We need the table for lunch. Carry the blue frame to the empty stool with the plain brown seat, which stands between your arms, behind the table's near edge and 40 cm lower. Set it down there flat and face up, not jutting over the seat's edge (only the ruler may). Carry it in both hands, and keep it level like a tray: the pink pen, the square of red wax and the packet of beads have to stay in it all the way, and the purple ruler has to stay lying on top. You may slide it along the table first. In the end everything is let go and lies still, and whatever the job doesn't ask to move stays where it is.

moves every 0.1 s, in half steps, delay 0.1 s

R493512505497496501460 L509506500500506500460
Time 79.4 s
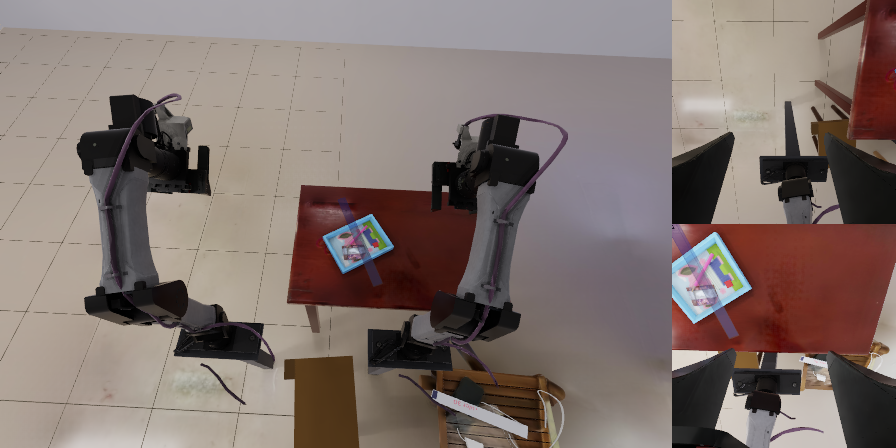C561 R572659350502590543600500496087 L418655357503587549600499496087

R483526511495492502460 L519510498501514503460
R469546520492486503460 L538522497502528505461
R459560528489482503482 L554524496505542507482
R454566528487480503489 L561522491508550511490
R451568529487480504500 L565522491511554510500
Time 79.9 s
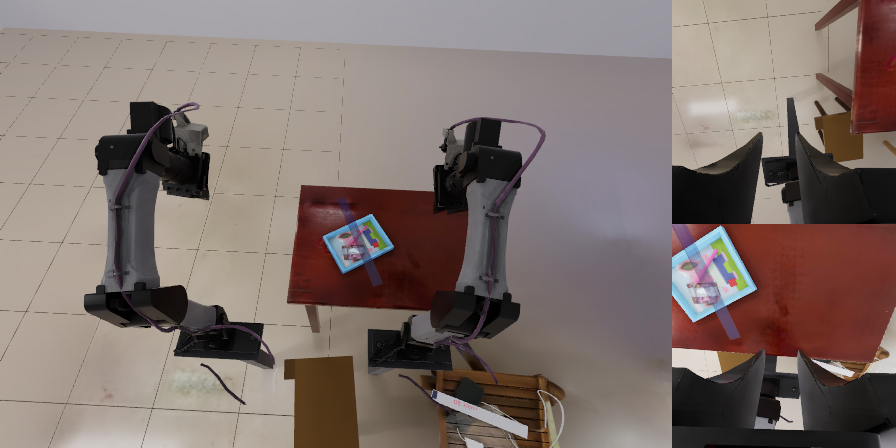C561 R567666353498592539600500503030 L424661357507588546599501484031

R452566527488480505500 L568524490511556510500
R452566527488480505500 L568526490509558509500
R451566526488478505500 L568526490507558508500
R448568527487478507500 L569528493507558508500
R448568527487476507500 L570528491507560508500
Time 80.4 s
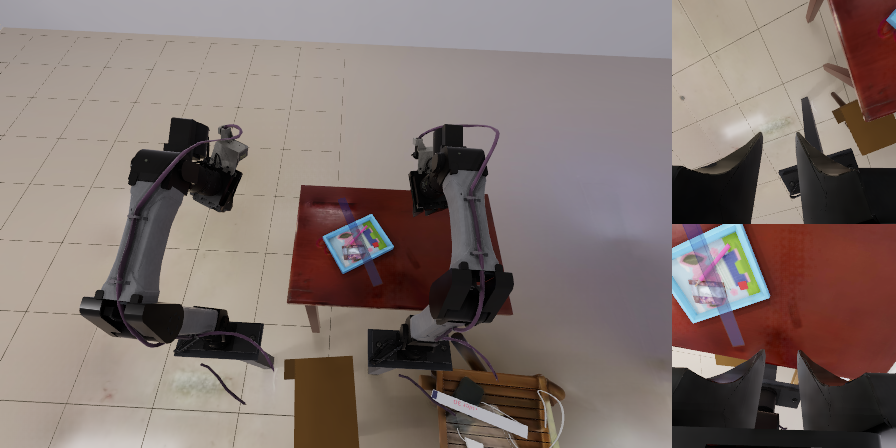C561 R558680359493595530599503515030 L437668355517588544587508452031

R446568526487476507500 L570528491508560506500
R446568526487474507500 L570526491508560506500
R447568525487474507500 L570526491509560505500
R450570524487474507500 L571526489509560505500
R451572522487474507500 L571528489508558506500
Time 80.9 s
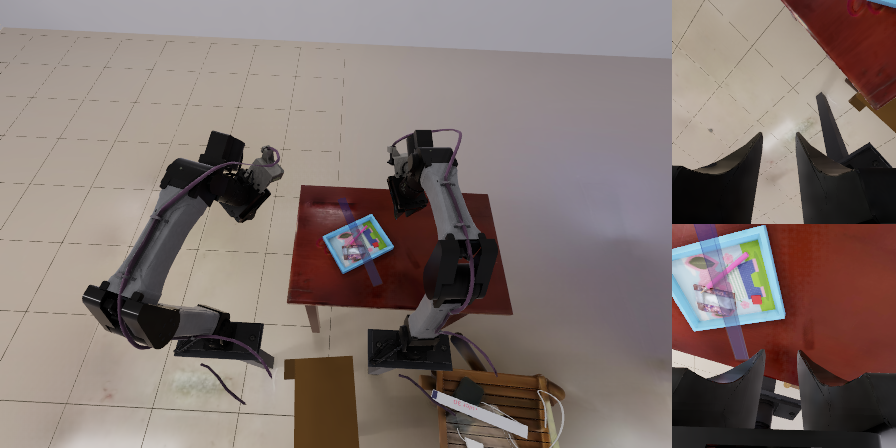C561 R549695365487597520596507528030 L450676354526589537564513424031

R454574519487474507500 L573528490508560506500
R459578515487474507500 L572532492506560505500
R470582507487474507500 L571538494504560506500
R479584502486474509500 L572542492503560508500
R486574497487476507500 L574540491503560508500
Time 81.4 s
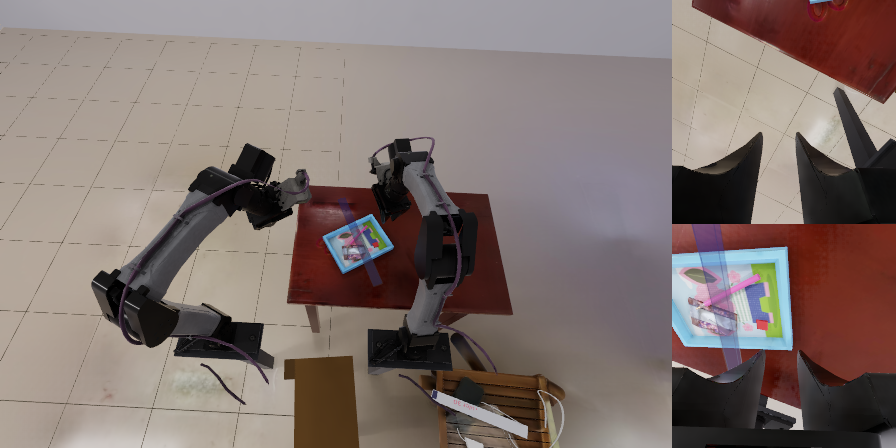C561 R543710370483598510591512539030 L464682352532590530533519408031

R487562495489478508500 L573538490504560506500
R488536496495484506500 L572540492502560505500
R490518497497488505500 L573540490502560505500
R489506499500490504500 L574540491502560505500
R489506499500492504500 L575538489503560504500
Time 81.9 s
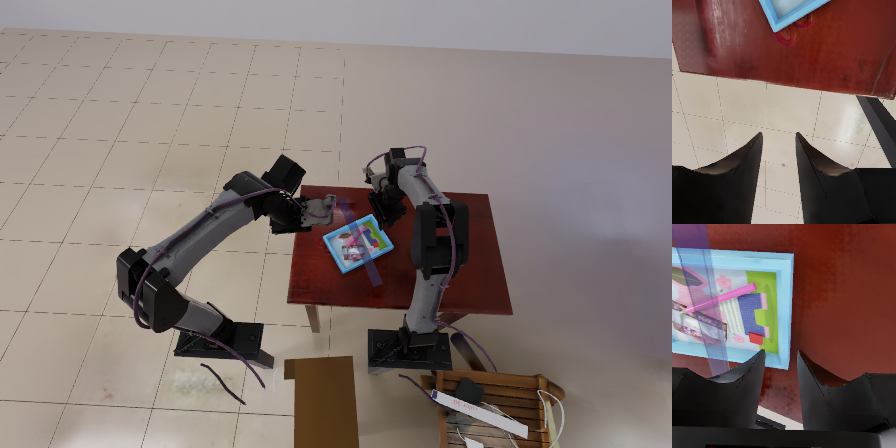C561 R542719369481598503588516546030 L477690351534592518498520402031

R489506499500494504500 L576536492504562505500
R489506499500494504500 L578534493505562503500
R489504499500494504500 L577532494505562503500
R490504497500494504500 L580528498505562498500
R489504499500494504500 L578530502506562496500
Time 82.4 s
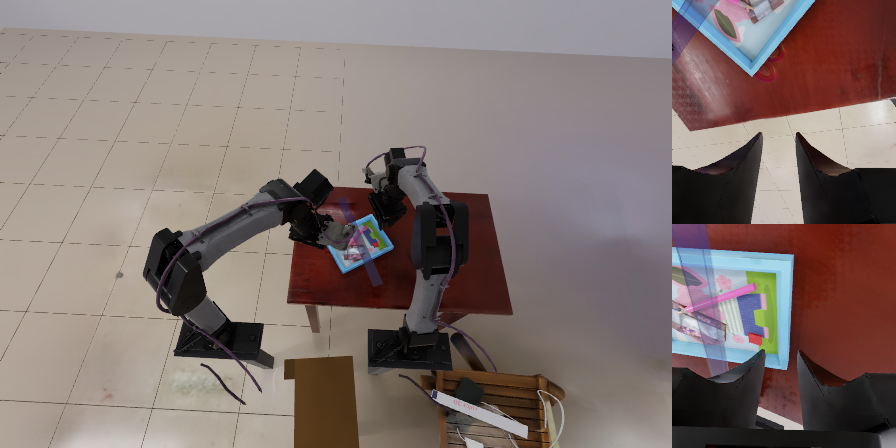C561 R542719369481598504587515546030 L488701349530595505463516409031

R489504499500494504500 L575534503506562496500
R489504499500494504500 L567540501505562498500
R489504499500496504500 L558538501506558496500
R489504499500496504500 L548526502505546494500
R489504499500496504500 L542520501504540493500
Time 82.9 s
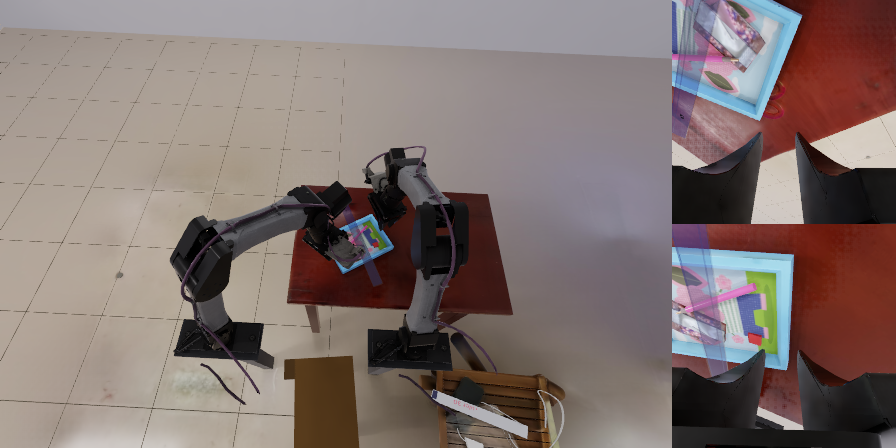C561 R542719369481598504587515546030 L497712348525597496434514426031

R490504497500496504500 L537520499501536494500
R490504497499496506500 L535522498500534496500
R490502497498496504500 L533518497501530494500
R492500498 L532512499502526492500
R494502499 L530506498502520492500
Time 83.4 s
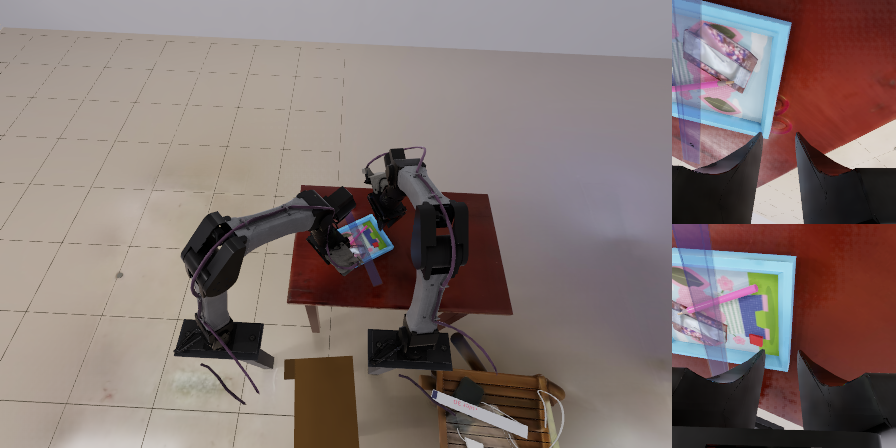C561 R542720369480598504587516547030 L499717349522597493422513439031

R494500499 L527508496498520495500
R494500499 L525514495498520495500
R494502499 L525514495498520495500
R494502499 L527508496499518493500
R494500499 L525504495499514493500
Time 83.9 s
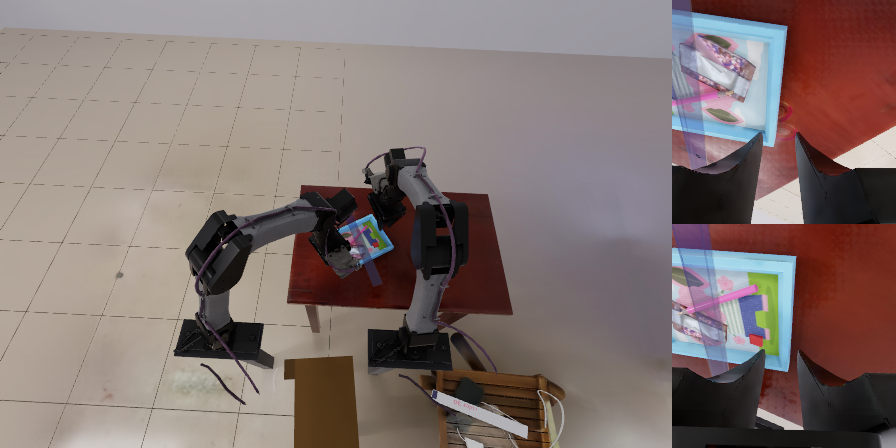C561 R542720369480598504587516547030 L500720349521597492417513445031

R494502499 L525502495499512493500
R494502499 L522500496499510493500
R494502499 L522498496499508493500
R494502499 L521498495499508493500
R494500499 L521498495499506493500
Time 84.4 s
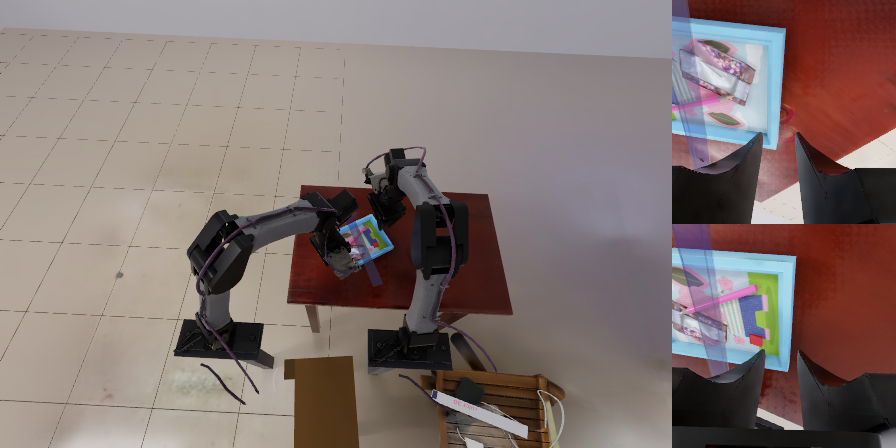C561 R542720369480598504587516547030 L500720349521597491416513447031

R494500499 L521498495499506493500
R496500500 L520498497498506495500
R496500500 L518500496496506494500
L520498497496506494500
L520498497499506493500
L520496497499506493500
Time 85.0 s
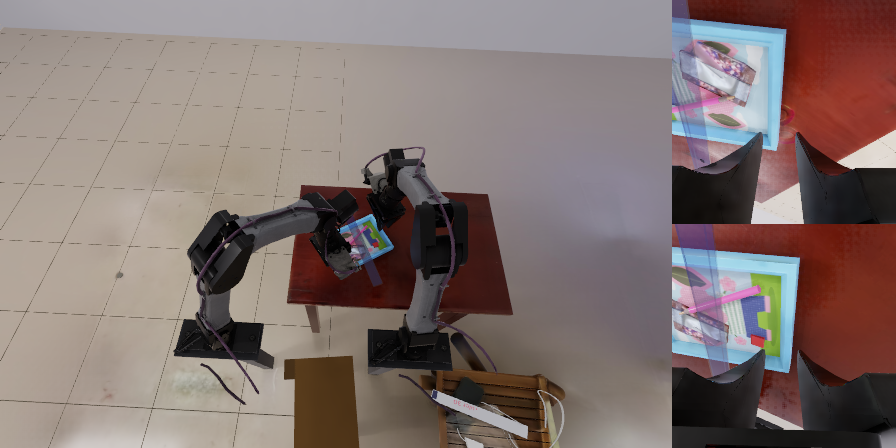C561 R541720369479598503586517548030 L501720349521597491416513448031

L520496497499506493500
L520496497499506493500
L520496497499506493500
L520496497499506493500
L520496497499506493500
L518496496498506495500
R501498503 L513496496498504495500
R500498504 L511496501
L508496502
R500498504 L508496502
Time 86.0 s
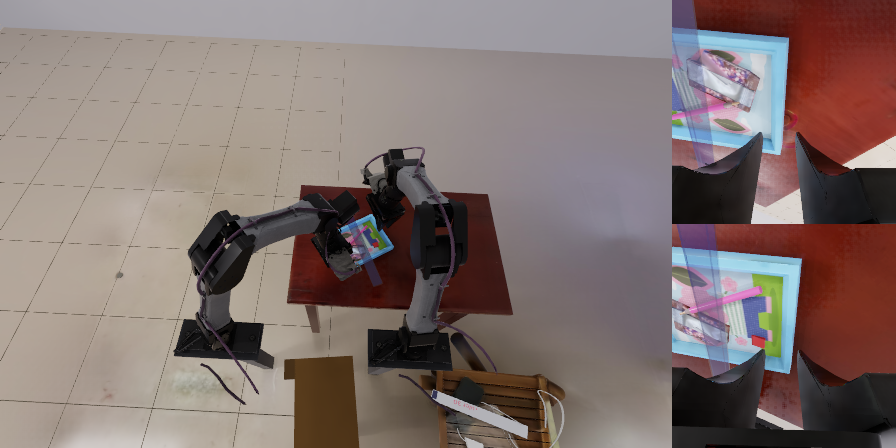C561 R541720369479598503586517548030 L502720348522597490415514449031

R500496504 L507496504
R500496504 L507496504
R500496504 L507496504
R499508502 L513506502
R501518498 L520514501
R500530496 L518524500
R502536487 L511528497
R502538483 L505526498
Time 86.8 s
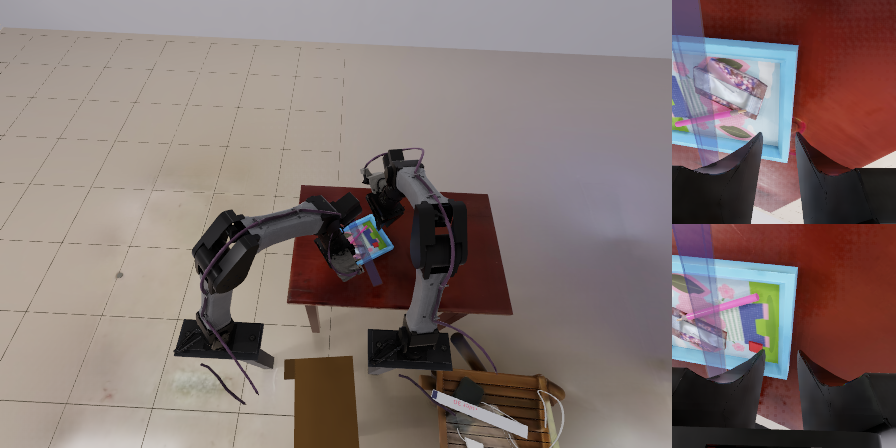C561 R541722370479598505586516548030 L505723348524597491415516451031

R502534483 L498526495
R503530486 L494528490495500504500
R503528486 L490532488495500504500
R503530486 L488534487495500504500
R503530486 L487538486495500506500
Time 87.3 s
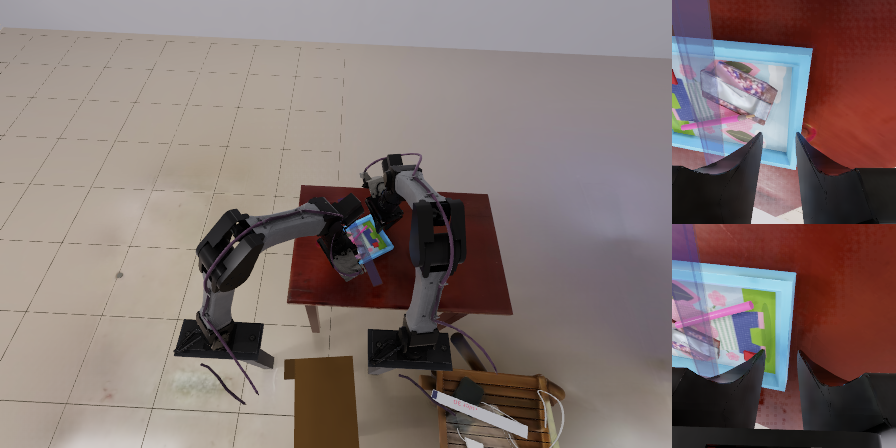C561 R541726370479598505586517548030 L507724350526596492415519451031

R503524486 L482538482492500507500
R503518486 L481538481491500509500
R502514487 L481538481491500509500
R502512487 L481538481492500507500
R501508489497498501469 L481538481492500507469
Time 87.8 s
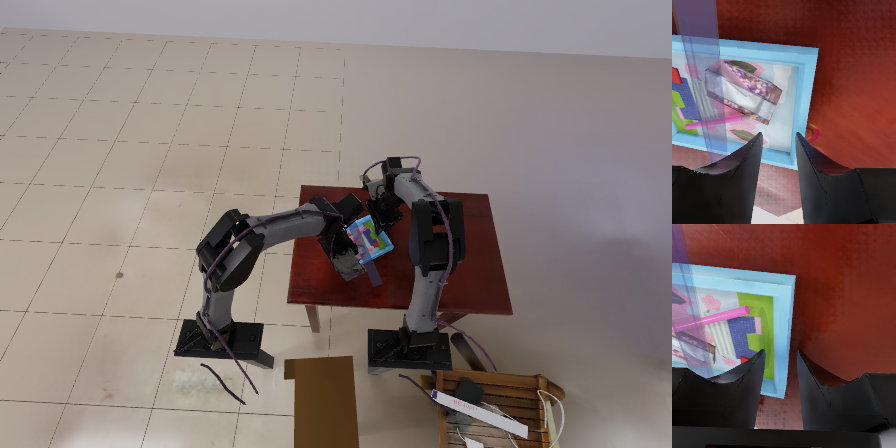C561 R541729369479598504586517548030 L508724350527596493415520451031

R502508492497498501469 L481538481491500509469
R502508492498500499487 L481532481491500509487
R502506492497500501488 L485518486495498506500
R502506492497500501488 L486514488495498504500
R502506492497500501488 L486514488495498504500
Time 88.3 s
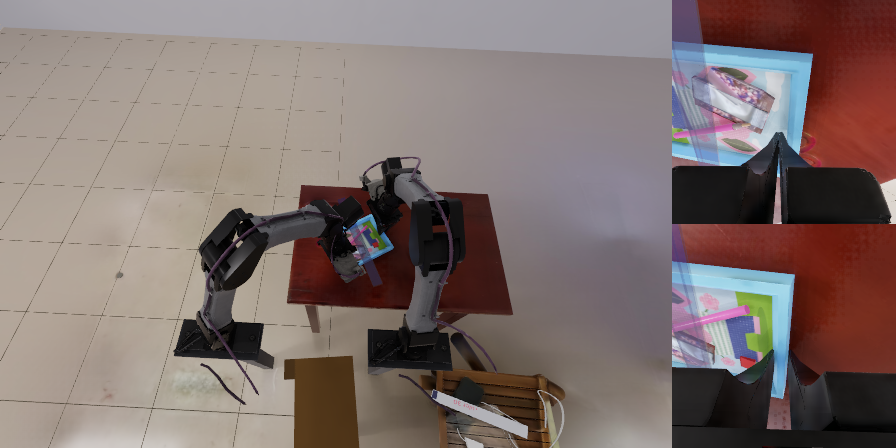C561 R541729369479598504586517549012 L507728350525596491415518451000

R502506492 L486514488495500504500
R502506492 L486514488495498504500
R502506492 L486514488495498504500
R502506492 L486514488495498504500
R502506492 L486514488495500504500
R500506491 L486514488495500504500
R500506491 L489510490
R500506491 L491508491
R500506491 L491508491
R500506491 L491508491
R500506491 L491508491
R500506491 L491508491
R500506491 L491508491
R500506491 L491508491
R500506491 L492506494
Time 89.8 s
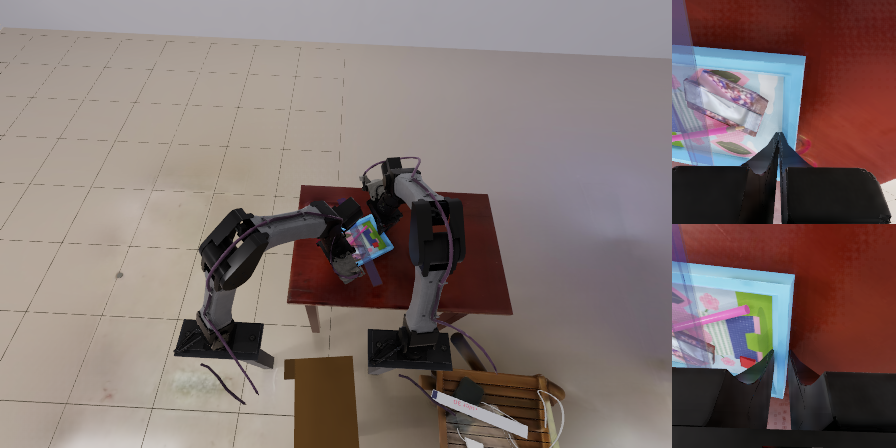C561 R541729369479598504586517549012 L506729349524597491415517451000

R500506491 L492506494
R500506491 L492506494
R500506491 L492506494
R500506491 L492506494
R500506491 L492504494
R500506491 L492504494
R500506491 L494504495
R500506491 L492504494
R500506491 L492504494
R500506491 L494488495500498500500
R500506491 L497474496
R502506492 L496458495502498496500
R500506491 L498440499505498496500
R500506491 L494436499505498496500
R502506492 L496438500505496496500
R502506492 L496454503504496497535
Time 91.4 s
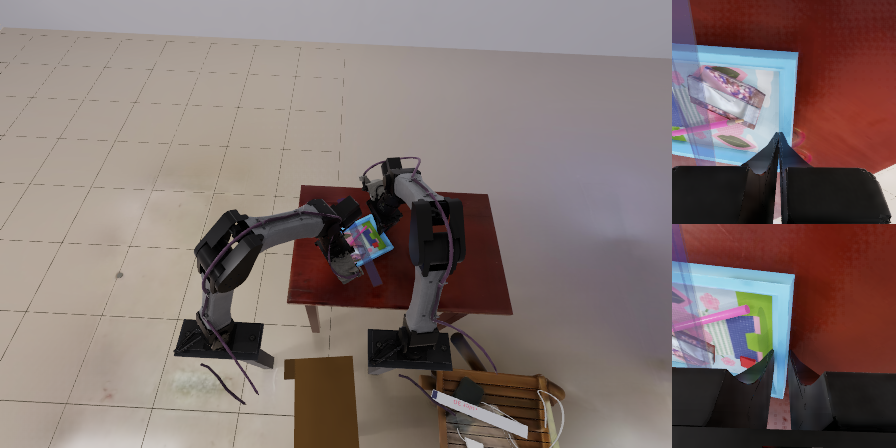C561 R541729369478598504585517549012 L505725347524597489414516451000

R502506492 L499466506504496497535
R502506492 L503476508504498497524
R502506492 L504484509
R502506492 L503496511
R502506492 L501504507
R502506492 L499506506
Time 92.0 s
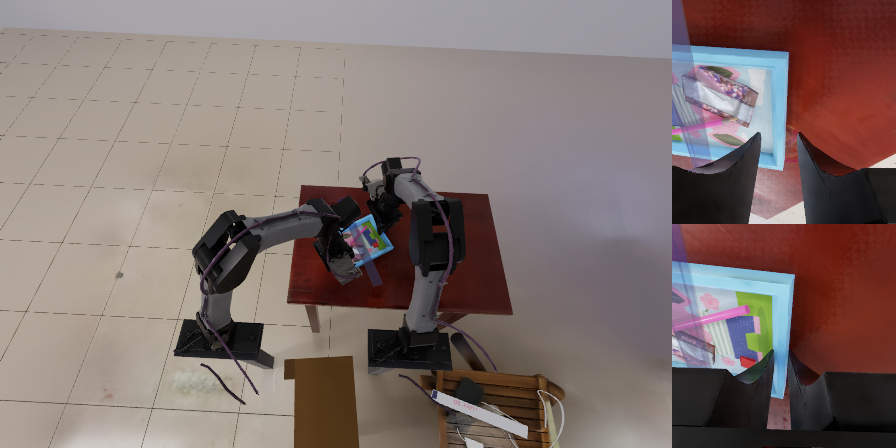C561 R541729369478598504585517549012 L504725347523597489414515451034

R502506492 L495512502
R502506492 L495514504
R502506492 L496516503
R502506492 L495516502
R502506492 L495520502
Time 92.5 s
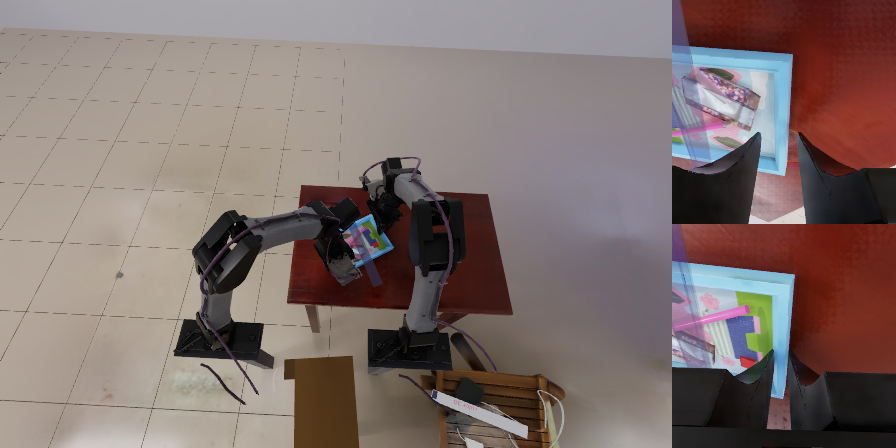C561 R541729369478598504585517549012 L504726347524596490414517451034

R500506491 L495522502
R500506491 L495518502
R502506492 L493512501
R502506492 L495506502
R502506492 L496506503
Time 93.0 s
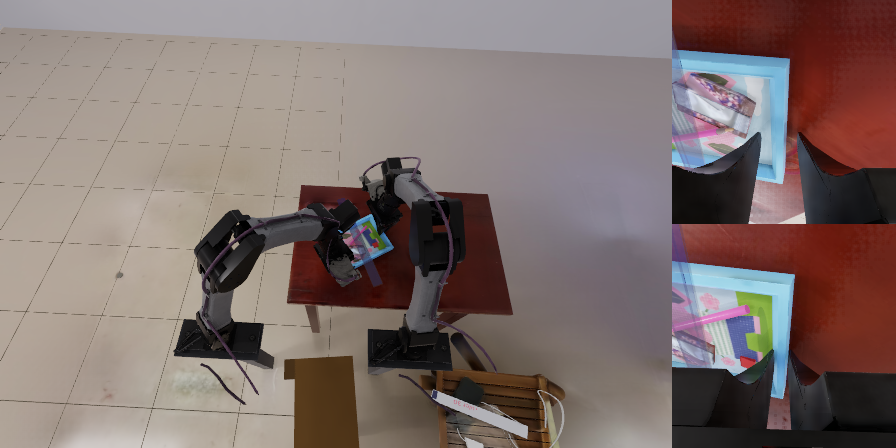C561 R541729369478598504585517549012 L504729347524597490414516451034

R502506492 L496506503
R502506492 L496504503
R502506492 L496504503
R502506492 L495506502
R502506492 L496506503
R502506492 L495506502
R502506492 L495504502
R502506492 L495504502
R500506491 L495506502
R502506492 L495506502
R502506492 L495504502
R502506492 L495504502
R500506491 L496504503499496502466
R502506492 L495504502499496502465
R502506492 L496506503499496502484
R502506492 L496504503499496502488
R502506492 L496504503499498502488
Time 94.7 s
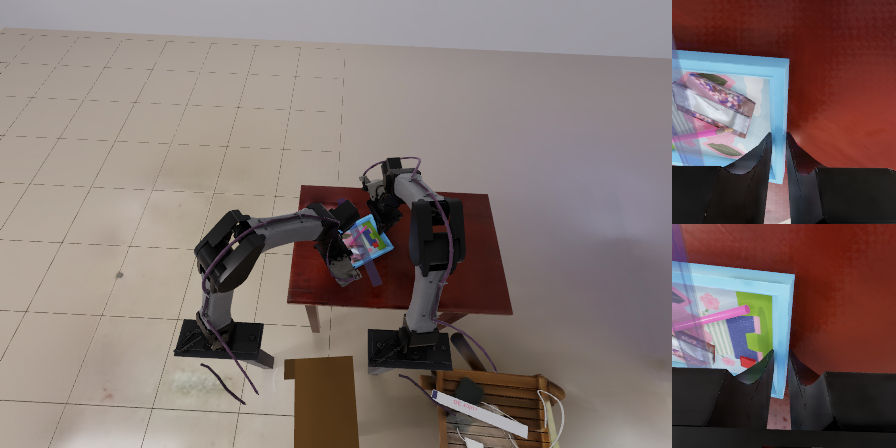C561 R541729369478598504585517549012 L504729347524597490414516451013

R502506492 L496504503499498502488
R501494494500500500490 L497492505500496500490
R500484496503500499490 L499480506504496497490
R501472498 L501468507
R501460498504500500490 L501456507505496496490
R502452501507502499490 L503448508505496496490
R503444504507502499490 L503440511505496494490
R503442511510502498490 L505442516507496495490
R505442516513500497490 L507444522510496494490
R505450521513500497490 L508454524511496497490
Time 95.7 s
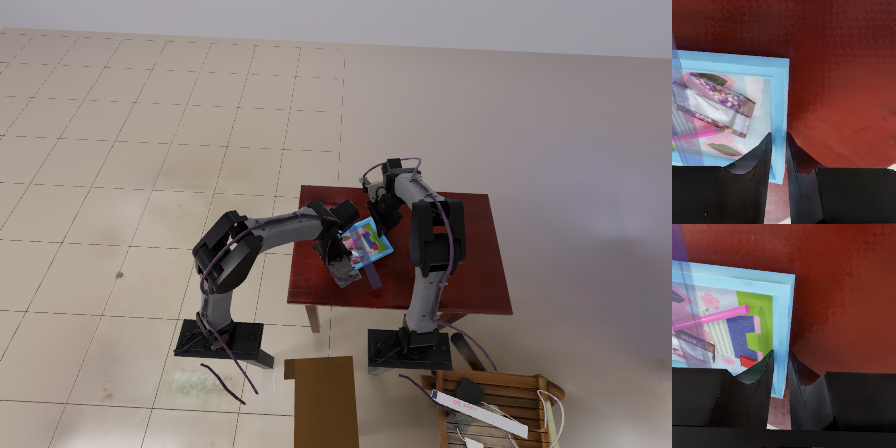C561 R540728366477597499585521548013 L504727344523596486414513451013

R506458523513500497490 L507464526511496497490
R506464523511500497490 L504472527510496498490
R507466522511500497490 L505476525510496498490
R506466523511500497490 L505476525510496498490
R504466522511500497490 L505476525510496498490
R504466522511500497490 L505474525510496498490
R506466523511500497490 L503476524510496498490
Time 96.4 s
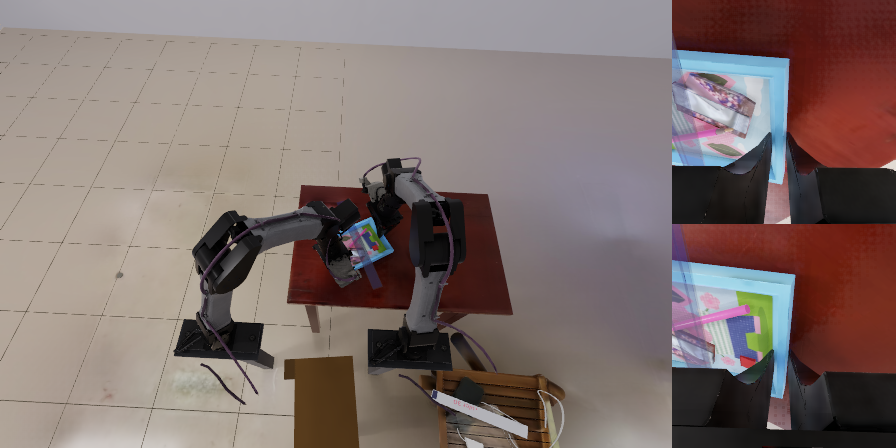C561 R540727366477597499585521548013 L503726344523596485414513451013

R506466523511500497490 L505476525510496498490
R506466523512500495490 L505478525510496498490
R506466523512500495490 L505478525510496498490
R507468522512500495490 L505478525510496498490
R507466522512500495490 L505478525510496498490
R507466522512500495490 L505478525510496498490
R509466522512500495490 L505478525510496498490
R508466524512500495490 L505478525510496498490
R509468522512500495490 L506480523510496498490
R510468521510500494490 L507482522508496497490
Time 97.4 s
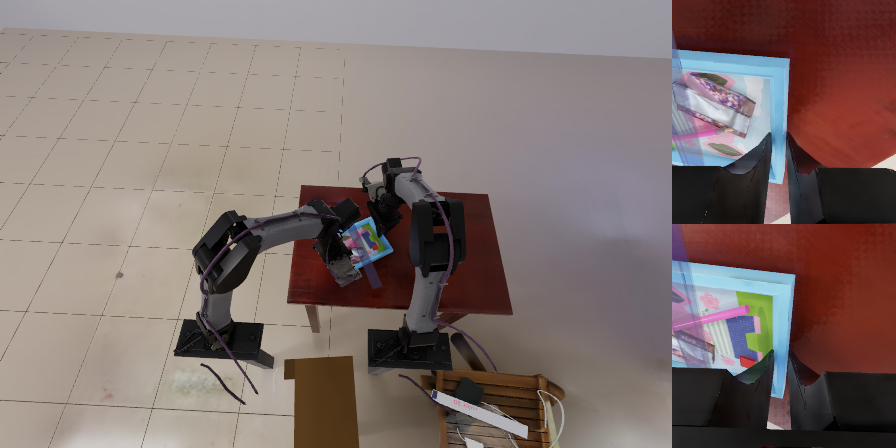C561 R540727366476597499585521548013 L503725344522596485414512451013

R509470518509500496490 L507484517506498496490
R509470518509500496490 L508486515506498496490
R507472517509500496490 L506488514506498496490
R507472517509500496490 L507488513506498496490
R507472517509500496490 L507488513506498496490
R507472517509500496490 L507488513506498496490
R508470515509500496490 L506488514506498496490
R506472514507500495490 L505490512505498496490
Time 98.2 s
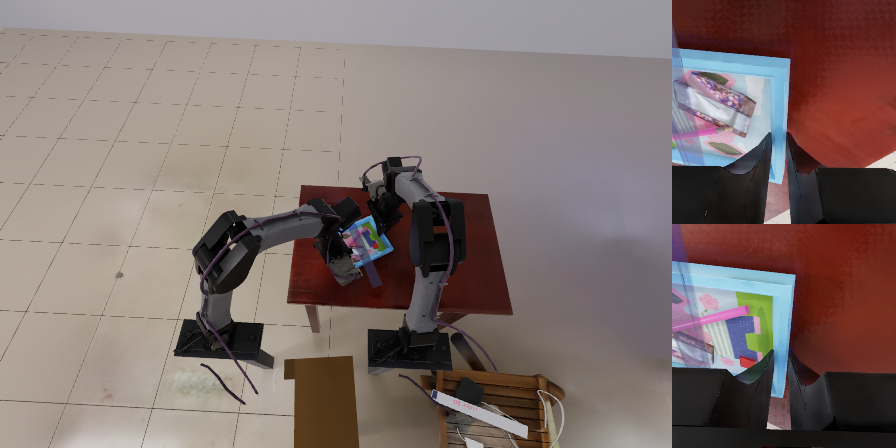C561 R540726367477597500585521548013 L503724345522597487414513451013

R505476512506502496490 L504492509
R504478509506502496490 L503494508
R504480509505502498490 L501494507
R504480509505502498490 L502494505
R503480508505502498490 L502494505
R503480508505500498490 L501494507
R503480508505500498490 L502494505
R503480508505500498490 L502494505
R503480508505502498490 L502494505
R503480508505502498490 L501494507
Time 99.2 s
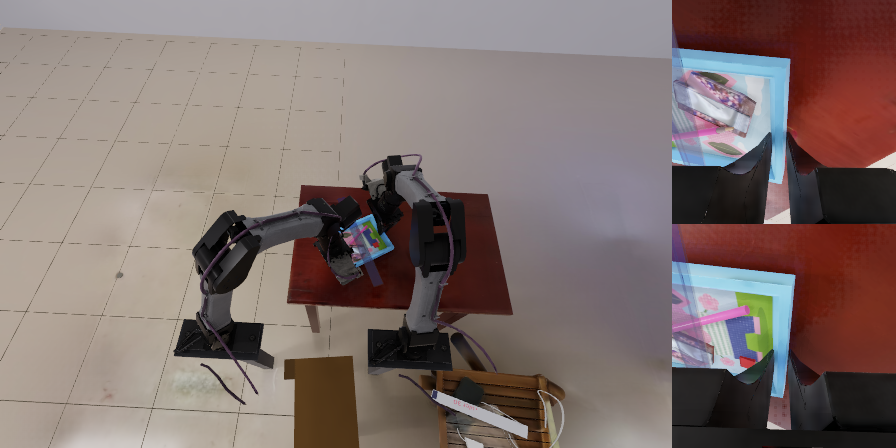C561 R541726367478597500585519549012 L504724346522597487414513451013

R503482508505500498490 L502494505
R503482508505502498490 L500494504
R501482507505502498490 L500494504
R501482507 L500494504
R501482507 L500496504
R501482507505500498490 L500494504
R501484507 L500494504
R501484507 L500494504
R495480502 L494492499
R490478497 L489490495
R477472484 L476484481
R464468470 L463480467
R448468448 L443476448
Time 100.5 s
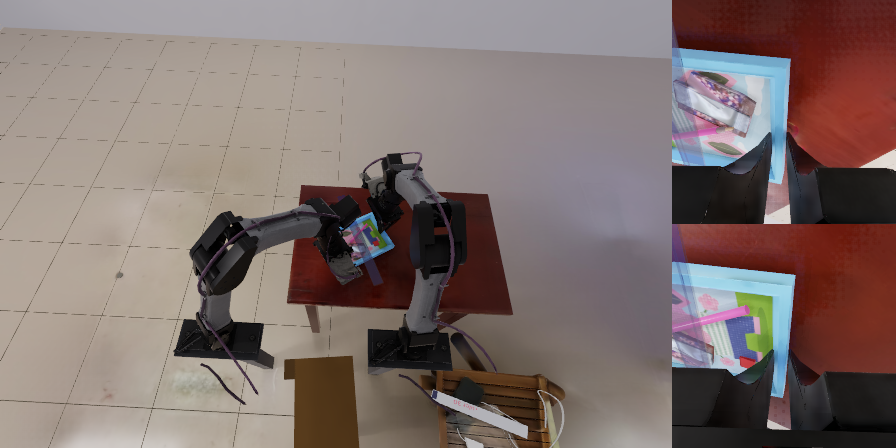C561 R540723368479598503585517549012 L503722346523597490414515451013

R442472434 L437478434
R454482445 L451486446
R459488441497500501490 L458490438496496503490
R459492432496496500490 L461496424495494502490
R454490423496494500490 L456494415495490502490
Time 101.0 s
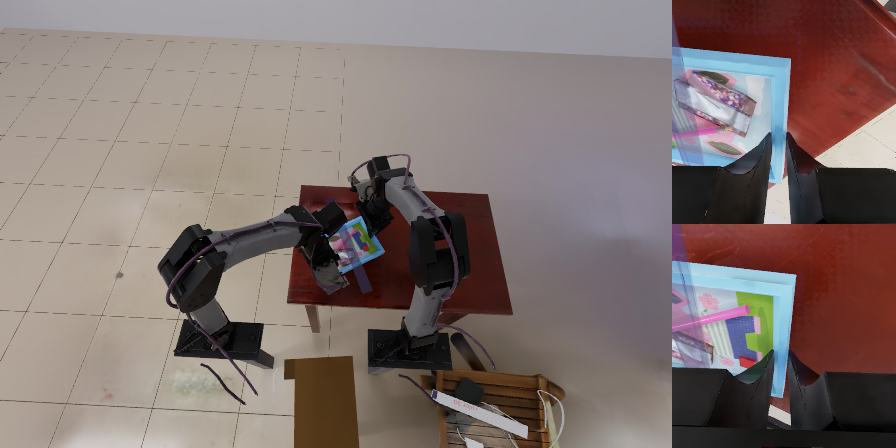C561 R531717359479598505585516551012 L494717337524597491415517450013

R456490424497492501490 L462496411497486501490
R461494422496490500490 L469498408497484501490
R465498419496488500490 L471502402496482503490
R476502443496492500490 L479506431496488503490
R478502442496492500490 L484508431496486503490
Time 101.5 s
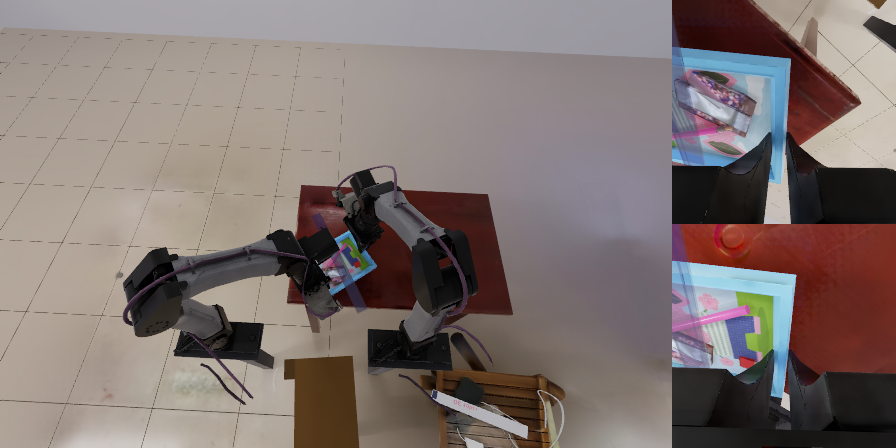C561 R523714346478598503580516558012 L488714320525597493420517443013

R476504436496490500490 L483510424497484501490
R472504423497486501490 L480510407497482501490
R476502441497490501490 L482510430499486502490
R478502442497490501490 L483510433498484504490
R475504435497490501490 L482512426498482504490
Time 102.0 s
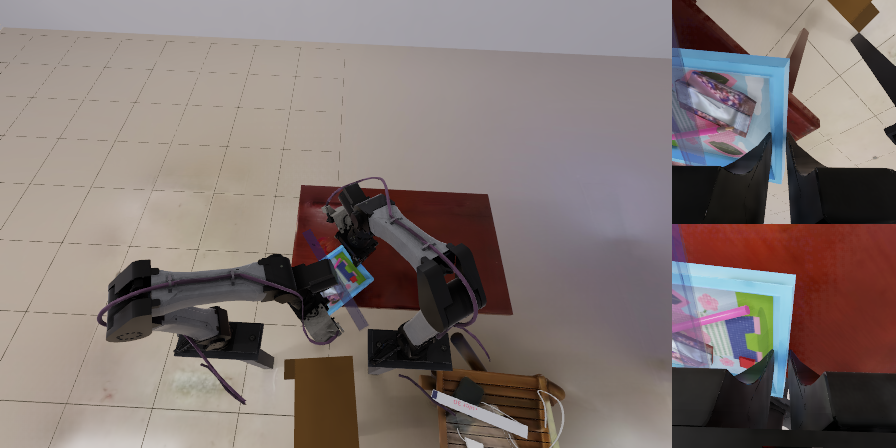C561 R519714335479598500574516566012 L487713306526596495425517436013

R472504423497486501490 L480512411498480504490
R477502443497492501490 L481512436498484504490
R477502443497492501490 L482514439498482504490
R476502438497490501490 L481514432500480504490
R471502425496488503490 L478514417500478504490
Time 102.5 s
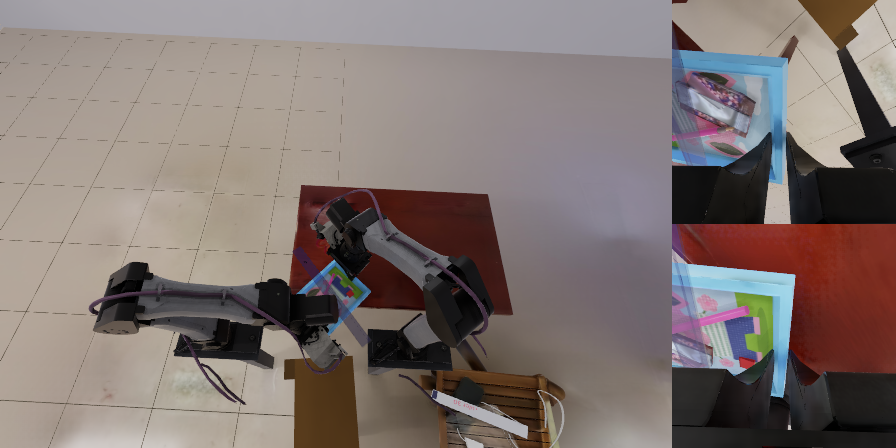C561 R515714324480598497566516574012 L487712291526596497432516428013

R479502444498494504490 L480514443501484503490
R480502443496494503490 L483514442501482503490
R478502437498492504490 L484514435502478505490
R473502425498488504490 L483514419502476505490
R483502446499492502490 L488514444501480507490
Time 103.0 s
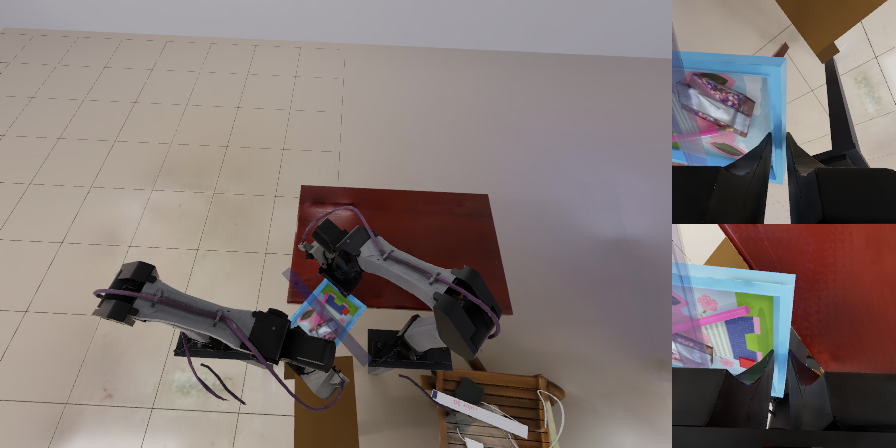C561 R510713311481598494558516580012 L486712276528596499439517422013

R483502446499490502490 L490514445503478508490
R482502439499488502490 L491514435503476508490
R479502426498486504490 L492514419504474506490
R484502447498494504490 L489514447504480506490
R484502447498494504490 L489516447505480507490
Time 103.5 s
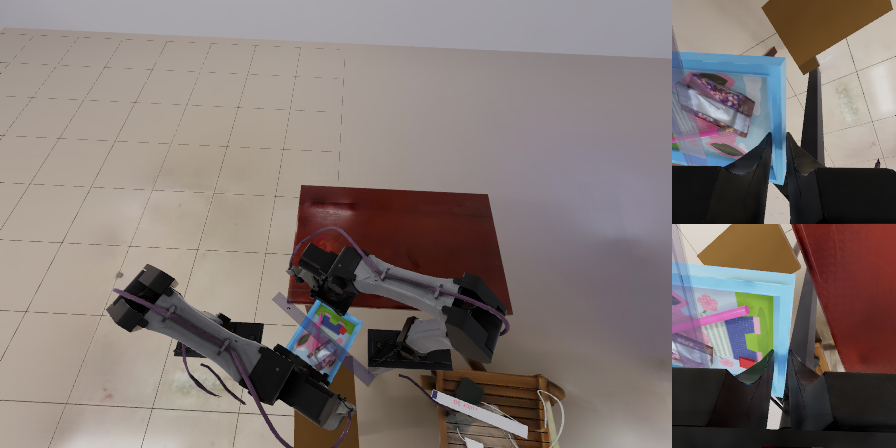C561 R507713299482598492547516587012 L487712261528596502449517415013

R482504439498490504490 L491516439504478509490
R479506426499486502490 L494518425504474509490
R486504448499494502490 L490518450504480509490
R486506448499494502490 L489520452505480507490
R483506442499492502490 L489520443507478508490
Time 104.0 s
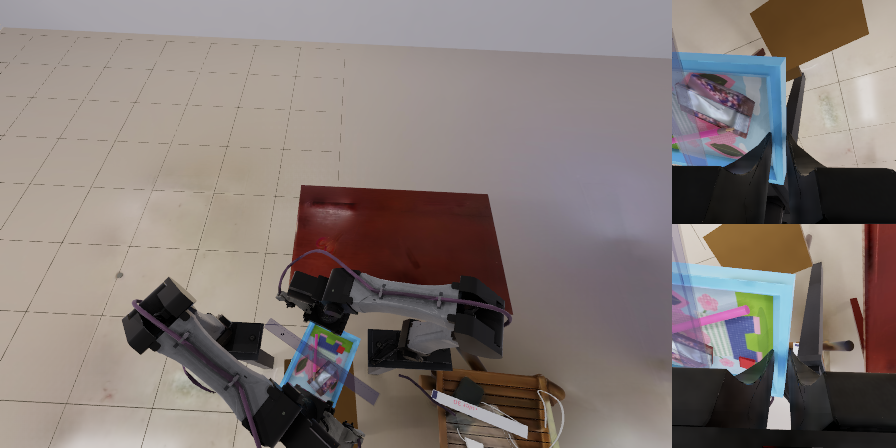C561 R504713288483598489536516592012 L489711247528596504460516410013

R479508426499488502490 L493522427507474508490
R486508448499494502490 L489522452507480508490
R485520450499494502490 L488534453507480508490
R484534444500492500490 L488546449506480510490
R485544434499490497490 L490556436507478508490
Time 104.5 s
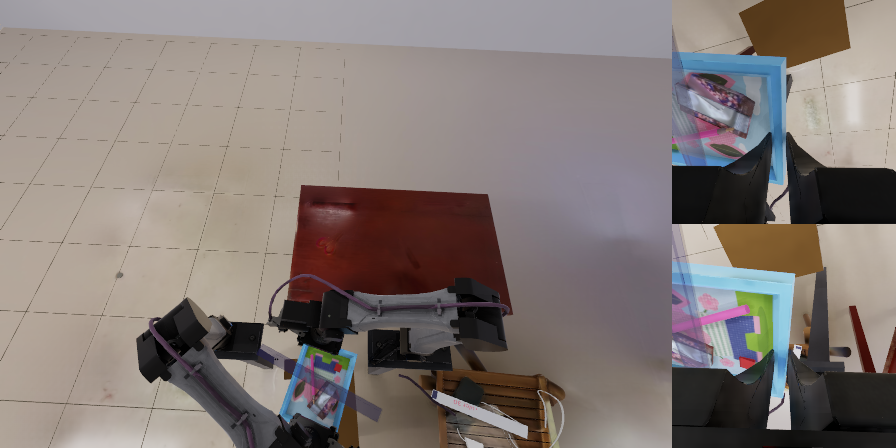C561 R501714276482598488525517595012 L491712234527596507471515405013

R490562445500494496490 L490574450507482508490
R495578457498498495490 L487588464507486508490
R500584469498502495490 L488592476507488508490
R506588480501504494490 L485598490508492506490
R509590491501508494490 L481602502510498507490
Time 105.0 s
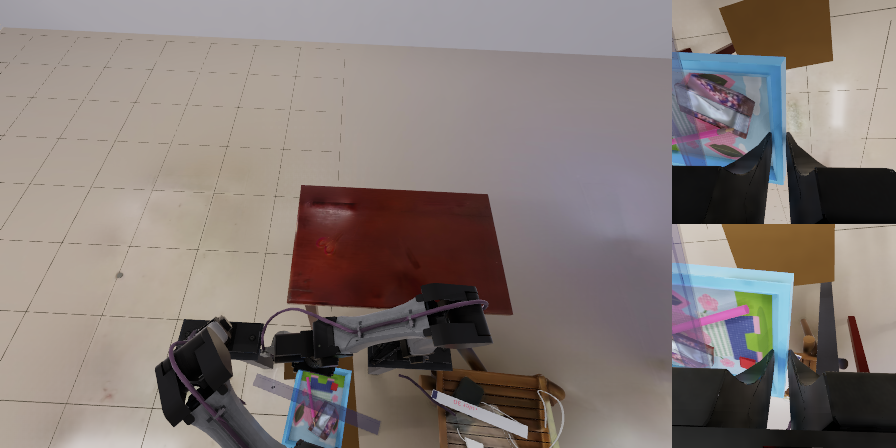C561 R498726266483597485514518597012 L493725223526596509483514403013

R510590498501510494490 L476604512512500508490
R509592505505510496490 L470610518513504509490
R511594505505510496490 L468612522513504509490
R512590508505510496490 L470608523513504509490
R511590510505508496490 L469608525513504509490
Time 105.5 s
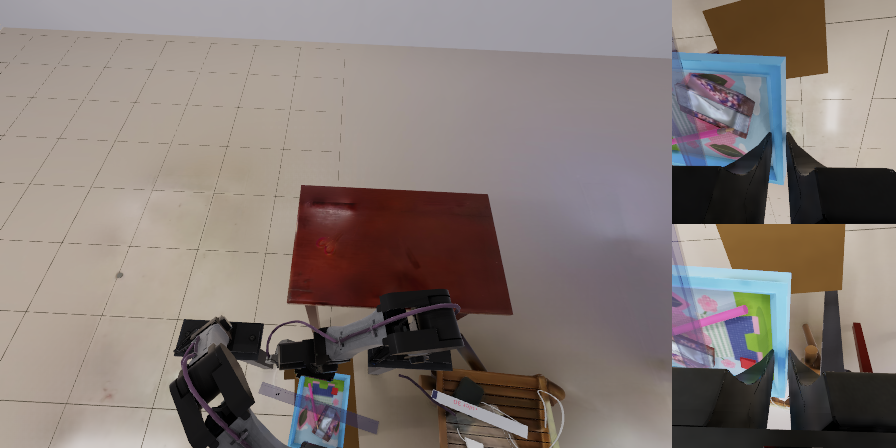C561 R498744264483597483514520597012 L495742221526596509486513402013

R512592511505506496490 L471608526513502509490
R512588513505506494490 L472606528513502509490
R512588515505502494490 L473606531513500509490
R510590516505500496490 L474608534511498510490
R511588519506498496490 L476604535511496510490
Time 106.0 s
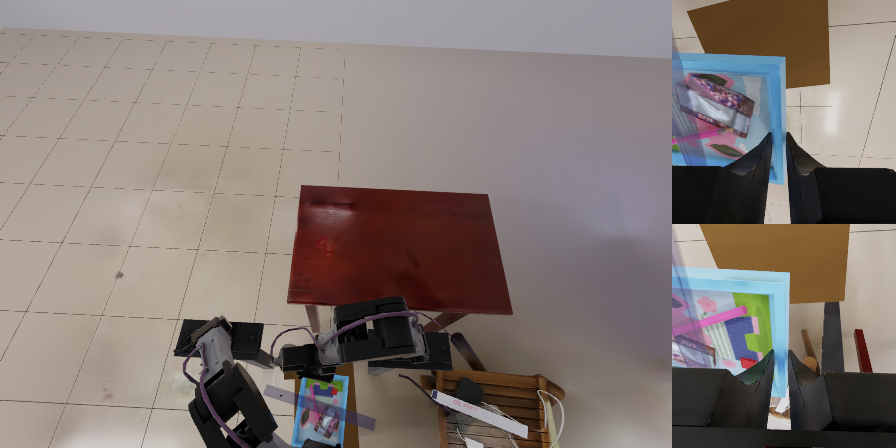C561 R498761263484597482513520597012 L495759220526596510487514402013

R509588522506494496490 L476604537511492510490
R505588525506490496490 L478606538510488512490
R503588524505488498490 L481602537510486512490
R504588522504486497490 L484602537510484512490
R504590522504484497490 L484602535508484511490
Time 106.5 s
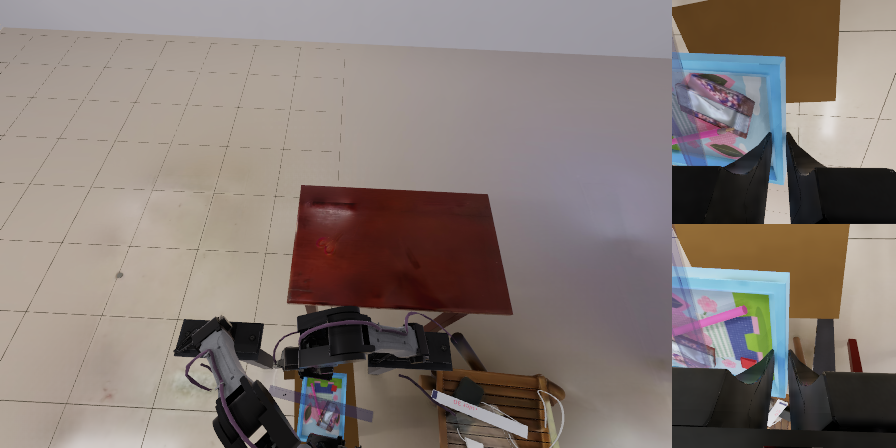C561 R497779266485597482507519598012 L497777222525596513493515401013

R505588521504484497490 L485598533506484510490
R503588520504484497490 L483600534506484510490
R504588518504486497490 L482600531506484510490
R504588518504486497490 L479600532505486512490
R507588517504490497490 L476600530505488512490
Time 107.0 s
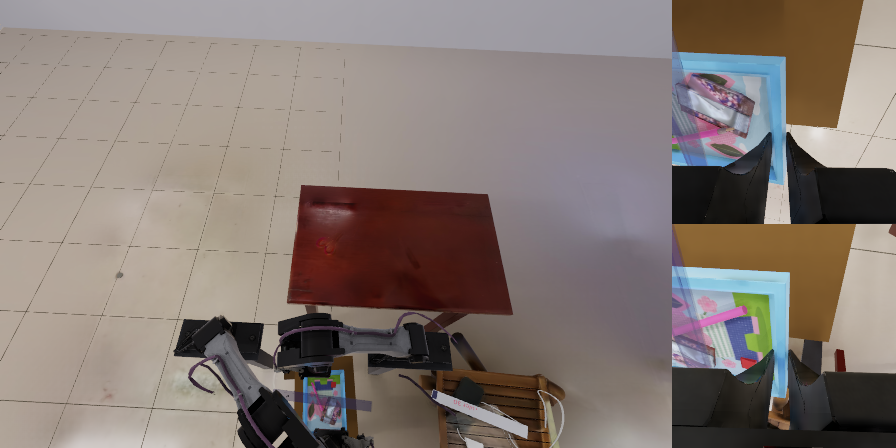C561 R496796267487597481497519598012 L500795225524596516504516401013

R510590516503492499490 L474602529505490512490
R511578514 L470588527505494512490
R512570513 L467580526503496511490
R512562513 L466572523503498511490
R512560511 L466568523503498511490
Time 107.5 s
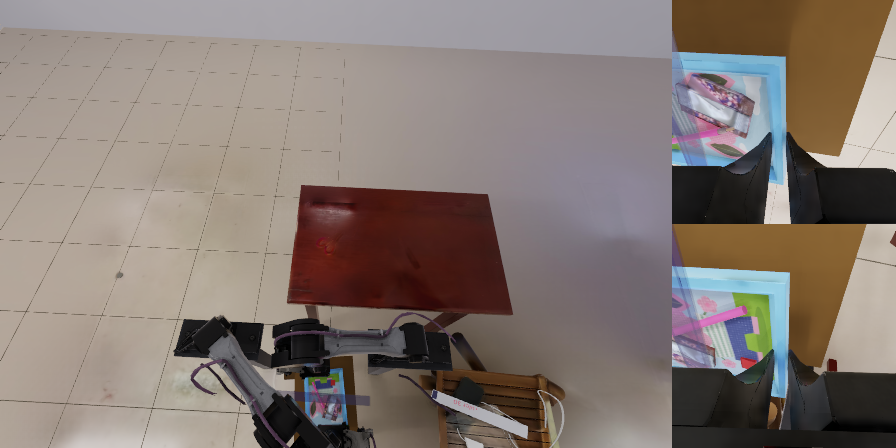C561 R495811268488597481492518598012 L502810226523596517508516402013

R512540511 L463552524505498512490
R514534512 L464546522503500511490
R514534512 L464544522503500511490
R512536511 L461546523505500512490
R512534511 L461544523505500512490
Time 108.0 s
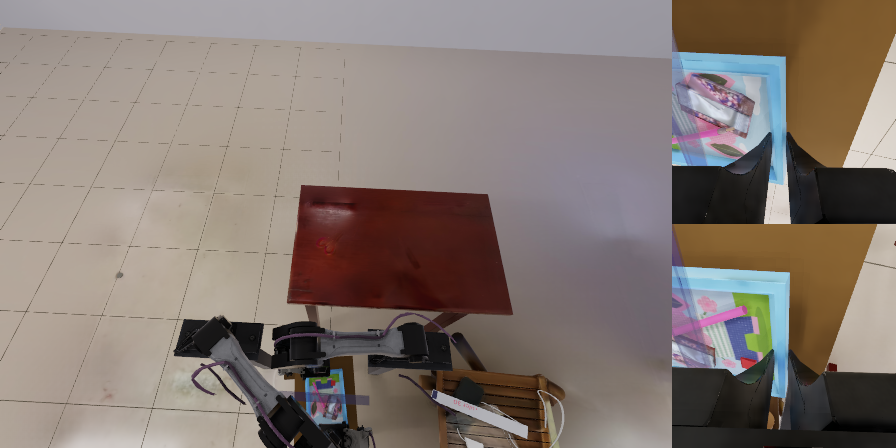C561 R496818268489597481492519598012 L502816226523596517509516402013

R512524511 L461536523503500511490
R512522511 L461534523503500511490
R512524511 L461536523505500512490
R512524511 L461536523505500512490
R510518512 L461530523505500512490
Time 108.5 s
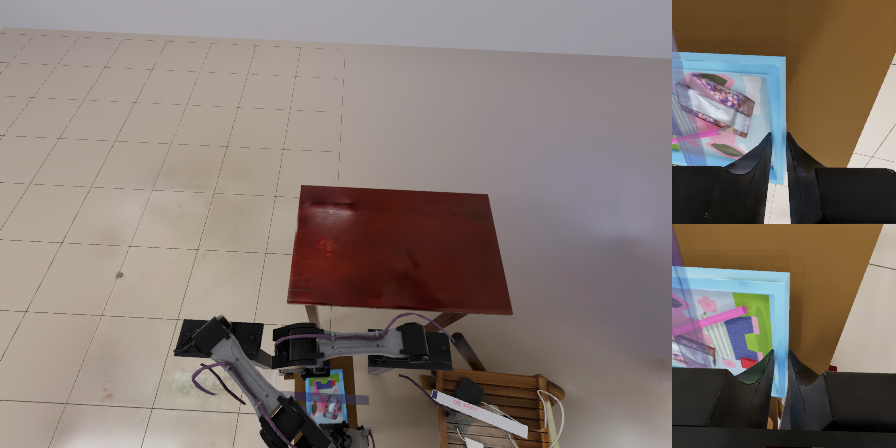C561 R496821268489597480492519598012 L502820226523596517509516402013

R503510511502500501490 L459524524503500511490
R503508511 L460524522503500511490
R503510511 L459524524505500512490
R503510511 L459524524505500512490
R503510513 L459524524505500512490
R505510512 L459522524505500512490
R505510512 L461522523503500511490
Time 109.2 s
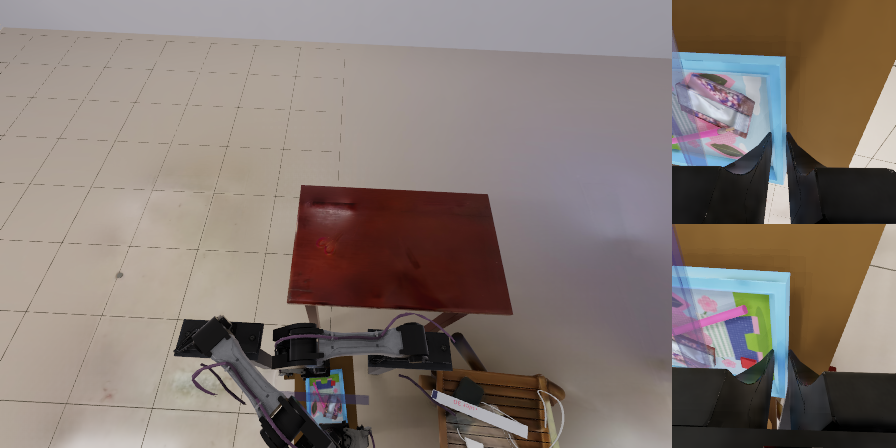C561 R495822269489597480491519598012 L502820226523596518509516402013

R508508511 L462522521503500511490
R508508511 L462520521503500511490
R508508511 L462520521503500511490
R509508509 L462520521503500511490
R509508509 L462520521503500511490
R507508508 L463520519503500511490
R509508509 L465518520503500511490
R511508505 L469516518503500511490
R514508503 L472512515503500508490
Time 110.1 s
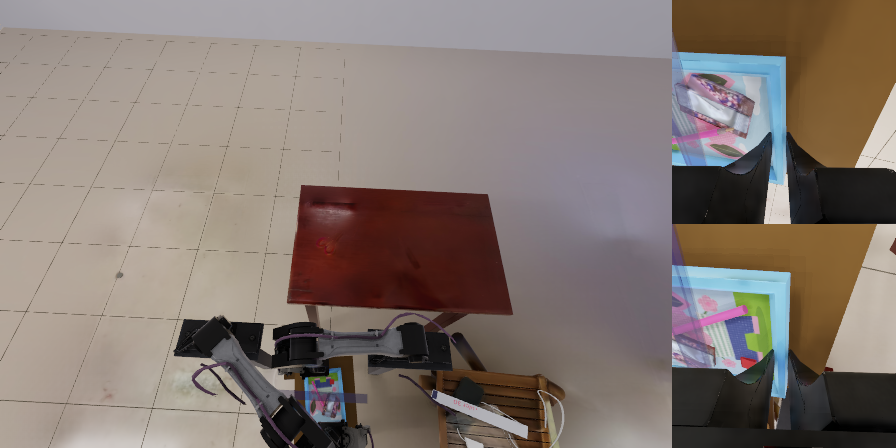C561 R494822270488598482491517598012 L501821227522596519509517402013

R514508503 L472512515503500508490
R514508503 L472512515503500508490
R514508503 L472512515503500508490
R514508503 L472512515503500508490
R514508503 L472512515503500508490
R514508503 L474512516503500508490
R515506501 L476510512503500508490
R516504499 L478506511502500505490
R517502497 L482506509
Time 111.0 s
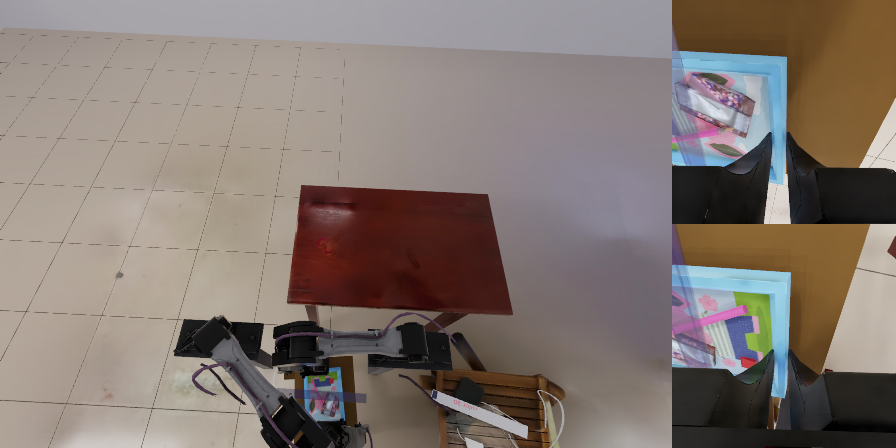C561 R494823270486597482491517598012 L500822228521596519509517402013

R517502497 L481504511502500505490
R515502497 L481504511502500505490
R515502497 L481504511502500505490
R515502497 L481504511502500505490
R515502497 L481504511502500505490
R515502497 L481504511502500505490
R515502497 L484504510502500505490
R513502496 L487502507
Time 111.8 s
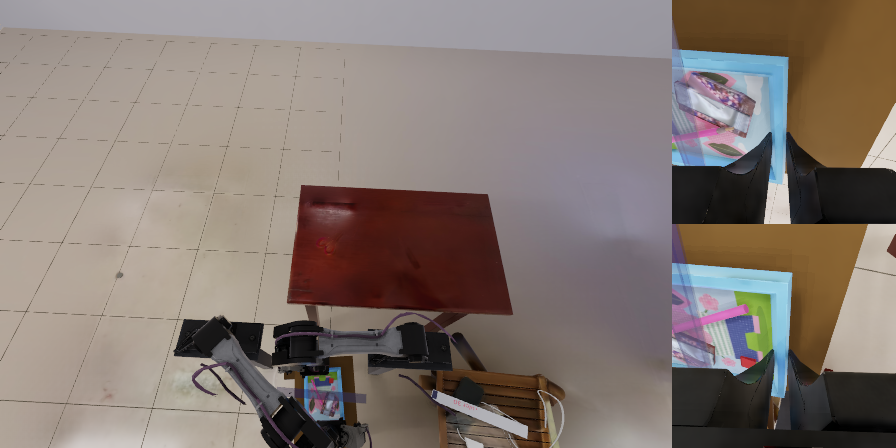C561 R494823271486598482492517598012 L499823228521596519509517402013

R512502495 L492502507
R507502495 L492502507
R506500496 L495502506
R506500496 L495500506
R506500496 L495502506
R505500496 L495500506
R505500496 L495502506
R505500496 L495502506
R509510496 L492510507
R513520496499500497490 L491518509
R520528497 L490526511
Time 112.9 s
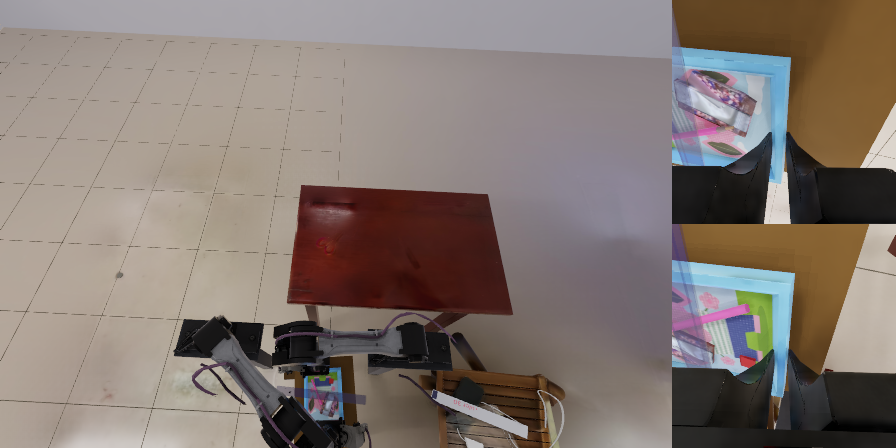C561 R494824271486597482492517598012 L499823228520596518509516402013

R521530499501500494490 L492530512505500503490
R521520499501500494490 L495522511505500503490
R519516498501500494490 L495520511
R519516498501500494490 L495518511
R518516500 L493518510
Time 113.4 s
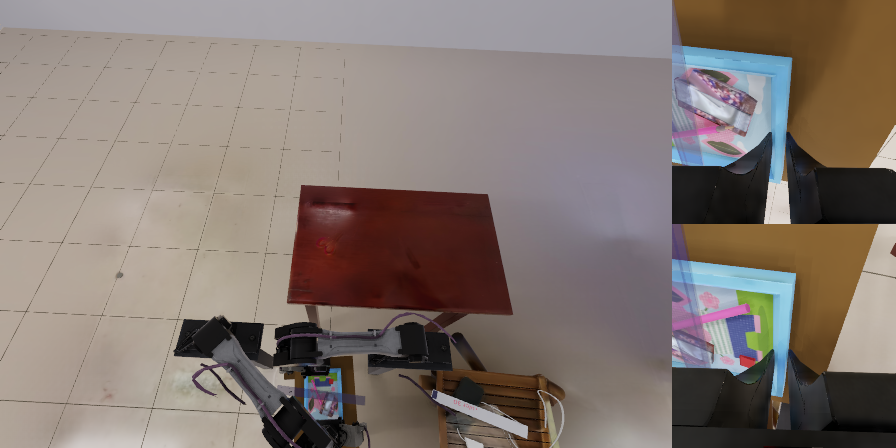C561 R494828270486597482492517598012 L498827228519597517509516402013

R522514500501500494490 L493516510
R518510500 L495510511
R513508500 L498506508
R507506499500500496490 L499504506
R507506499501500498534 L497506505504500500534
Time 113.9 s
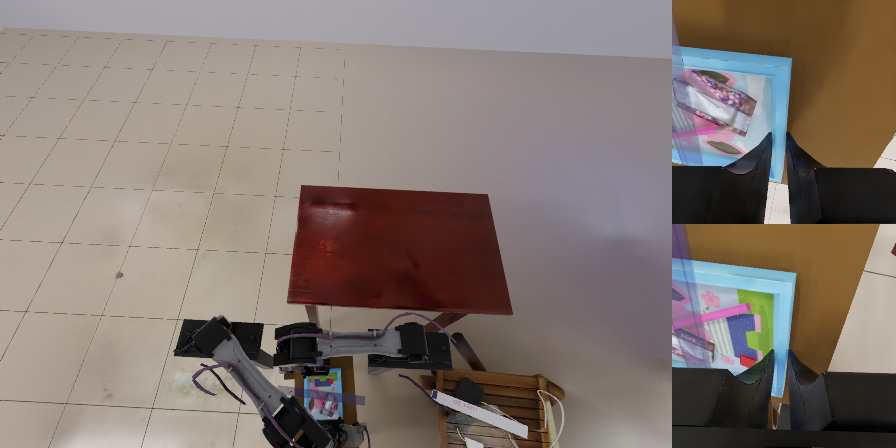C561 R494828270486597482492517598012 L498828228519597517509516402013

R509506500501500498534 L499506506503500499534
R507504499501500498527 L501504507503500499526
R500500500500500500500 L500500500500500500500
R500500500
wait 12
R488496510505500503500 L510494489497500496500
R474492520509500505500 L521486477496502494500
R466484518508500506500 L528476472495502493500
R456476516509500509500 L533464465493502492500
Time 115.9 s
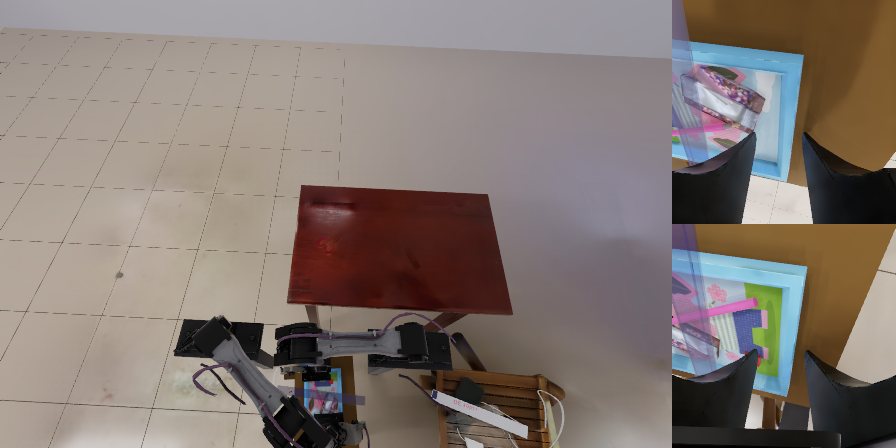C561 R496828269488597479491521597045 L497828230518596520509519402044

R452464516508502511500 L533454465494502490500
R450452515508502511500 L534442468494502490500
R446434513507504513500 L543422464493502487500
R442424513508504515500 L551406457492502485500
R444416514506504514500 L558396453490504484500
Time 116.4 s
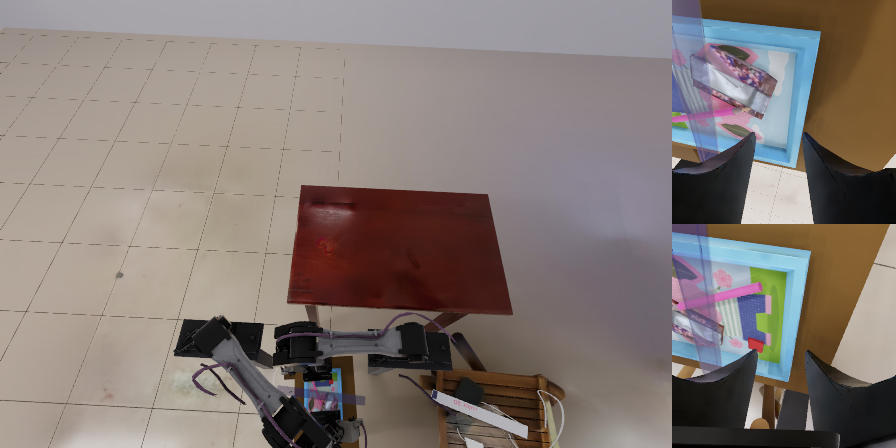C561 R497823269490597479491520597045 L494825231514597521509519402045

R446414513507504513500 L554392456490504484500
R448414509507504513500 L549398462492504485500
R451418508507504513500 L544402466494504486500
R455428509507504513500 L540414471496504487500
R458436508507504513500 L539420473496502487500
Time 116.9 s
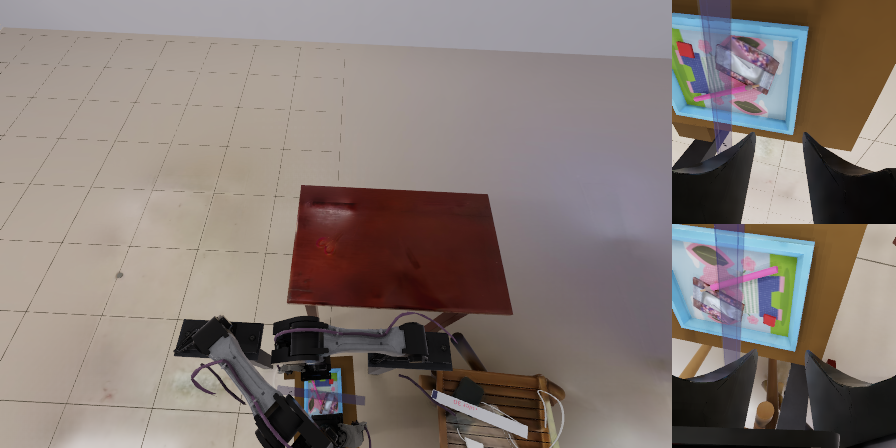C561 R496810269489597479490520598045 L496811229516597518510517402045

R462448508506504510500 L534434477497504489500
R464458509507504508500 L532444478498504490500
R466472510507504508500 L530460482498504490500
R469480509507504508500 L529468483500504491500
R472484510507504508500 L527472482500504491500
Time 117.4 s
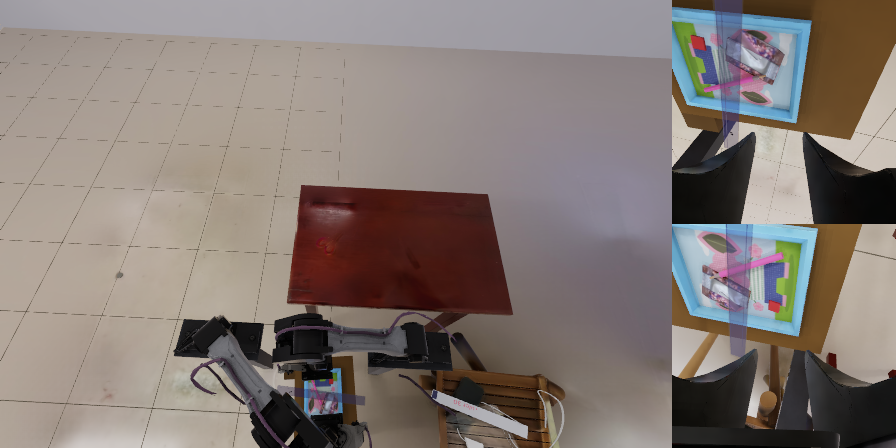C561 R498805269490597479491520598045 L495806230515597519510517402045

R475486510507504508500 L527476482500504491500
R479490510506504505500 L526480484500504491500
R478490509506504505500 L525482486500504491500
R475490510506504505500 L525482486500504491500
R475490510506504505500 L525482486500504491500
R473490509507504508500 L525482486500504491500
R471490508507504508500 L525482486500504491500
R476490508506504505500 L525482486500504491500
R475490510506504505500 L525482486500504491500
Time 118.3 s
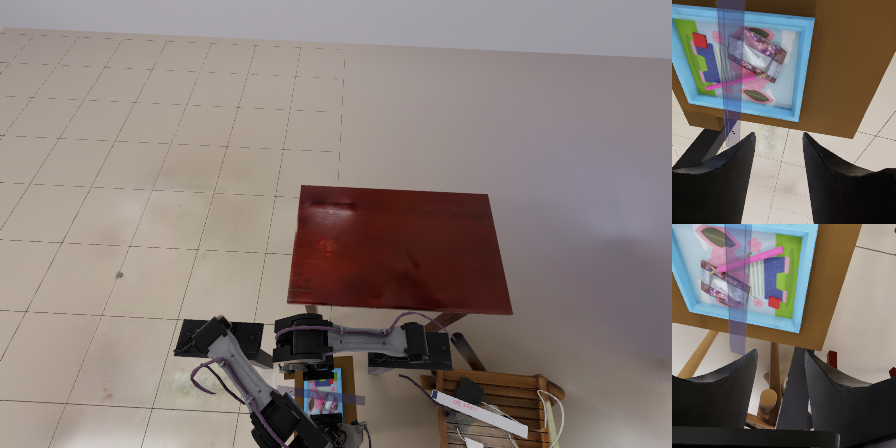C561 R499805270491597479491520598045 L495806230515597519510518402045

R473490509508504506500 L523482485499502493500
R471490508507504508500 L523484485499502493500
R473490509507504508500 L521486486496502494500
R475490510506504505500 L514488489
R475490510506504505500 L511490492
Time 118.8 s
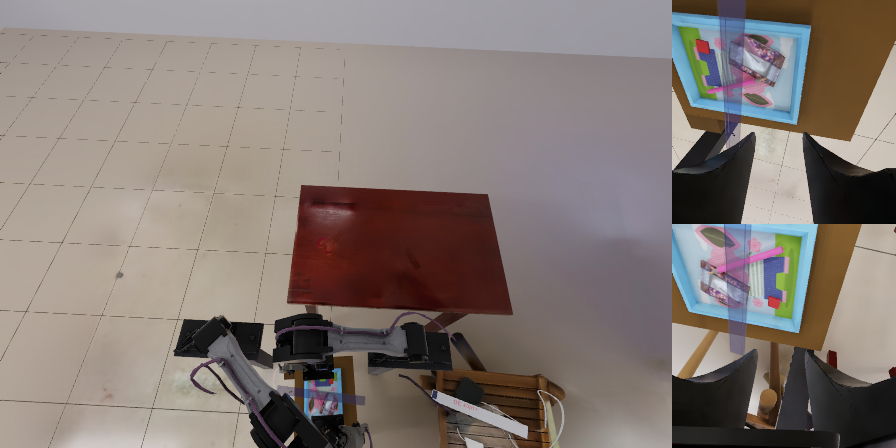C561 R499805270491597479491520598045 L497805229517597520509518402045

R473490509505504507500 L510492494
R471490508507504508500 L507492495
R473490509505504507500 L507492495
R473490509506504505500 L507492495
R474490507506504505500 L507492495
R471490508507504508500 L507492495
R470490507507504508500 L506494496
R473490509505504507500 L503496499
R472490510505504507500
R473490509505504507500
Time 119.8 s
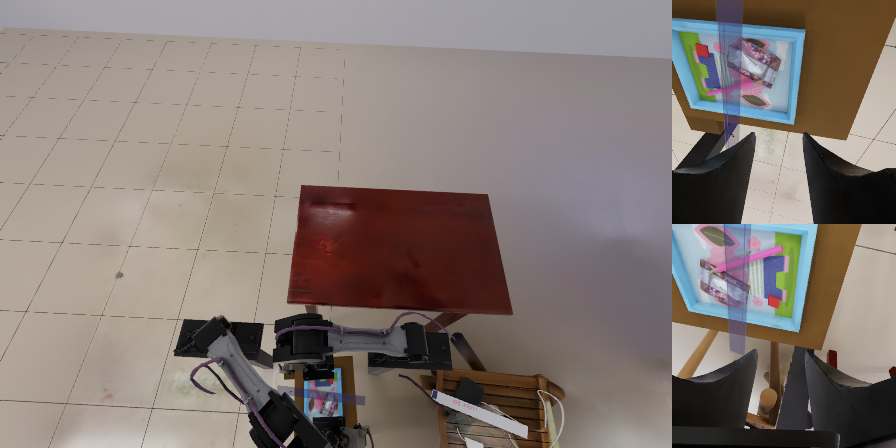C561 R499805270492598479491520598045 L498804228518597519509517402045

R471490508505504507500
R472490506505504507500
R471490508505504507500
R473490509505504507500
R474490507505504507500
R474490507505504507500
R474490507505504507500
R474490507505504507500
R473490509505504507500
R474490507505502507500
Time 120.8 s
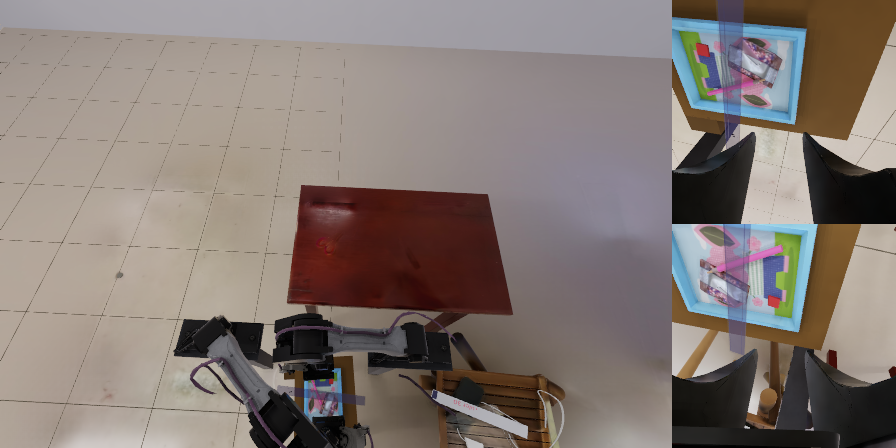C561 R499805270492598480491519598045 L498804228518596519509518402045

R475490505505502507500
R473490504504502506500
R473490504504502506500
R473490504504502506500
R474490502504502506500
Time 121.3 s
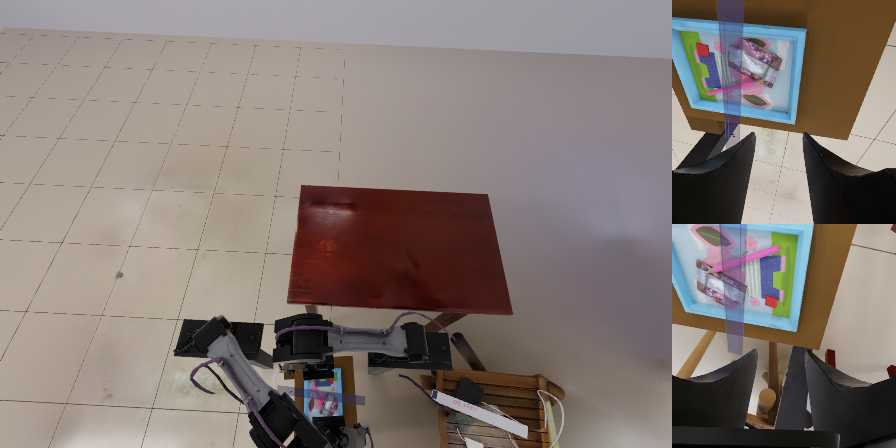C561 R499805270492598481491518598045 L497804229518596519509518402045

R473490504504502506500
R474490502504502506500
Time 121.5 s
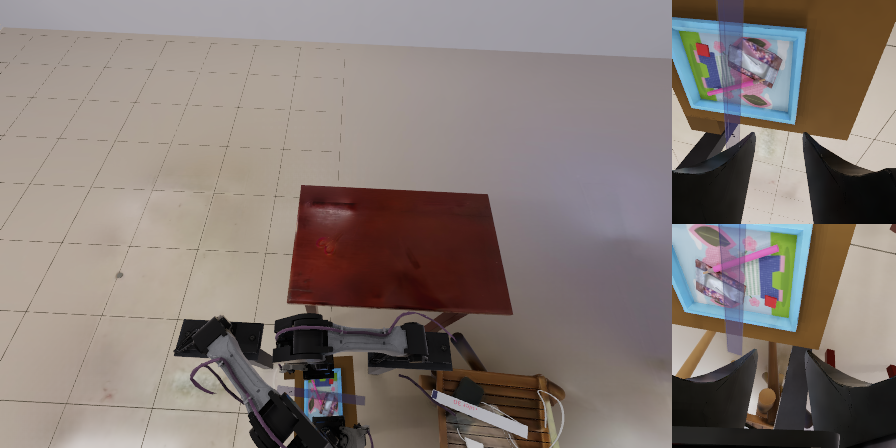C561 R499805270492598481491518598045 L497804229518596519509518402045

done
